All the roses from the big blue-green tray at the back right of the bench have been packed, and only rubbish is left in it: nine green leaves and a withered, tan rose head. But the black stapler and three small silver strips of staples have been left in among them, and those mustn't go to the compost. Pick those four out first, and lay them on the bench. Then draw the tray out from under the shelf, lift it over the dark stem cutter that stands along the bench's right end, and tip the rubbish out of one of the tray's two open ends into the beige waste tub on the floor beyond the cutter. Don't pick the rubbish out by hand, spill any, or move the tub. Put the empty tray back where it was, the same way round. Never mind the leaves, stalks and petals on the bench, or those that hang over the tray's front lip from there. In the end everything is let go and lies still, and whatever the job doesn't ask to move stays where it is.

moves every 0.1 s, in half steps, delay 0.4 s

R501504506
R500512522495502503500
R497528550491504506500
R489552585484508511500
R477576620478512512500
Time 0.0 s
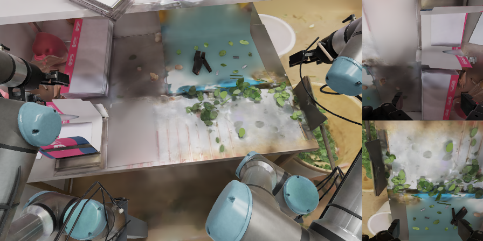C561 R597637379494588547401499487088 L394636358493587548400498491088

R455608652471516513500
R426642678467518513500
R432620644474514508500
R404648654473516505500
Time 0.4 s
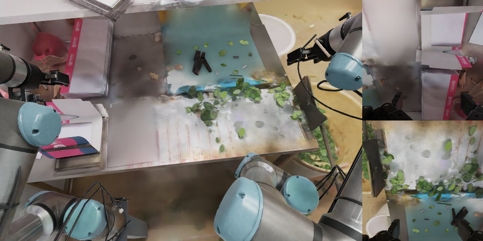C561 R597640384492589544401496489088 L394636358493587548400498491088

R371674654471518501500
R389644621478514500500
R356676623476516498500
R330700614477518494500
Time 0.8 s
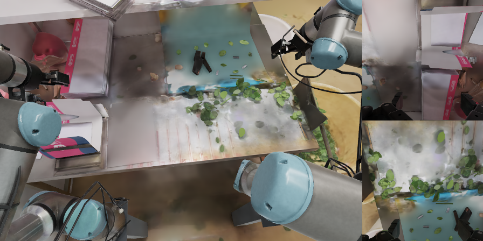C561 R591654402490594533401490496088 L394636358493587548400498491088

R359664587483514495500
R338684577483514493500
R329692561485514491500
R364652543489510492500
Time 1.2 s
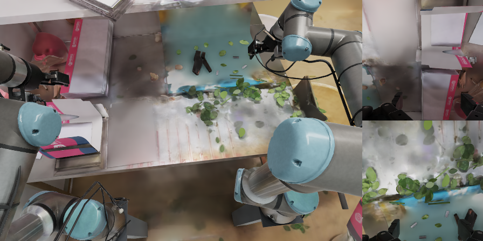C561 R577673418491597524401490504088 L394636358493587548400498491088

R360654532489510492500
R375638519491510492500
R396614512493508493500
R428582506495506495500
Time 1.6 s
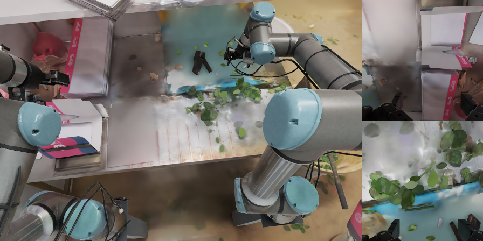C561 R558695428495598517401493511088 L394636358493587548400498491088

R455550504
R477526502
R487512502
R494506501
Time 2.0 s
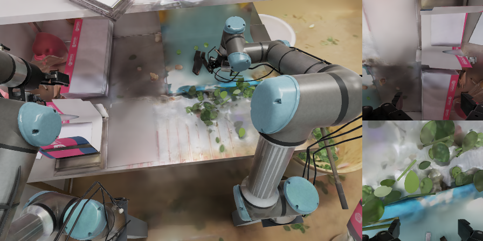C561 R543712431499599513401497515088 L394636358493587548400498491088

R498504502
hold
hold
R497500508
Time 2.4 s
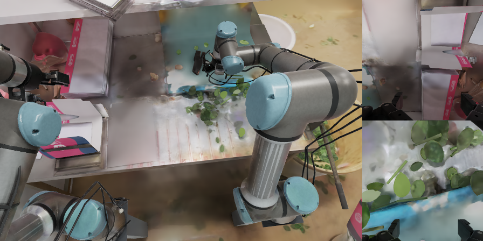C561 R539716431500599512401498516088 L394636358493587548400498491088

R489500530
R475502561496502499500
R459508594494506501500
R444516622490508500500
R430526642487510502500
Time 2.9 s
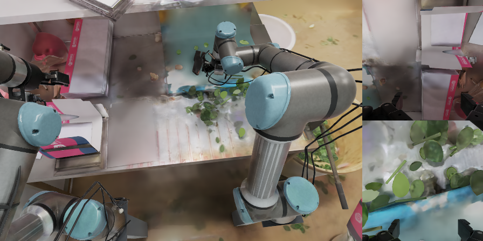C561 R539717432500599512401498516088 L394636358493587548400498491088

R420536652486510502500
R415544649486510502500
R415550637486510502500
R420552618488510500500
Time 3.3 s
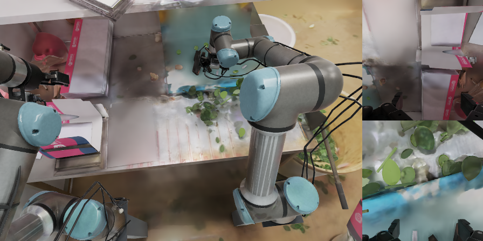C561 R534717442500600510402498518088 L394636358493587548400498491088

R433550594490508500500
R450540566492506501500
R466528541494504501500
R482516523
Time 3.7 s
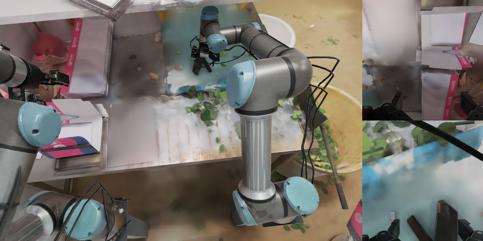C561 R525722460500600504403499522088 L394636358493587548400498491088

R490508510
R495504505
hold
hold
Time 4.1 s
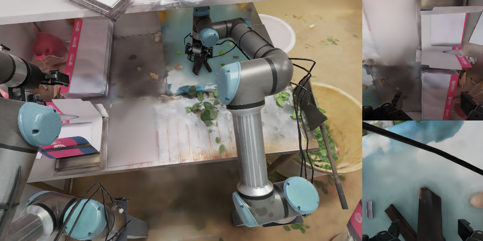C561 R518727469500600501403500525088 L394636358493587548400498491088

hold
hold
hold
R499510494500500500477
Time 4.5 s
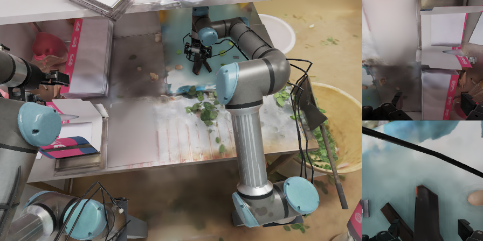C561 R517728471500600500403500526088 L394636358493587548400498491088

R498520489500500500477
R498522489500500500477
R497530491
R497534495500500500484
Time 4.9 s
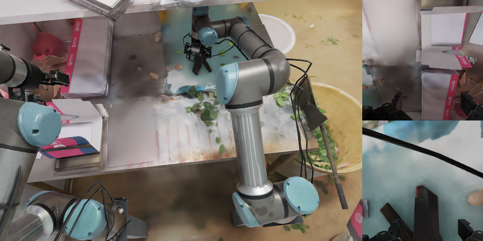C561 R517728471500600500403500526088 L394636358493587548400498491088

R498540498
R498546498
R500544498
R500538500
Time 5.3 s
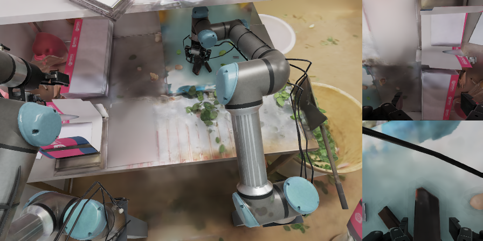C561 R517731470500600499403500526065 L394636358493587548400498491088

R500526500500500498460
R500518500502500498460
R500510500502500498460
R500506498
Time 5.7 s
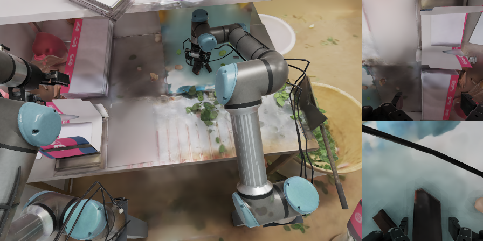C561 R516735469500600499403500526065 L394636358493587548400498491088

R500502498500500500460
R500500498500500500460
R500460498500500500460
R500422498500500500460
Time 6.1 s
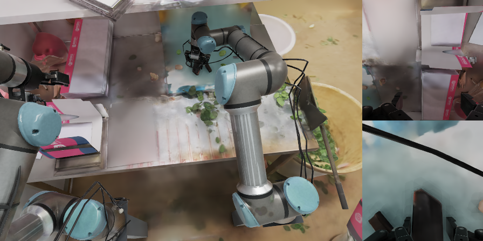C561 R516738469500600500403500526053 L394636358493587548400498491088

R500382498
R499350504
R500376502
R500410502
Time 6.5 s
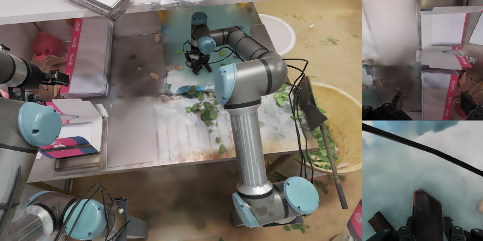C561 R516738469500600500403500526049 L394636358493587548400498491088

R502444502
R502468502
R502480502
R500486502
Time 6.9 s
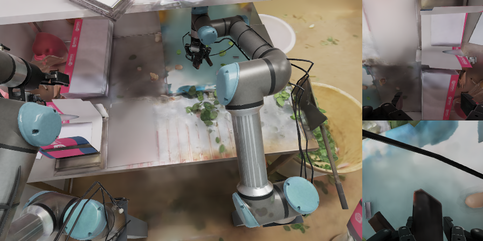C561 R516724469500600500403500526049 L394636358493587548400498491088

R500490502
R500494502
hold
hold
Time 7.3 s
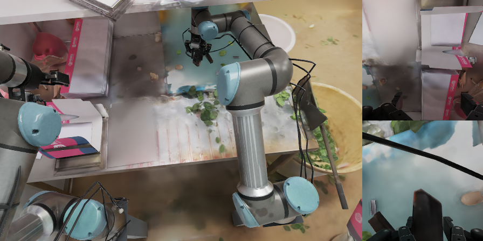C561 R516720469500600500403500526049 L394636358493587548400498491088

hold
hold
R493502493
R469506466
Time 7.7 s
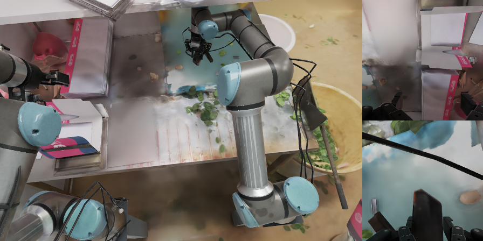C561 R516718469500600500403500526049 L394636358493587548400498491088

R434510427
R394514378
R362518327
R341524275
R373520311
R371526276
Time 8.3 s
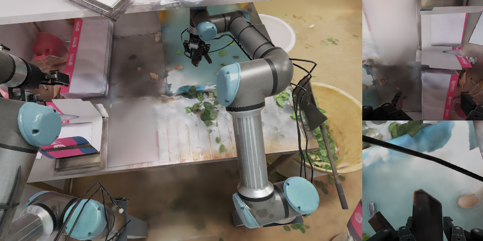C561 R513718466500600500403500526049 L394636358493587548400498491088

R379530243
R405526288
R412530253
R426534231
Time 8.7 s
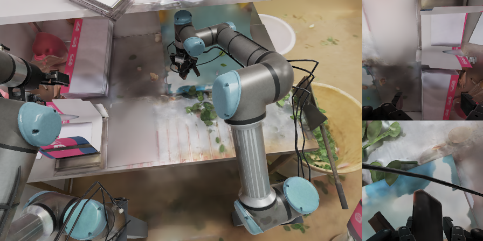C561 R496721444500600500403500526049 L394636358493587548400498491088

R445528281
R457532261
R472534257
R484536258
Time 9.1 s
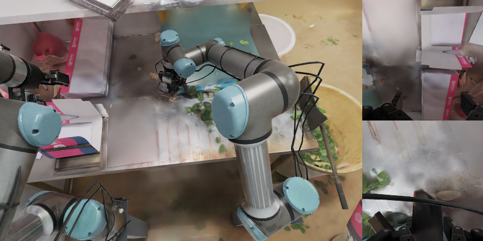C561 R483724417500600501403500526049 L394636358493587548400498491088

R496532278
R502526326
R506518383
R506512430
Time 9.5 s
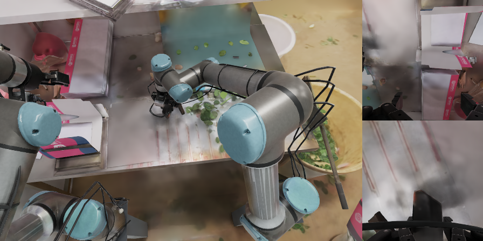C561 R477727388500600501403500526049 L394636358493587548400498491088

R505508462
R502506480
R502504490
R501502494
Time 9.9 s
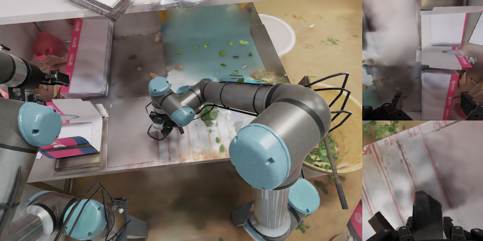C561 R476730366500600501403500526049 L394636358493587548400498491088

hold
hold
R500512500
R500524500
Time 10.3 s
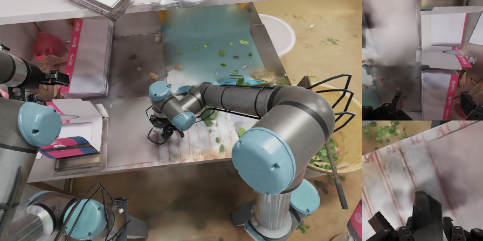C561 R477731363500600501403500526049 L394636358493587548400498491088

R500536502
R500546502
R500542502
R500536500
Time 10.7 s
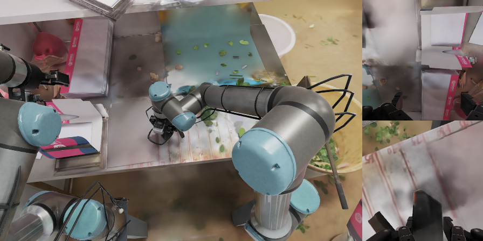C561 R477731362500600500403500526049 L394636358493587548400498491088

R500530500
R500520500498500500516
R500514500498500500516
R500508500498500500516
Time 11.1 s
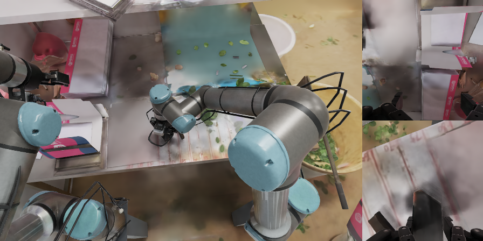C561 R477735362500600501403500526049 L394636358493587548400498491088

R500506502500500500516
R500464502500500500516
R500424502
R502388502500516500468
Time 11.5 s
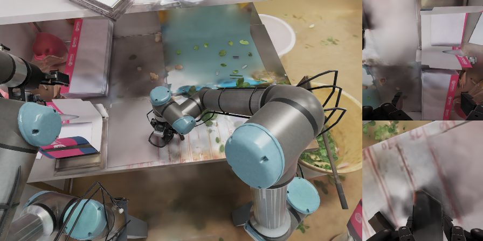C561 R477738362500600500403500526049 L394636358493587548400498491088

R500364502500532500468
R502390502500532500468
R502422500500526500490
R502454500500516500476
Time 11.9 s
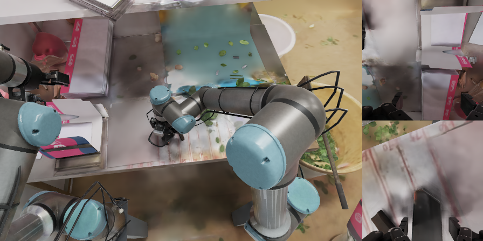C561 R477735362500600500403500526065 L394636358493587548400498491088

R502476500500508500491
R500488502
R500492502
R500496502
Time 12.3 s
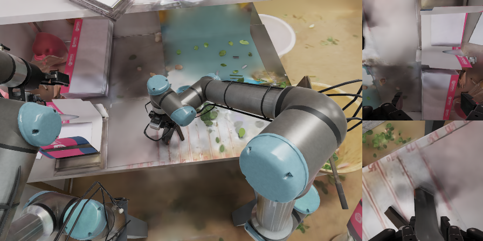C561 R477722362500600500407500536037 L394636358493587548400498491088

hold
hold
hold
R505502519
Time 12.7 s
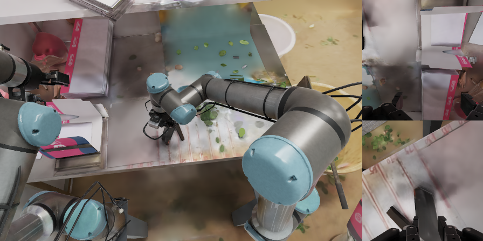C561 R477720362500600500408500539033 L394636358493587548400498491088

R520502573500506500500
R548504653500514500500
R591510744500524500500
R584510716500520500500
R634516775500526500500
R612514709500520500500
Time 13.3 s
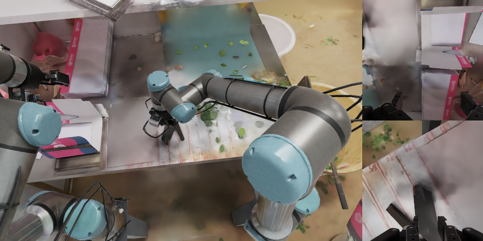C561 R477719366500600500408500540033 L394636358493587548400498491088

R674520768500528500500
R642518706500522500500
R716526759498528500500
R674522697498522500500
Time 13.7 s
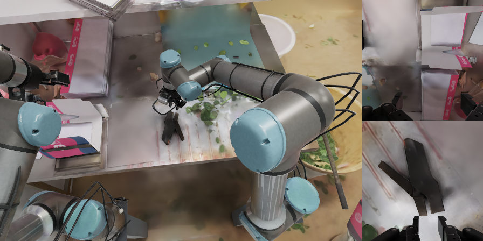C561 R488720393500600500412500548033 L394636358493587548400498491088

R752532739498528500500
R702526680498522500500
R654522629500516500500
R715528650500520500500
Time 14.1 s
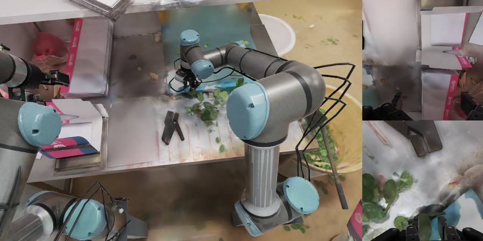C561 R507722422500600501418500557033 L394636358493587548400498491088

R669524611500516500500
R749532643500522500500
R698528608498518500500
R744532614498520500500
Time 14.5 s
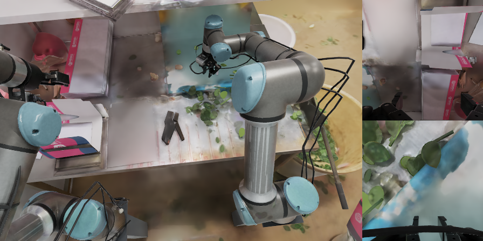C561 R531724445500600500423500564033 L394636358493587548400498491088

R685526581498516500500
R698528575500516500500
R667524558500514500500
R623520540500510500500
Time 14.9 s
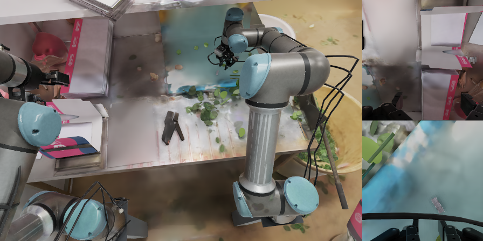C561 R556727460500600500429500570033 L394636358493587548400498491088

R581516524
R545512512
R522508504
R508506499
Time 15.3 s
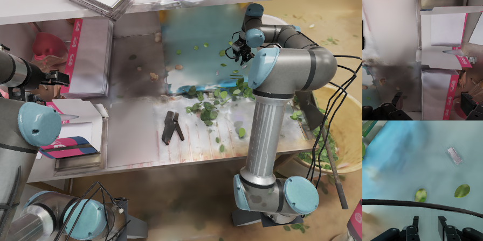C561 R579729470500600500434500575033 L394636358493587548400498491088

R498504498
R492502497
R490500498
R490500498
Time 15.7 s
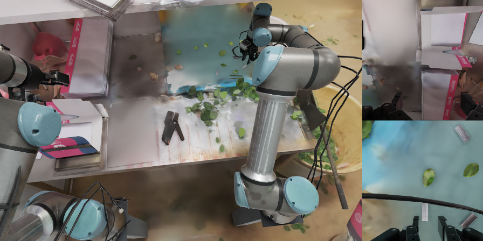C561 R587731473500600500436500576033 L394636358493587548400498491088

R490500498
R492498499
R496498499
hold
R502496500
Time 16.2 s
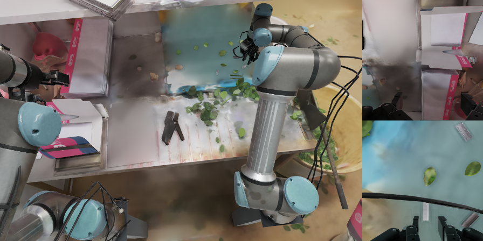C561 R587731472500600500436500576033 L394636358493587548400498491088

R504496501
R504496501
R504498501
hold
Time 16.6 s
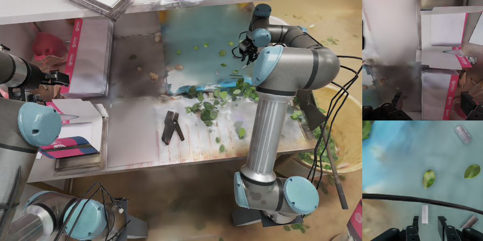C561 R586731472500600500435500576033 L394636358493587548400498491088

hold
hold
hold
hold
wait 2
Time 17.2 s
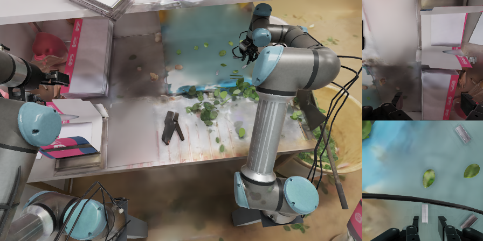C561 R586731472500600500435500576033 L394636358493587548400498491088

R497512495
R496522489
R494530487
R494538487
R495544491
R495540495
R496536497
R496526497498500500468
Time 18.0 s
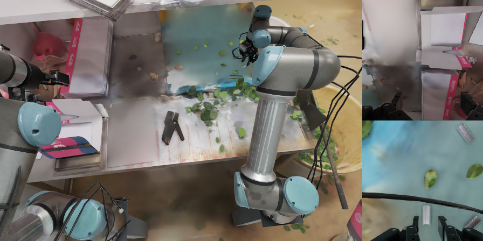C561 R587733471500600500435500576033 L394636358493587548400498491088

R496516499498500500468
R496510499500500500468
R496506499
R496504499500500500476
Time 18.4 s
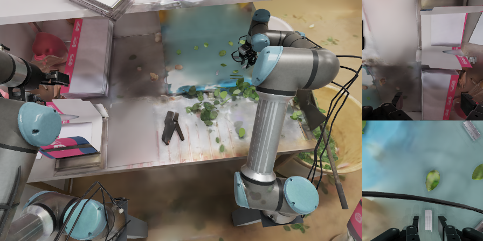C561 R586737471500600500436500576033 L394636358493587548400498491088

R496504499500500500491
R498462498498500500491
R498420498498500500491
R498380498
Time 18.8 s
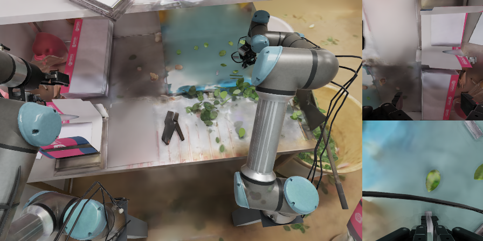C561 R586738471500600500436500576010 L394636358493587548400498491088

R500346502
R500374500
R500410500
R498446500
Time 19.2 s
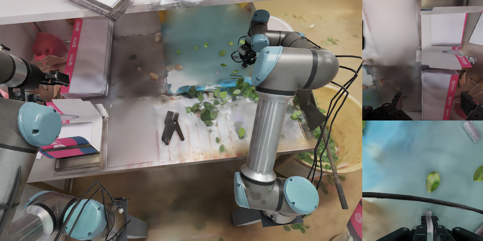C561 R586736470500600499436500576010 L394636358493587548400498491088

R500470500
R500482500
R500490500
R500496500
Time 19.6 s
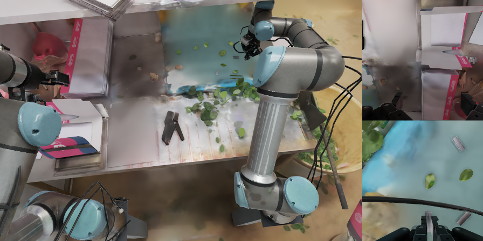C561 R586721470500600499436501577010 L394636358493587548400498491088

hold
hold
R500504500
R500504502
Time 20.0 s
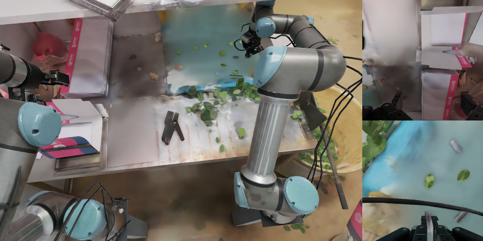C561 R586718470500600500436501577010 L394636358493587548400498491088

R500504500
R500504500
R500504500
R500504500
R500504500
hold
R476502500500498500491
R413506497500494500491
R319514488500488500491
R211524469502482500491
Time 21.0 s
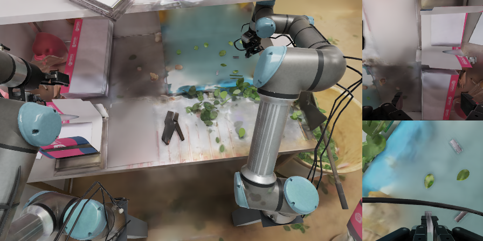C561 R586718471500600500436500576010 L394636358493587548400498491088

R243522471502484500491
R166530439502478500491
R246522445500484500491
R168532403500478500491
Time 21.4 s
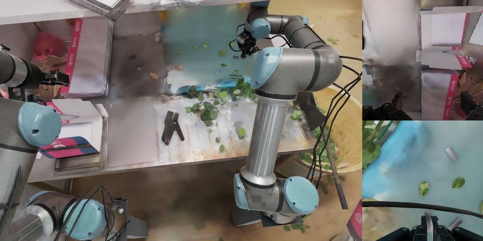C561 R577719470500600499434501575010 L394636358493587548400498491088

R244524418500484500491
R308516436500488500491
R243522390500484500491
R301518410500486500491
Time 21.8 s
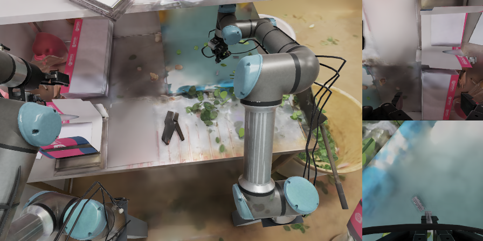C561 R541723465500600500428500569010 L394636358493587548400498491088

R208528345500480500491
R269522372502484500491
R327516398502488500491
R281522350502484502491
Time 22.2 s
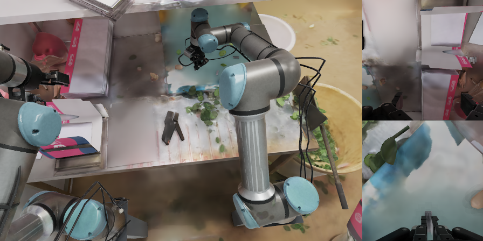C561 R512726455500600500424501565010 L394636358493587548400498491088

R334516381500488502491
R276526318500482500491
R327520354500486500491
R303522317500484500491
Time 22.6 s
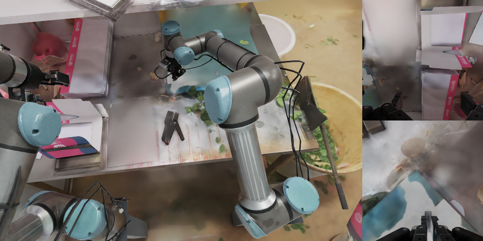C561 R483728440500600500419500559010 L394636358493587548400498491088

R356516361500488500491
R356516349500488500491
R382514372500490500491
R415508406500492500491
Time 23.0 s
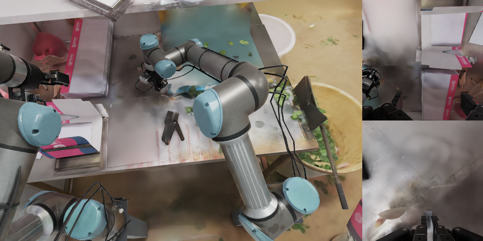C561 R460731422500600500416500554010 L394636358493587548400498491088

R446504438
R471502467
R484500485
R493498493
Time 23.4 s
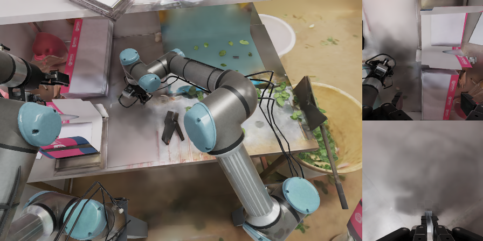C561 R443734404501600500413501550010 L394636358493587548400498491088

R496498497
hold
hold
R500510502
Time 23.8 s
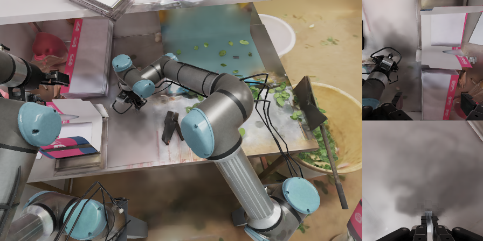C561 R438734399501600500412501548010 L394636358493587548400498491088

R500522502
R500530502
R502534500
R502530500
R502522498500500500517
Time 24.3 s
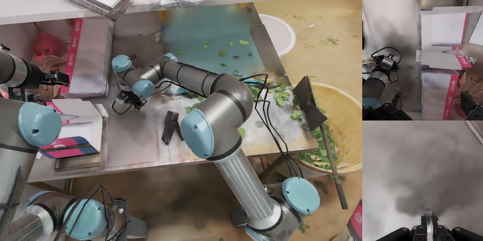C561 R438734398500600500412500548010 L394636358493587548400498491088

R502516498500500500517
R502510498500500500517
R502506500500500500517
R502464500500500500514
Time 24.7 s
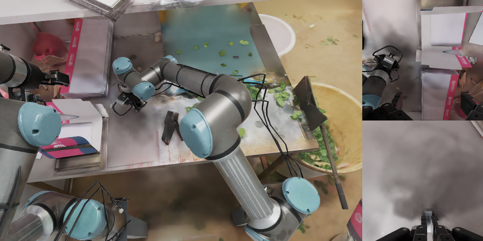C561 R437737399500600500412500548010 L394636358493587548400498491088

R502424500
R502388500500484500506
R500360502500468500506
R500386502500470500506
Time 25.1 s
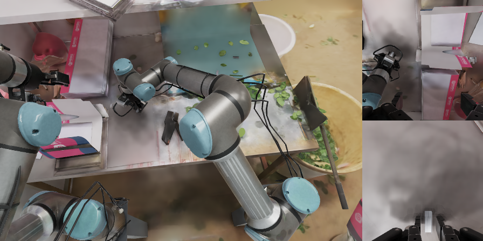C561 R437738398500600500412500548027 L394636358493587548400498491088

R502418500500476500506
R502450500500484500500
R502472500500492500500
R500484502
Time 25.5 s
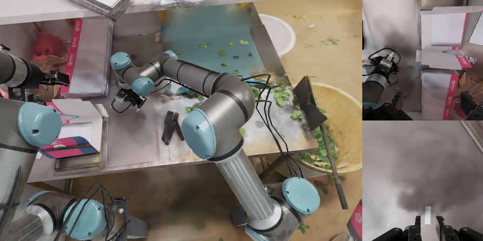C561 R438728398500600500410500543028 L394636358493587548400498491088

R500488502
R500492502
R500494502
hold
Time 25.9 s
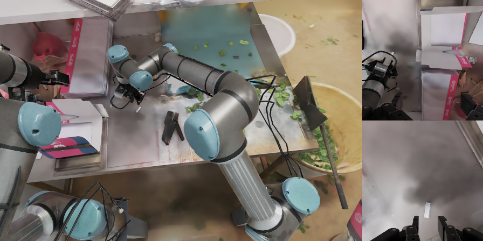C561 R438721398501600500407501536033 L394636358493587548400498491088

hold
hold
R504502503
R514504513500496500500
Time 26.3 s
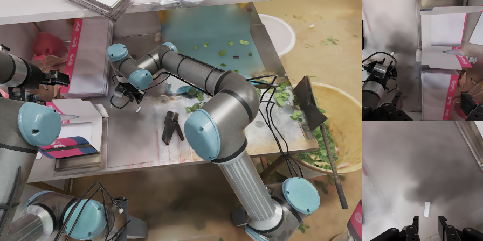C561 R438720398501600500406501535033 L394636358493587548400498491088

R528504527500488500500
R547506545500480500500
R566506562500472500500
R584508578500464500500
R602508589500458500500
R619508598500452500500
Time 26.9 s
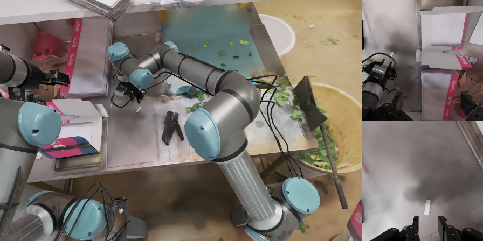C561 R439720400500600500406500534033 L394636358493587548400498491087

R634510605500448500500
R645510609500444500500
R656510609500442500500
R662510606500440500500
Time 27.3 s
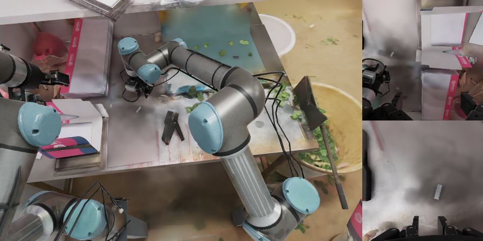C561 R448721408500600500402500520033 L394636358493587548400498491087

R665510600500440500500
R666512594500440500500
R662512585500442500500
R655510576500444500500
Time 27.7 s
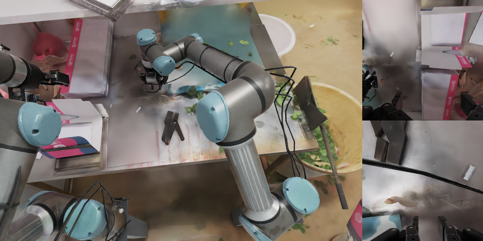C561 R465721421500600500400500498033 L394636358493587548400498491087

R645510566500448500500
R632508558500454500500
R614508546500460500500
R593508537500468500500
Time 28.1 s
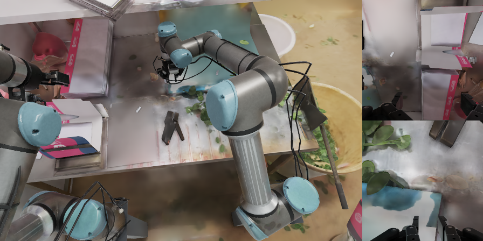C561 R484722433500600500404500473033 L394636358493587548400498491087

R569506524498478500500
R544504514498486500500
R525504508500492500500
R514504502
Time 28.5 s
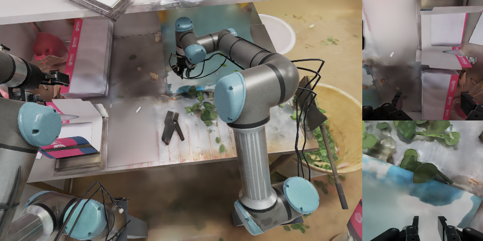C561 R500723441500600500411500455033 L394636358493587548400498491087

R506502501
hold
hold
hold
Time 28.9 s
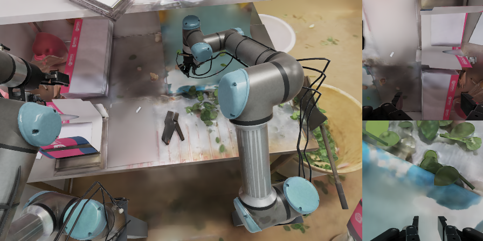C561 R507724443500600500414500448033 L394636358493587548400498491087

R504502503498498500500
R514502515498494500500
R529504533498486500500
R547506555500478500500
R570512575500468500500
R591512595500458500500
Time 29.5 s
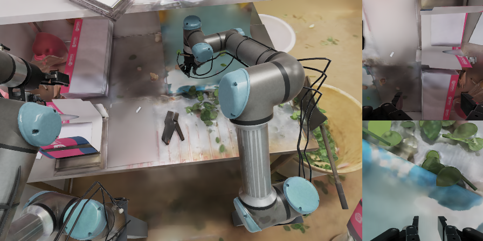C561 R507724443500600500415500447033 L394636358493587548400498491087

R610514611500450500500
R631516623498444500500
R648518628498440500500
R662520630498436500500
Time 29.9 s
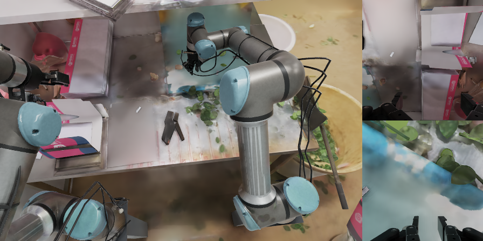C561 R512724449500600500420500441033 L394636358493587548400498491087

R672522628498434500500
R680524621500434500500
R681524613500434500500
R679526601500438500500
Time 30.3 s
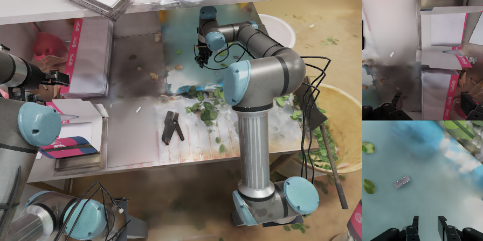C561 R527725463500600500435500424033 L394636358493587548400498491087

R673524589500442500500
R659524575500448500500
R640522561498454500500
R615518549498462500500
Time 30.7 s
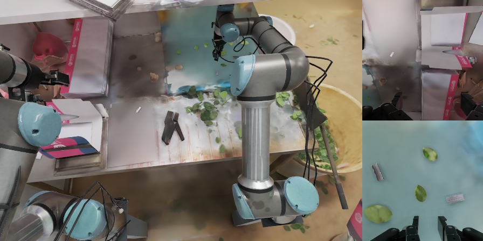C561 R548727478500600500458500409033 L394636358493587548400498491087

R584514533498472500500
R555512522498482500500
R530508511500490500500
R515508505
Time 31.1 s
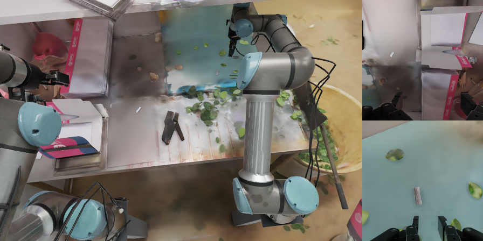C561 R568730488500600500479500402033 L394636358493587548400498491087

R508506501
R504506501
R500506500
hold
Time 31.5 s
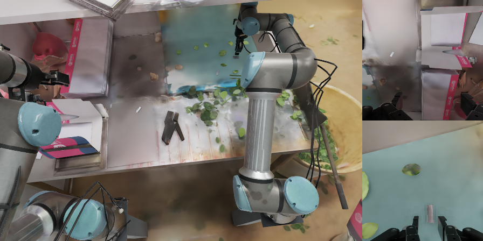C561 R576730491500600500489500401033 L394636358493587548400498491087

hold
hold
hold
hold
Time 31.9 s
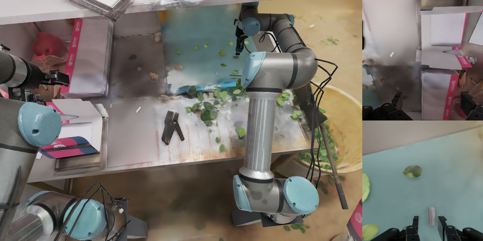C561 R577731491500600500489500401033 L394636358493587548400498491087

hold
hold
R499508494
R500520488500496500500
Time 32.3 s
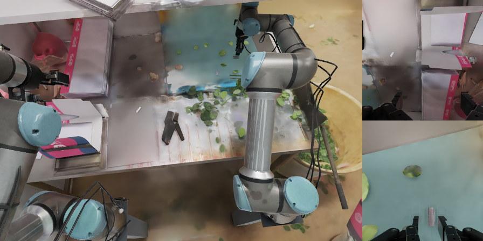C561 R576731491500600500489500401033 L394636358493587548400498491087

R501528484
R500534488
R501536492
R501532496
R500528498
R500522498500498500468
R500516498500498500468
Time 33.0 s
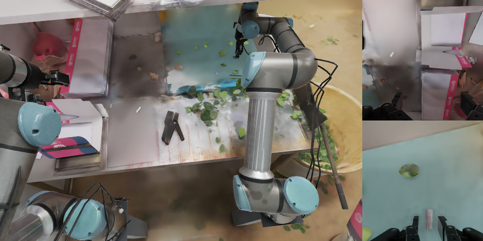C561 R576735490500600500490500400033 L394636358493587548400498491087

R500508498500500500468
R502504498
R502502498500500500476
R502502498498500500491
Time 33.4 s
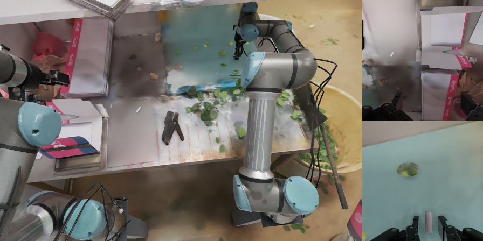C561 R576738490500600500491500400033 L394636358493587548400498491087

R502460498498500500491
R500418498498500500491
R502380500
R502346502
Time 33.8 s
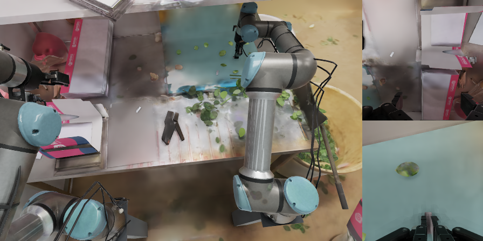C561 R576739490500600500491500400010 L394636358493587548400498491087

R502372502
R502408500
R502444500
R502468500
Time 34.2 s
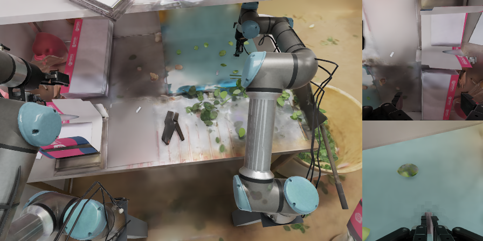C561 R576732489500600499491499400010 L394636358493587548400498491087

R502482500
R502488500
R502490500
R500494500
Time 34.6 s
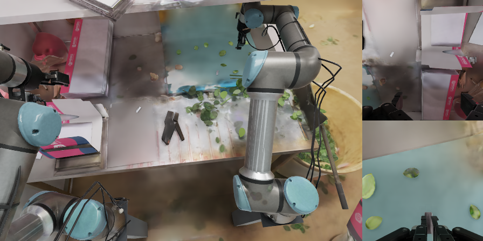C561 R576720489500600499491499400010 L394636358493587548400498491087

hold
hold
hold
hold
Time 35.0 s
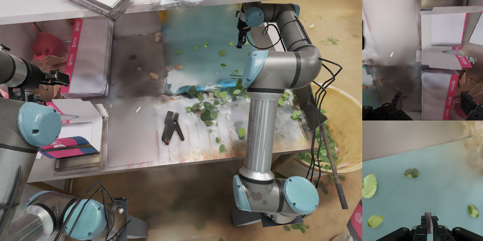C561 R576718489500600499491499400010 L394636358493587548400498491087

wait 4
R492504499
R471506493500504500491
R433508486500508500491
R391512475500512500491
R346512463502516500491
R305516445502522500491
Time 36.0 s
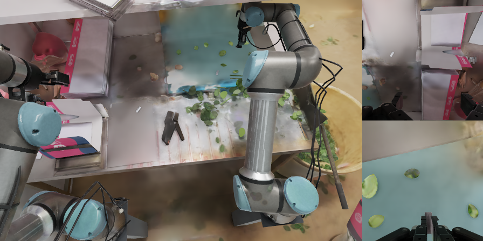C561 R576718490500600500491500400010 L394636358493587548400498491087

R267520426500526500491
R238524405500530500491
R293518421500524500491
R280520402500528500491
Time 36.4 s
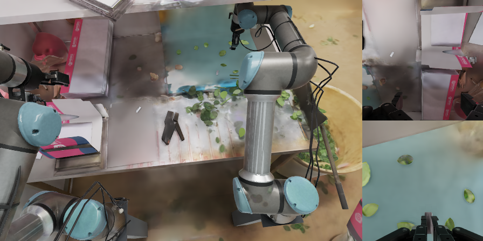C561 R565720487500600500486500401010 L394636358493587548400498491087

R267522382500530500491
R314516400500524500491
R292520376500528500491
R278522351502530500491
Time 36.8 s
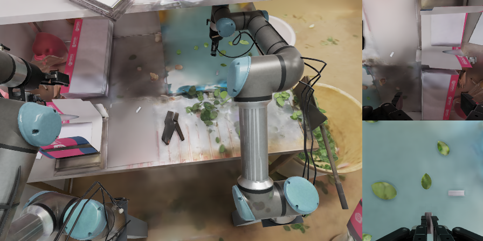C561 R537723478500600499475500403010 L394636358493587548400498491087

R323518377502524500491
R307520352502528500491
R302522331500530500491
R343516363500524500491
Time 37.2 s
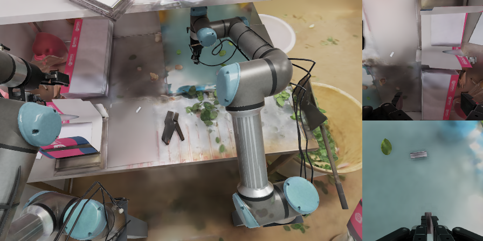C561 R512725465500600499465500406010 L394636358493587548400498491087

R337518341500526500491
R339520328500526500491
R336522311500528500491
R342522304500530500491
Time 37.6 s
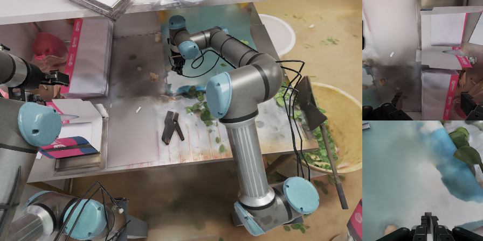C561 R489728447500600500454500411010 L394636358493587548400498491087

R357520310500528500491
R380518329500524502491
R407514358500520502491
R434510393502514502491
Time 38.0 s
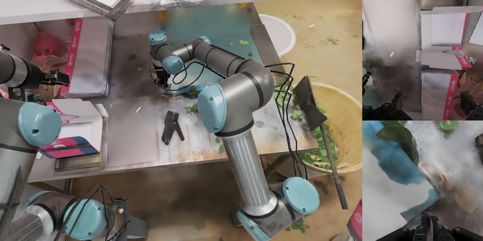C561 R469731427501600500444500417010 L394636358493587548400498491087

R459504432502510500491
R477502459
R487498479
R494498491
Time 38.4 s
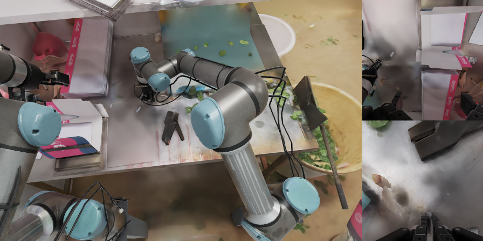C561 R454734407500600499436500423010 L394636358493587548400498491087

R497498495
hold
hold
R500510500
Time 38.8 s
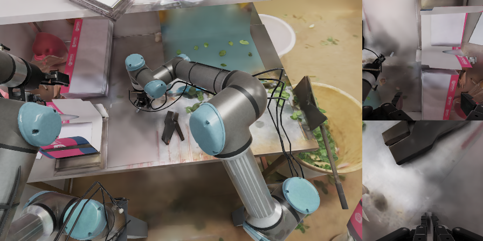C561 R450734400500600500433500426010 L394636358493587548400498491087

R500522502
R500530502
R500534500
R502534500
R502526500498500500517
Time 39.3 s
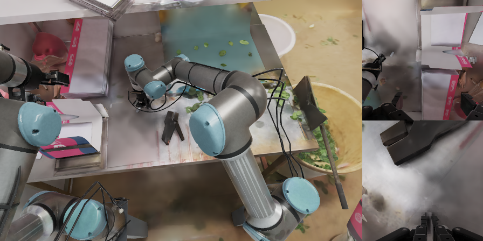C561 R450734400500600500433500426010 L394636358493587548400498491087

R502518500498500500517
R502512500498500500517
R502508500498500500517
R502466500498500500514
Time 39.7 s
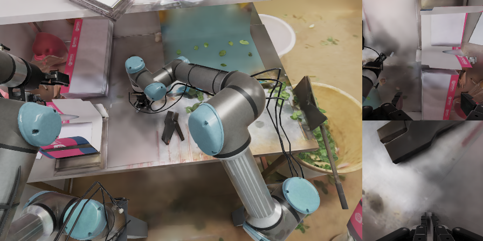C561 R450737400500600501433500426010 L394636358493587548400498491087

R502426500
R502390502500516500506
R500364502500532500506
R500388502502530500506
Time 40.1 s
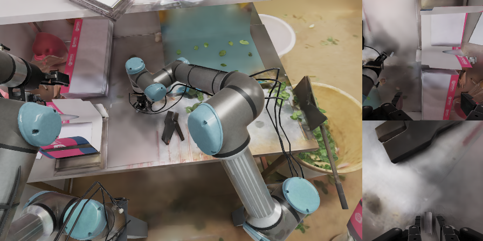C561 R450738400500600500433500426027 L394636358493587548400498491087

R500420502500524500506
R500452502502514500500
R500474502500508500500
R502484502
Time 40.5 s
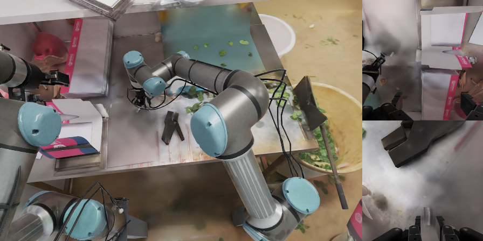C561 R450728400500600500429500429028 L394636358493587548400498491087

R500490500
R502492500
R500496500
hold
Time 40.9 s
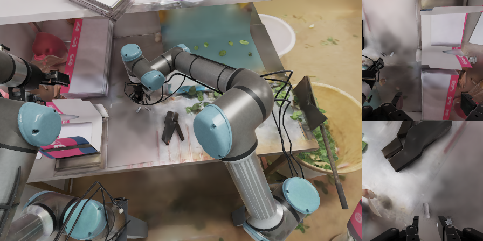C561 R450721400500600500424500435033 L394636358493587548400498491087

hold
R517504521500506500500
R564512572500522500500
R637520644500544500500
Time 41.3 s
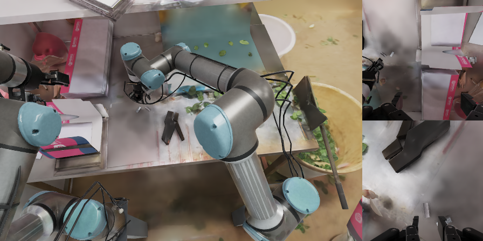C561 R450720400500600500423500436033 L394636358493587548400498491087

R724532716500570500500
R700532688500562500500
R656528639500548500500
R708534658500560500500
R660528616500546500500
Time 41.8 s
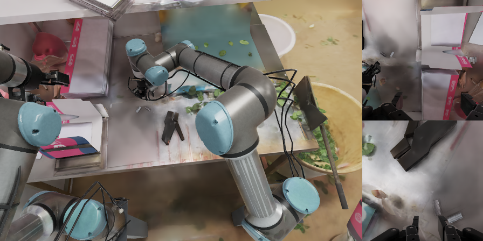C561 R457720408500600500418500442033 L394636358493587548400498491087

R746536657500568500500
R700530621498554500500
R768538641498570500500
R709530604498552500500
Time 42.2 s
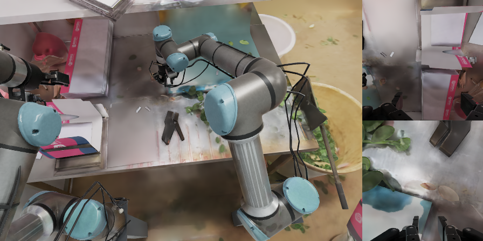C561 R480723429500600500407500464033 L394636358493587548400498491087

R753534610498562500500
R692528576500546500500
R705530573500550500500
R675526555500542500500
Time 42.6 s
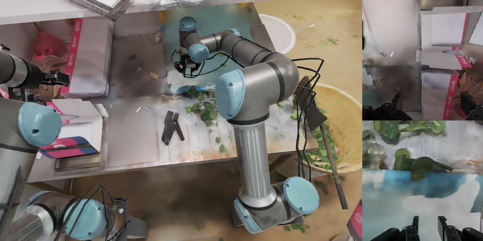C561 R507726446500600500401500489033 L394636358493587548400498491087

R630522537500532500500
R585516523498520500500
R547514510498512500500
R522510504
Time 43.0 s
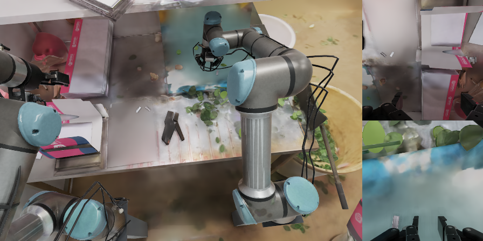C561 R530728456500600500400500508033 L394636358493587548400498491087

R510508500
R504508499
R502506498
R500506500
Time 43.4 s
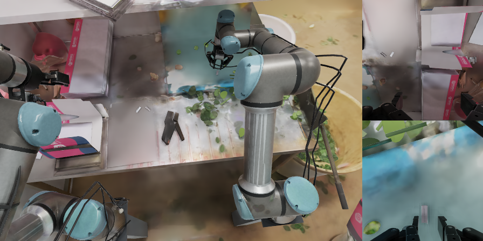C561 R545730461500600500402500521033 L394636358493587548400498491087

R498504500
hold
hold
hold
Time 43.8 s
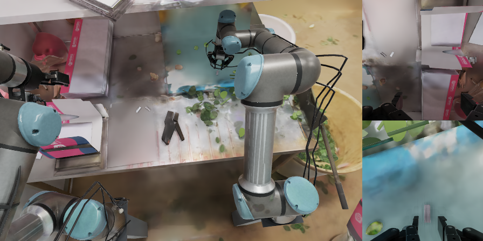C561 R546731461500600500403500522033 L394636358493587548400498491087

hold
R497510495500498500500
R497520493500496500500
R497528491
R497538491
R499544494
R499540496
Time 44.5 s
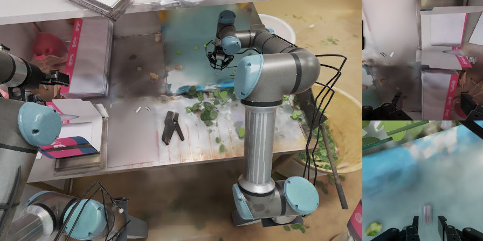C561 R546731461500600500402500522033 L394636358493587548400498491087

R501534496
R500522498500498500468
R500514498500500500468
R500508498500500500468
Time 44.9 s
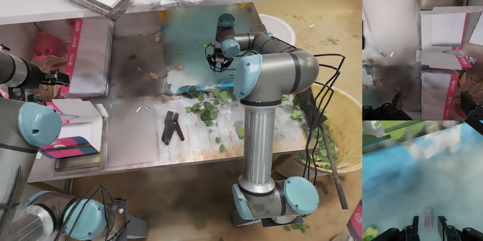C561 R546735460500600500402500521033 L394636358493587548400498491087

R500504498
R500502498500500500476
R500502498500500500491
R500460498500500500491
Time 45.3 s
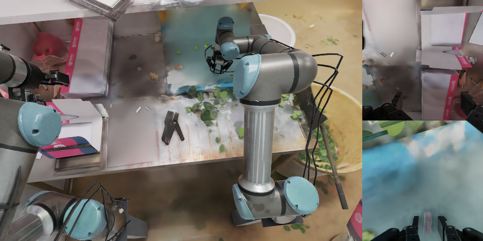C561 R546738460500600500402500521029 L394636358493587548400498491087

R500418498500500500491
R500378498
R500346502
R500374502
R500408502
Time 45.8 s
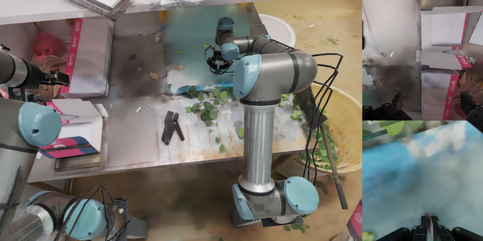C561 R546738460500600500402500521010 L394636358493587548400498491087

R500444502
R500468502
R500480500
R500488500
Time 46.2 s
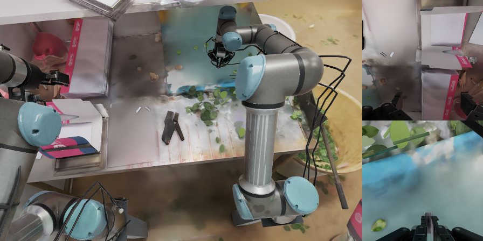C561 R546724460500600499402500521010 L394636358493587548400498491087

R500492500
R500494500
hold
hold
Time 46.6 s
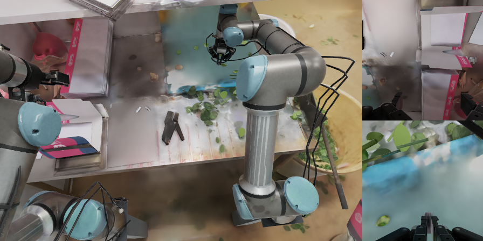C561 R546719460500600500402500521010 L394636358493587548400498491087

hold
hold
hold
hold
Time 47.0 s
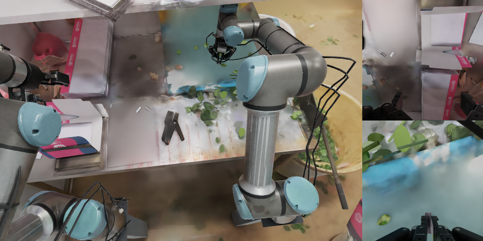C561 R546718460500600500402500521010 L394636358493587548400498491087

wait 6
R473506491500492500491
R401516464500470500491
R303530419500438500491
R315528423500442500491
R240538371500414500491
R297530393500432500491
R238540338500410500491
R298530367500430500491
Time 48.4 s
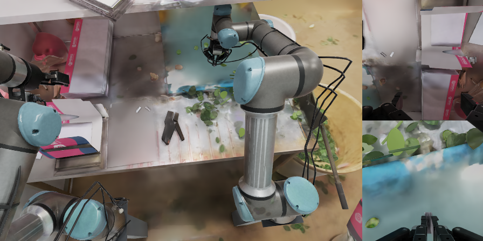C561 R535719456500600500401500510010 L394636358493587548400498491087

R252538314500410500491
R313526351500430500491
R288530310500416500491
R343522353500436500491
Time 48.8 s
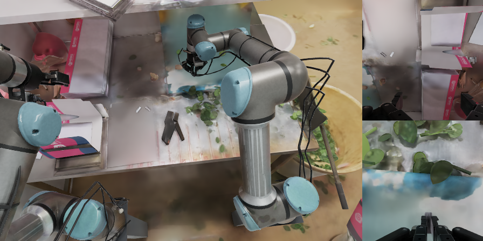C561 R507724442500600500402500478010 L394636358493587548400498491087

R340524336500432500491
R369520355502442500491
R405512392502458502491
R440506428502472502491
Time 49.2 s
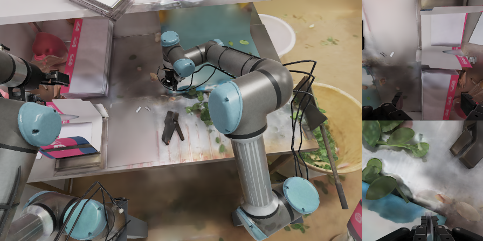C561 R482728422500600499415500448010 L394636358493587548400498491087

R468500462500484502491
R483498481500492500491
R491496492
R496496497
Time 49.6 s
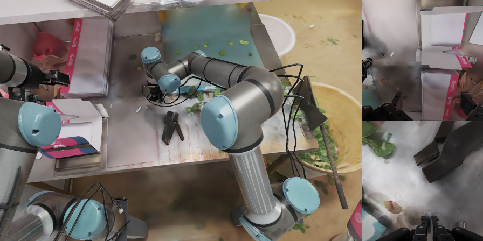C561 R466732405500600500430500429010 L394636358493587548400498491087

R498496500
R500496502
hold
hold
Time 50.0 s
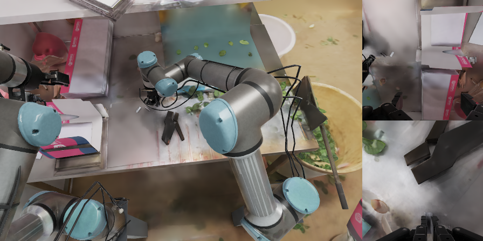C561 R463732401500600500433500425010 L394636358493587548400498491087

R502510502
R502524502
R502536500
R502548500
R502546498
R502540498
R502534498
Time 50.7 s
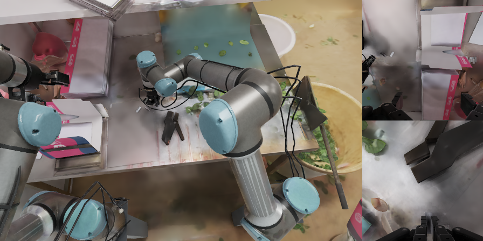C561 R462732401500600500434500425010 L394636358493587548400498491087

R502524498500500500517
R502518498500500500517
R502514498500500500517
R502510498500500500517
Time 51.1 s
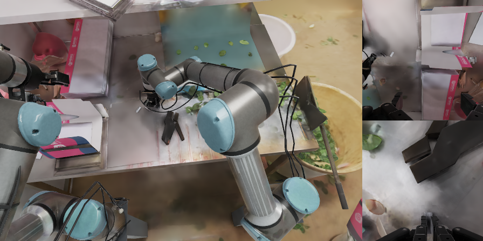C561 R462736401500600500434500425010 L394636358493587548400498491087

R502468498498500500514
R502428498
R521394483516500503506
R540368468534500504506
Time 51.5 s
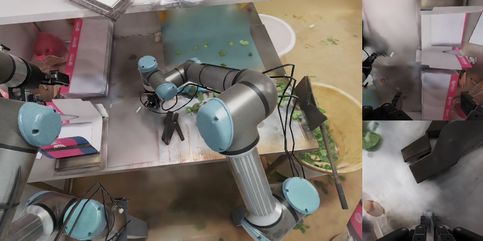C561 R462738401500600500434500425020 L394636358493587548400498491087

R559360454550502507506
R570358439560502506506
R577358434564502507500
R581358431566500508500
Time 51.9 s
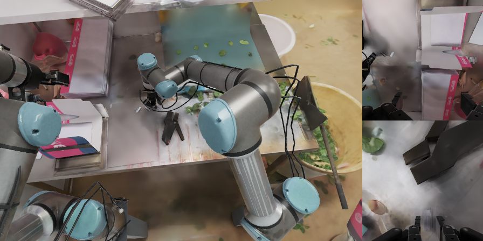C561 R463732401500600502434501425027 L394636358493587548400498491087

R584358429568500508500
R584358429568500508500
R565390444552500507500
R545424461536500504500
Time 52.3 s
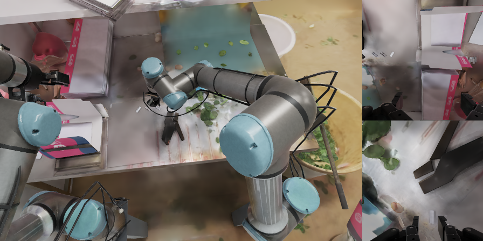C561 R471715394498597524433516427033 L394636358493587548400498491087

R527456476520500503500
R512476488510500502500
R505488495
R502492498
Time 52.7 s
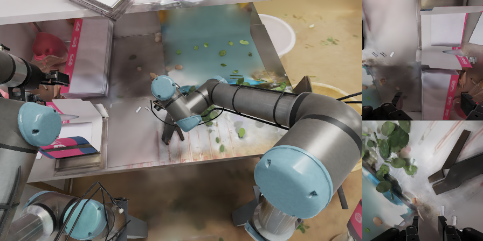C561 R480700387495587549433533434033 L394636358493587548400498491087

R500496498
hold
hold
R501504504
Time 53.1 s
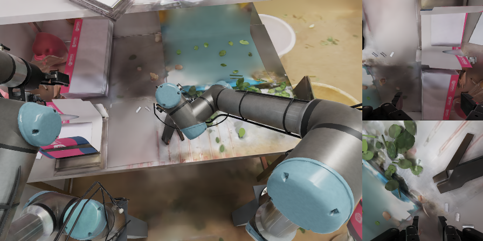C561 R482696385494584554432536436033 L394636358493587548400498491087

R505512515500498500500
R511524528502494498500
R522540549505488497500
R535556567507484495500
R549570582509480494500
R563580594512476492500
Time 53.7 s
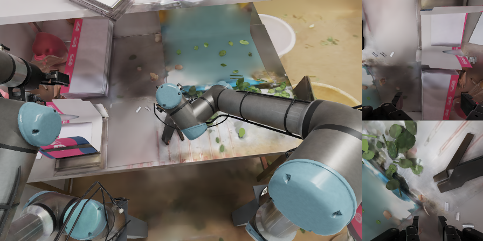C561 R483695385494584555433537436033 L394636358493587548400498491087

R577588603514472490500
R592592610518468489500
R608594610521466485500
R623592607525464482500
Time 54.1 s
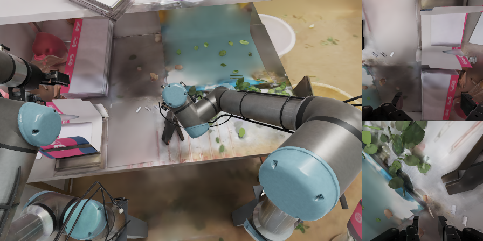C561 R486701392492582556437540433033 L394636358493587548400498491087

R637586599528464479500
R647580587531464475500
R653572576533464471500
R658562560536464468500
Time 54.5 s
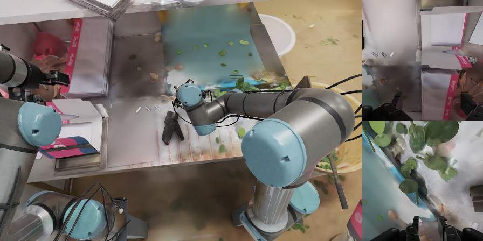C561 R496711405488578561448547429033 L394636358493587548400498491087

R656552546536466466500
R655542533537468464500
R647532520535472462500
R636522510533476461500
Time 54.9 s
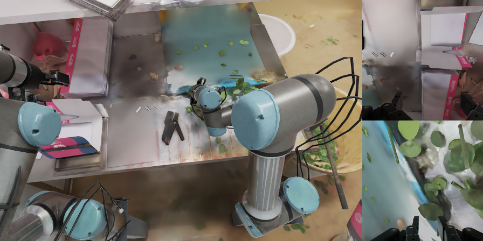C561 R513721416485571568464560429033 L394636358493587548400498491087

R624514501531478463500
R609508495527482464500
R591504492524486470500
R573502490519488475500
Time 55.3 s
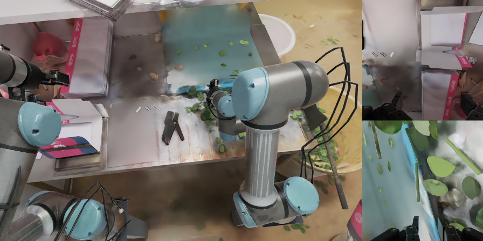C561 R531726421485562577483575436033 L394636358493587548400498491087

R552502493513492482500
R533502496508496487500
R521502498505498493500
R511504498
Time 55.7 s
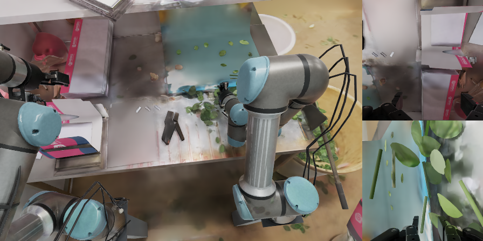C561 R545727420487555583500583445033 L394636358493587548400498491087

R506504499
R504504501
R502504500
R502504500
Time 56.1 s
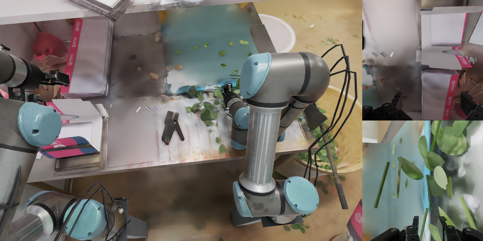C561 R549726420488552585506586449033 L394636358493587548400498491087

hold
hold
hold
hold
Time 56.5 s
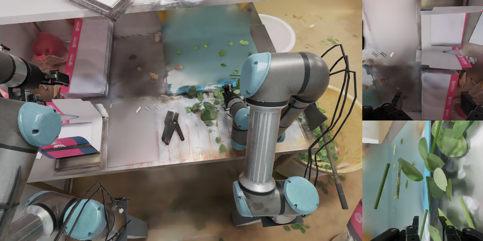C561 R550727420489551585507586449033 L394636358493587548400498491087

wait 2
R498504512
R496510522
R494516532
R494522535
R491524539502500500500
R491524539
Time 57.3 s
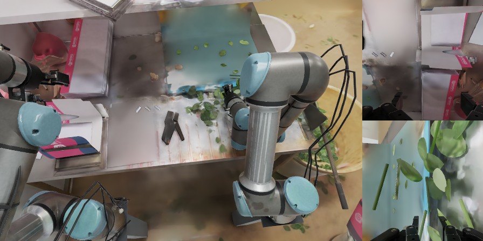C561 R550727420489551585507586449033 L394636358493587548400498491087

R493522541
R493520541
R492518543
R492518543
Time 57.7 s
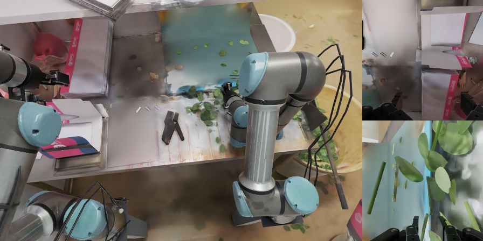C561 R549729424489551585507586449033 L394636358493587548400498491087

R493516539
R494512535
R494510532
R496504522500500500468
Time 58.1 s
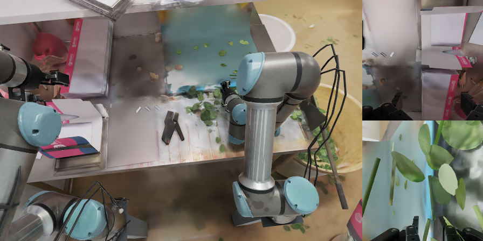C561 R549732429488550586507586450033 L394636358493587548400498491087

R496502511500500500468
R497500504500500500468
R498498500
R498498498500500500476
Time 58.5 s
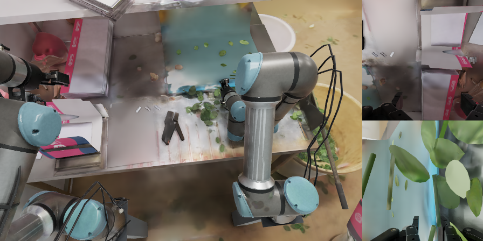C561 R548733434488550586507586450033 L394636358493587548400498491087

R499496496500500500491
R501472482508500501492
R504446468516500503492
R504412454528500503492
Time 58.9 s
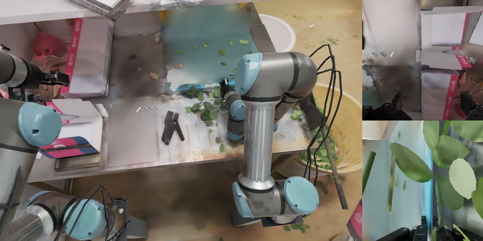C561 R548733435488550586507586450009 L394636358493587548400498491087

R506386442538500505493
R513362435542500505494
R518346432544500506495
R530336432538502505495
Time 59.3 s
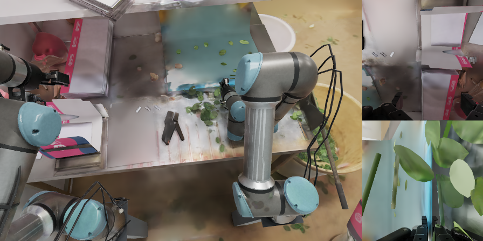C561 R548731433488548587506588452008 L394636358493587548400498491087

R542334434530504503495
R535370449520504502494
R553376454514506502495
R568380459512508502495
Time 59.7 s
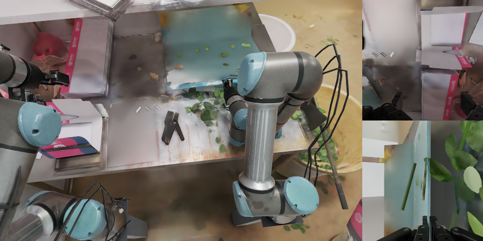C561 R549716426487533593504594467006 L394636358493587548400498491087

R590380461508510501495
R608380462506514501495
R622388465504516501495
R630396468502518500495
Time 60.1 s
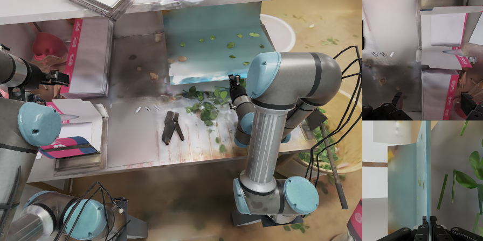C561 R554699420489524596503597476006 L394636358493587548400498491087

R630406474500518498495
R628414478500518498495
R594438484500514498495
R563458489500508500495
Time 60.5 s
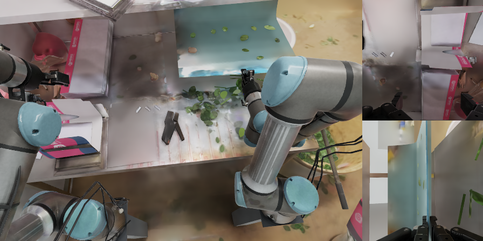C561 R566685415494521598501598479006 L394636358493587548400498491087

R536476494
R517488497
R509494497
R502496498
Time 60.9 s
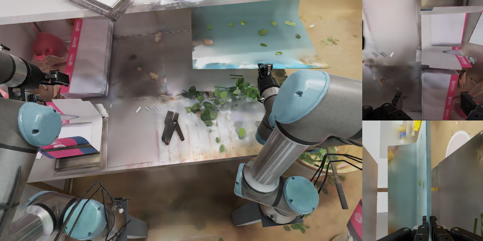C561 R581675413501521598500598479006 L394636358493587548400498491087

hold
hold
hold
hold
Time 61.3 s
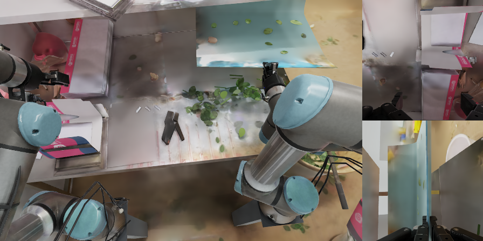C561 R584673413502521598499598479006 L394636358493587548400498491087

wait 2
R506502501
R522502504500504500495
R549506509498508498495
R585508513498512498495
R621512515496516497495
R660516516496522499495
R695518510494526499495
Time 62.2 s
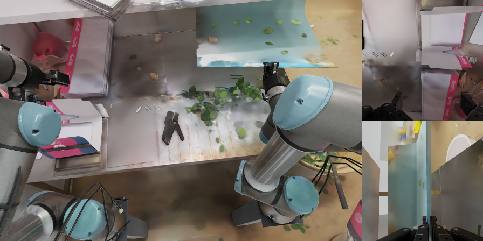C561 R585672412502521598499598479006 L394636358493587548400498491087

R728520498494530499495
R757520482494534499495
R705516479494526499495
R722516462496528499495
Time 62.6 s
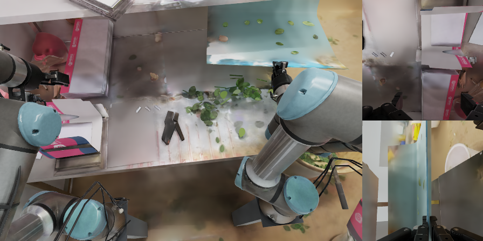C561 R595673414507522597499598478006 L394636358493587548400498491087

R740516441496532501495
R773516412496536501495
R723512422498530502495
R738512396498532502495
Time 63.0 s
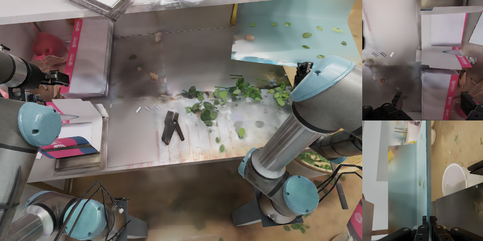C561 R625676413521524595497597476006 L394636358493587548400498491087

R745510366500534502495
R695508386500528500495
R712508355502532500495
R718506325502536500495
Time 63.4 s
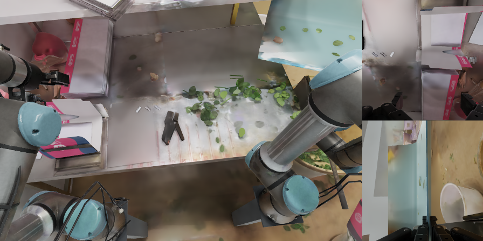C561 R654678406533526591493597475006 L394636358493587548400498491087

R674504354502528500495
R684504319502532500495
R681500292504534501495
R642500328504528501495
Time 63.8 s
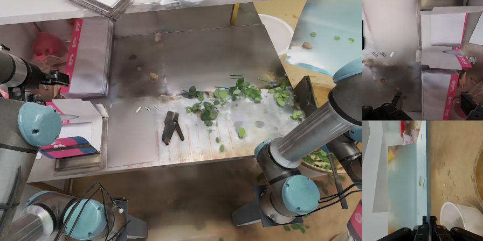C561 R680679391544526586490596476006 L394636358493587548400498491087

R643498298504532499495
R637496278507534497495
R605496319505526497495
R601496298505528497495
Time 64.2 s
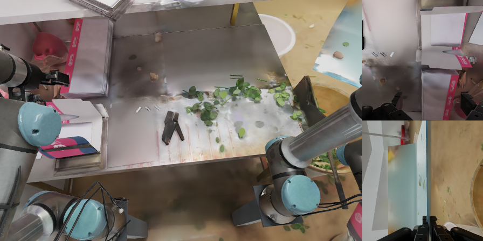C561 R702679370555526579487597478006 L394636358493587548400498491087

R590494286507528497495
R583492271507530495495
R572490265507532495495
R557490279507530495495
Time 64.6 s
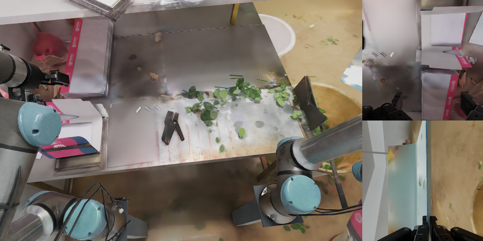C561 R718679347565523572485597482006 L394636358493587548400498491087

R541490304505526495495
R528492340505520497495
R517494381503514496495
R509496424502510498495
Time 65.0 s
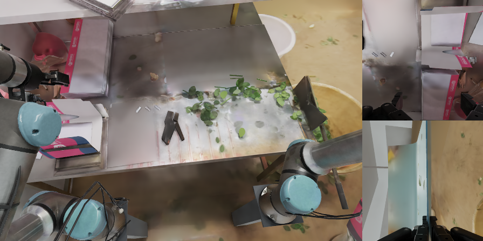C561 R728678321574521564485598486006 L394636358493587548400498491087

R504498454502506498495
R502498476
R500500488
R501500494
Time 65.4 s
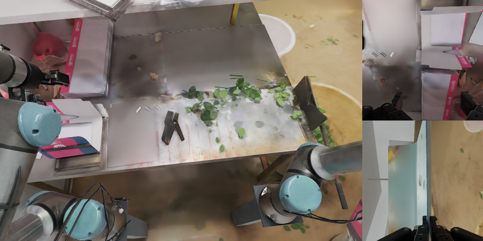C561 R732677301580518557485598489006 L394636358493587548400498491087

R501500496
hold
hold
hold
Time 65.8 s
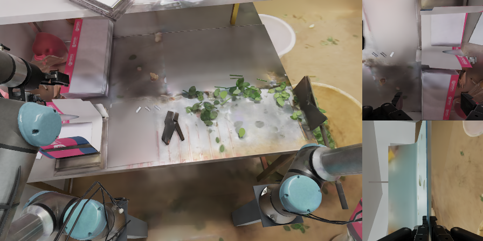C561 R733677297581517556486598490006 L394636358493587548400498491087

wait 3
R500508500492498497495
R500518500485496491495
R500528500476494486495
R500534500469494480495
R500536502467494478495
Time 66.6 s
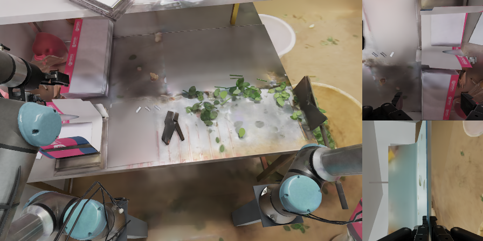C561 R733677297581517556486599490006 L394636358493587548400498491087

R500538502466494476495
R500538500471494479495
R500540502475494483495
R498540502480496486495
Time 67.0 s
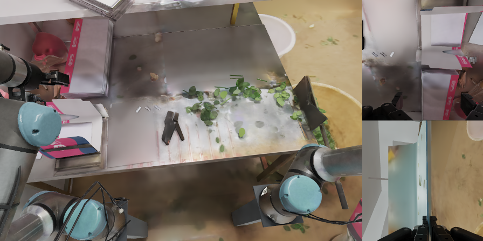C561 R733679297581518556491598482006 L394636358493587548400498491087

R498540502484496489495
R498538502486496489495
R500538502486496489495
R500538502486496489495
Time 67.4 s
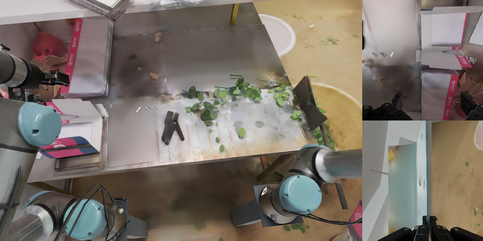C561 R733684296581517556500595470006 L394636358493587548400498491087

R500538500485498491495
R500538500485498491495
R500538500487498492495
R500540500487498492495
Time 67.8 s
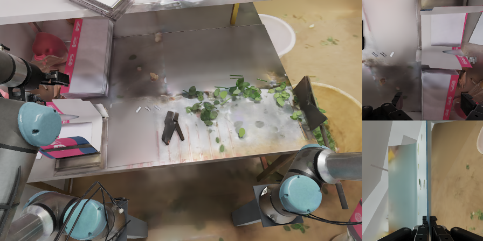C561 R733689297581517556505593464006 L394636358493587548400498491087

R500540502488496490495
R500540500486496489495
R500540502486496489495
R500538502485496491495
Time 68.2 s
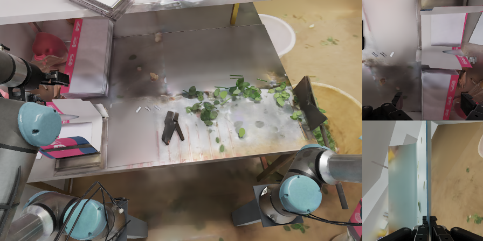C561 R733693297581518556509590458006 L394636358493587548400498491087

R500538500485498491495
R500538500486498489495
R500538500484498489495
R500540500486498489495
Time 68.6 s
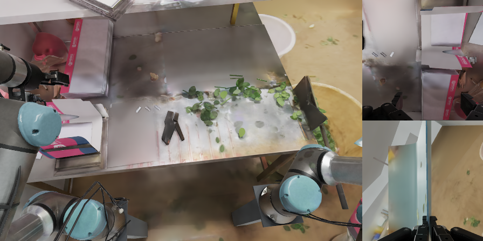C561 R733698297581517556513588453006 L394636358493587548400498491087

R500540500487498492495
R500530500491498494495
R500520502494498497495
R500512502
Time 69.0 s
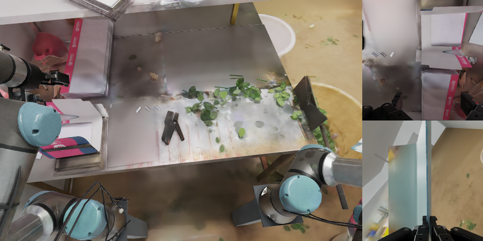C561 R733702297581517556517584448006 L394636358493587548400498491087

R500506502
hold
hold
hold
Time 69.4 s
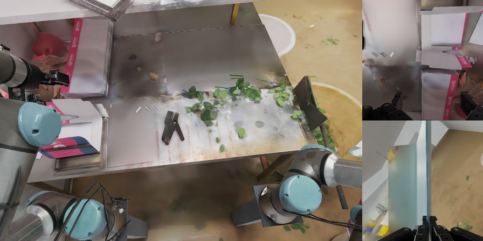C561 R733706297581518556520581445006 L394636358493587548400498491087

hold
R497482506506500503495
R496464511511500508495
R491434537522500516495
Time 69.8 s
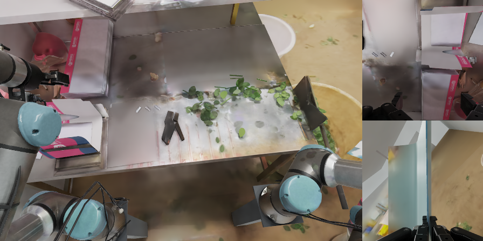C561 R733707297581518556520581445006 L394636358493587548400498491087

R488408559531500522495
R480390590538496527495
R476380614543494532495
R470378635545492534495
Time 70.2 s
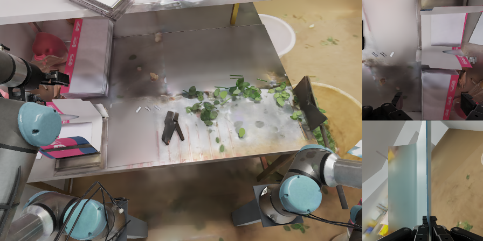C561 R733706297581518556520582446006 L394636358493587548400498491087

R475406609534494526495
R474408615534492528495
R473410621532492528495
R470402635533490530495
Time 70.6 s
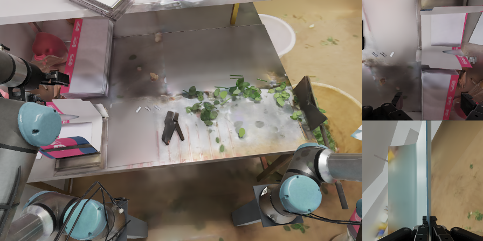C561 R731693307578518560511591459006 L394636358493587548400498491087

R469400643530488528495
R466398646528488527495
R468402636521488520495
R472408625514488515495
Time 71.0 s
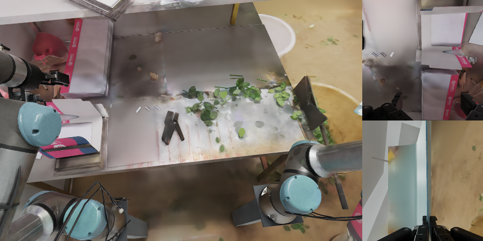C561 R728682321574518565501596473006 L394636358493587548400498491087

R478430590509490508495
R486452558505494505495
R492472531
R497484516
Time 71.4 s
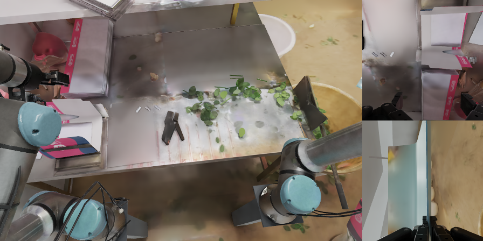C561 R724670338568518571491598485006 L394636358493587548400498491087

R499492506
R500494502
hold
hold
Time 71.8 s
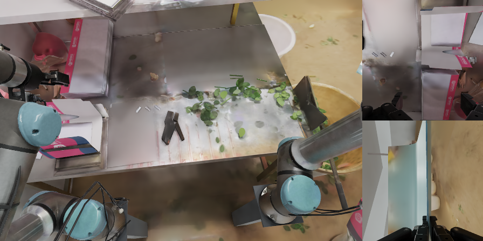C561 R722664347565517574488598487006 L394636358493587548400498491087

hold
hold
hold
hold
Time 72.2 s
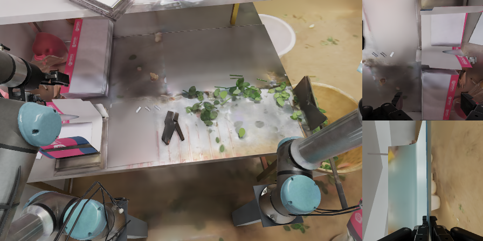C561 R722663348565517574488598487006 L394636358493587548400498491087

R497504506
R488506522498496500495
R473512550498492500495
R452520587498488502495
R428528621498482502495
R402534653495478503495
R373540681495474503495
R341544699495470503495
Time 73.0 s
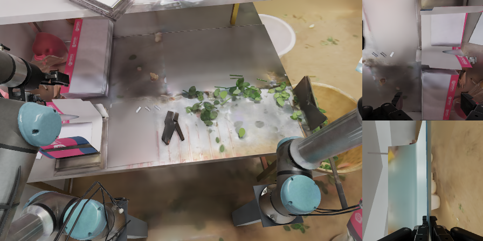C561 R721663350565518574489598487006 L394636358493587548400498491087

R367534657496476501495
R341536663498474502495
R312538666496470501495
R345530631498476502495
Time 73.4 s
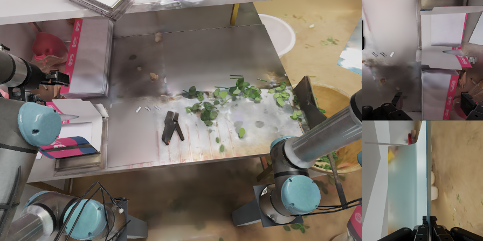C561 R713666364559519578489598485006 L394636358493587548400498491087

R309534641498472502495
R276536641498468500495
R314530611498474500495
R277532611498470500495
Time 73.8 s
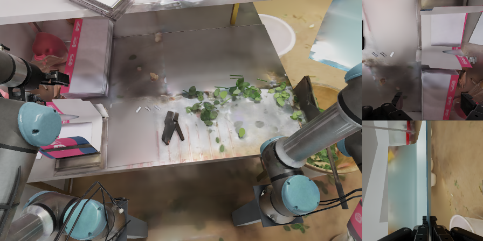C561 R695670385550521584490598482006 L394636358493587548400498491087

R247532602498468500495
R291524577500474500495
R258526569500470500495
R234526555500468500495
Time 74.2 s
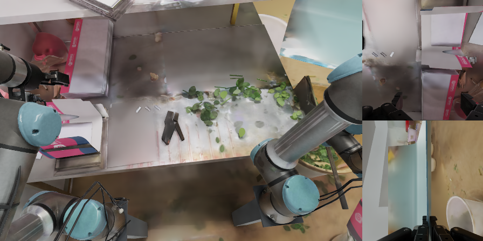C561 R669675404538522590493598479006 L394636358493587548400498491087

R284520537500474500495
R258520524500470500495
R245520506502468500495
R297516501502474500495
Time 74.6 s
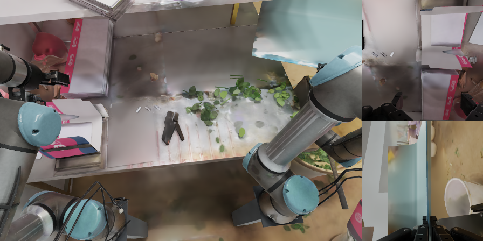C561 R641678414527522594496598478006 L394636358493587548400498491087

R279516485502472500495
R276514469502472500495
R265512452504470503495
R265512438504470503495
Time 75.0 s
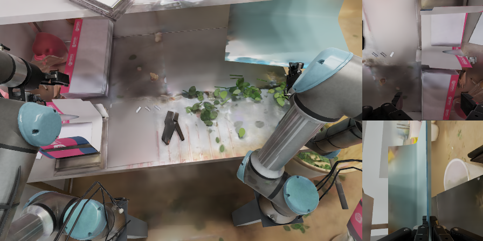C561 R616680418517522596498598478006 L394636358493587548400498491087

R279510429504470503495
R306508425504472503495
R338506429504476503495
R373504439502482502495
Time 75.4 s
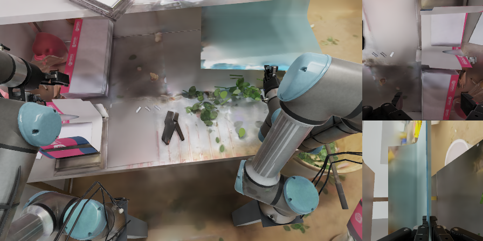C561 R586682416504521598501598479006 L394636358493587548400498491087

R409504453502486502495
R442502470500492500495
R467502482
R484502489
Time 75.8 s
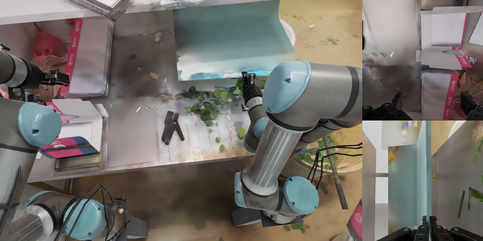C561 R562683408492519598502598481006 L394636358493587548400498491087

R491502494
R496500497
hold
hold
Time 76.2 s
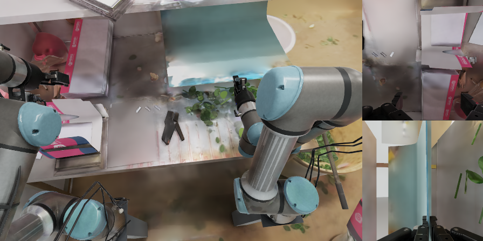C561 R553683403488519598502598482006 L394636358493587548400498491087

hold
hold
R501508508
R499518518
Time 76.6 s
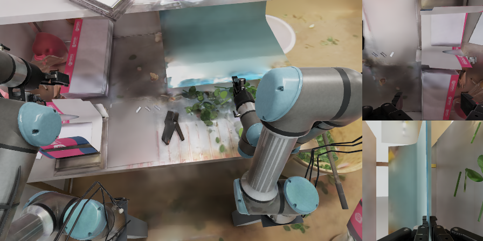C561 R552683403488519597503598481006 L394636358493587548400498491087

R497526526
R496530532498500500495
R496534534
R496534536
R495528530498500502495
R495530530
R495530530496500501495
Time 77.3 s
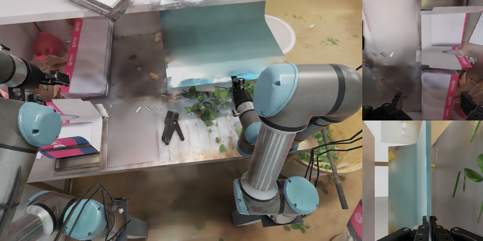C561 R552685405488519597503598481006 L394636358493587548400498491087

R496532532
R496534534
R496536536
R496536536496500499495
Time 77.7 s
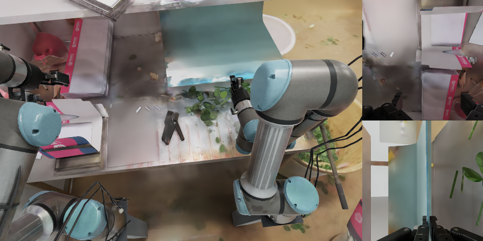C561 R552689409488520597503598480006 L394636358493587548400498491087

R495530530
R495532528
R496536524496500499495
R498540524
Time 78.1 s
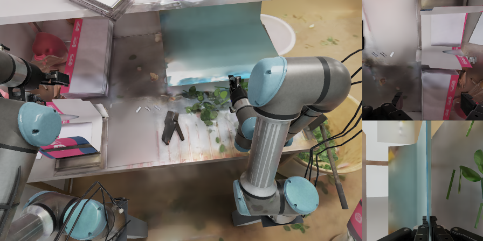C561 R551693413488521597503598479006 L394636358493587548400498491087

R498542524496500499495
R498544524
R496546524496500499495
R496546522
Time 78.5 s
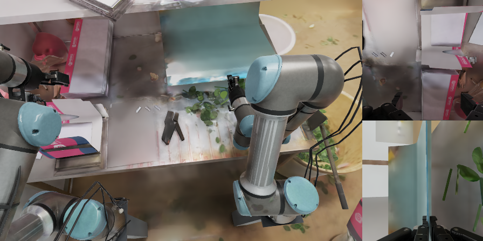C561 R550697416488523597503597477006 L394636358493587548400498491087

R496546522496500499495
R497536518
R497536518494500499495
R499536518492500499495
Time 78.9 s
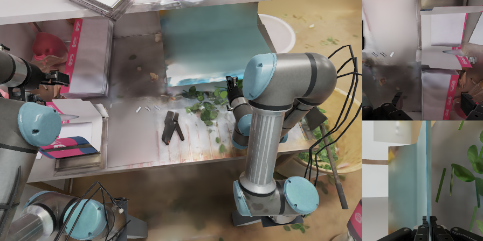C561 R550702419488524596503597476006 L394636358493587548400498491087

R498542520490500498495
R498544520490500498495
R497546520490500500495
R497548520490500500495
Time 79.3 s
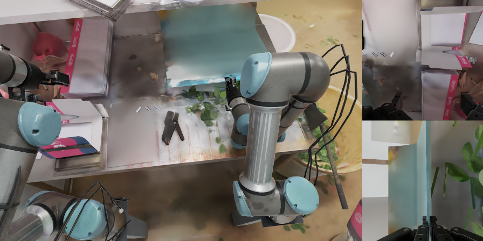C561 R550706421488526596503597474006 L394636358493587548400498491087

R496548522490500500495
R497546520490500498495
R498546522488500498495
R498546522488500498495
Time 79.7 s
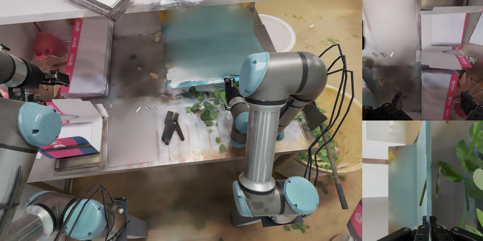C561 R550711424488530595504596471006 L394636358493587548400498491087

R498546522486500498495
R496548522484500499495
R496550522484500499495
R496550522484500499495
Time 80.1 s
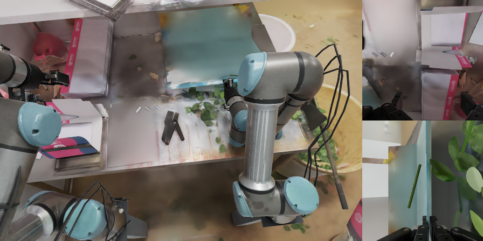C561 R549716426488533594504594467006 L394636358493587548400498491087

R497546520486500498495
R497544520486500498495
R498544522486500498495
R498546522486500498495
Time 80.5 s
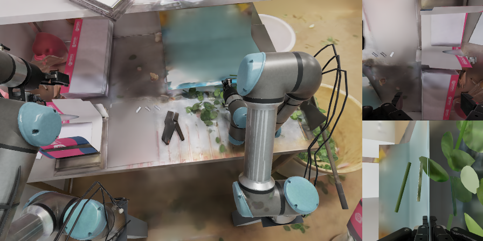C561 R549721429488539591505592461006 L394636358493587548400498491087

R498548524484500499495
R496542522486500500495
R497536516490500500525
R498526510492500499524
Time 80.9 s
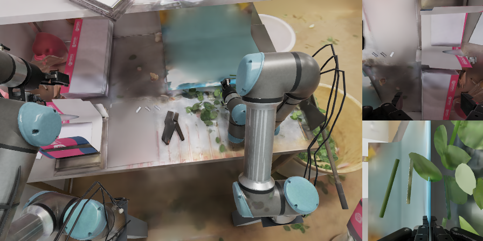C561 R548726431489544589506590456005 L394636358493587548400498491087

R499518504496500499524
R500514502496500499523
R502506488498500500519
R504500476
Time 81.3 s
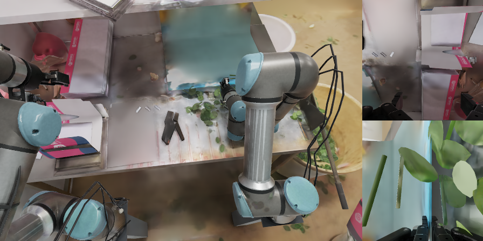C561 R548731434489549587506587452007 L394636358493587548400498491087

R504496466
R505492458
R508488455
R508488453
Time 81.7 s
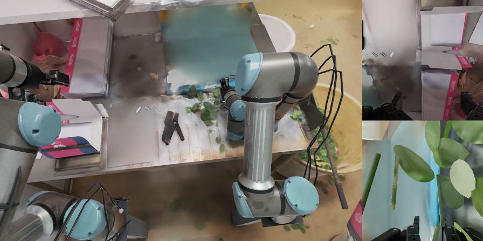C561 R548732434489550586506587450031 L394636358493587548400498491087

R508486453
R508486453
R507488463
R508450453494500499500
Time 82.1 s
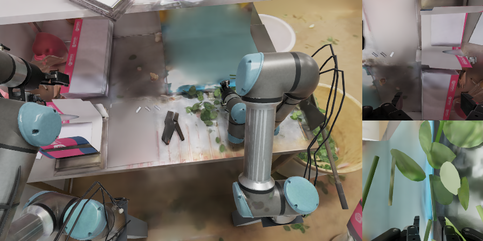C561 R548732429489551586507586450031 L394636358493587548400498491087

R510412441486500498500
R511376427478500498540
R513352417472500497540
R514340409468500496540
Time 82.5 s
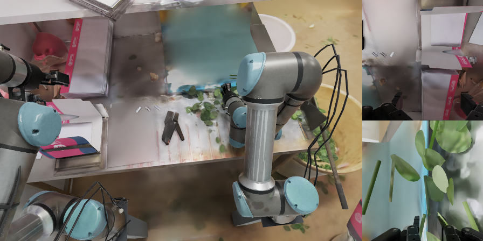C561 R549730424489551586507586450031 L394636358493587548400498491087

R511376427476500498540
R512374423474500497540
R508410445482502497535
R505438460488502498520
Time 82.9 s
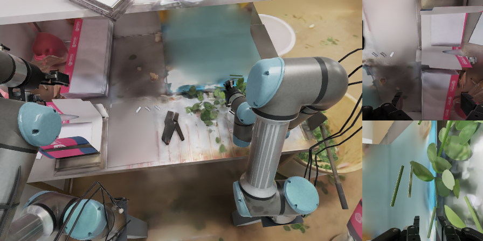C561 R550720418489556582507583445031 L394636358493587548400498491087

R504464476494502499518
R502480488496500499515
R501490494498500500506
R500496498
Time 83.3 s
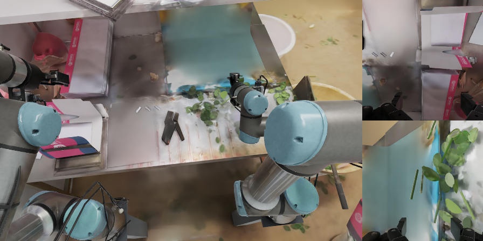C561 R552702408490565575508576435072 L394636358493587548400498491087

hold
hold
hold
hold
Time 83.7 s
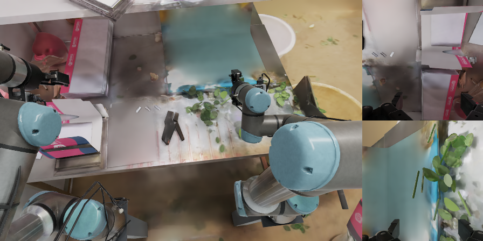C561 R552699406491567574509574433088 L394636358493587548400498491087

hold
hold
hold
hold
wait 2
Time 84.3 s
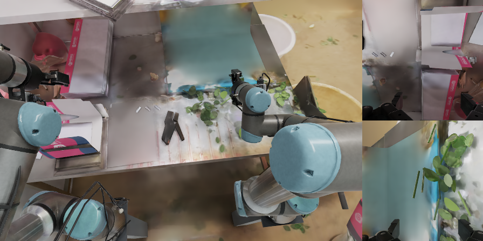C561 R552699406491567573509574433088 L394636358493587548400498491087

hold
hold
hold
hold
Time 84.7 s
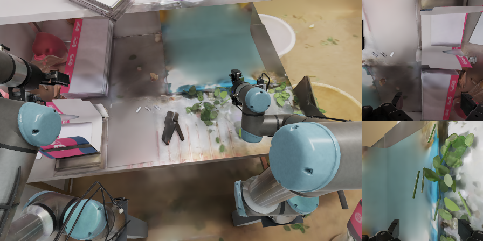C561 R552699406491567574509574433088 L394636358493587548400498491087

done
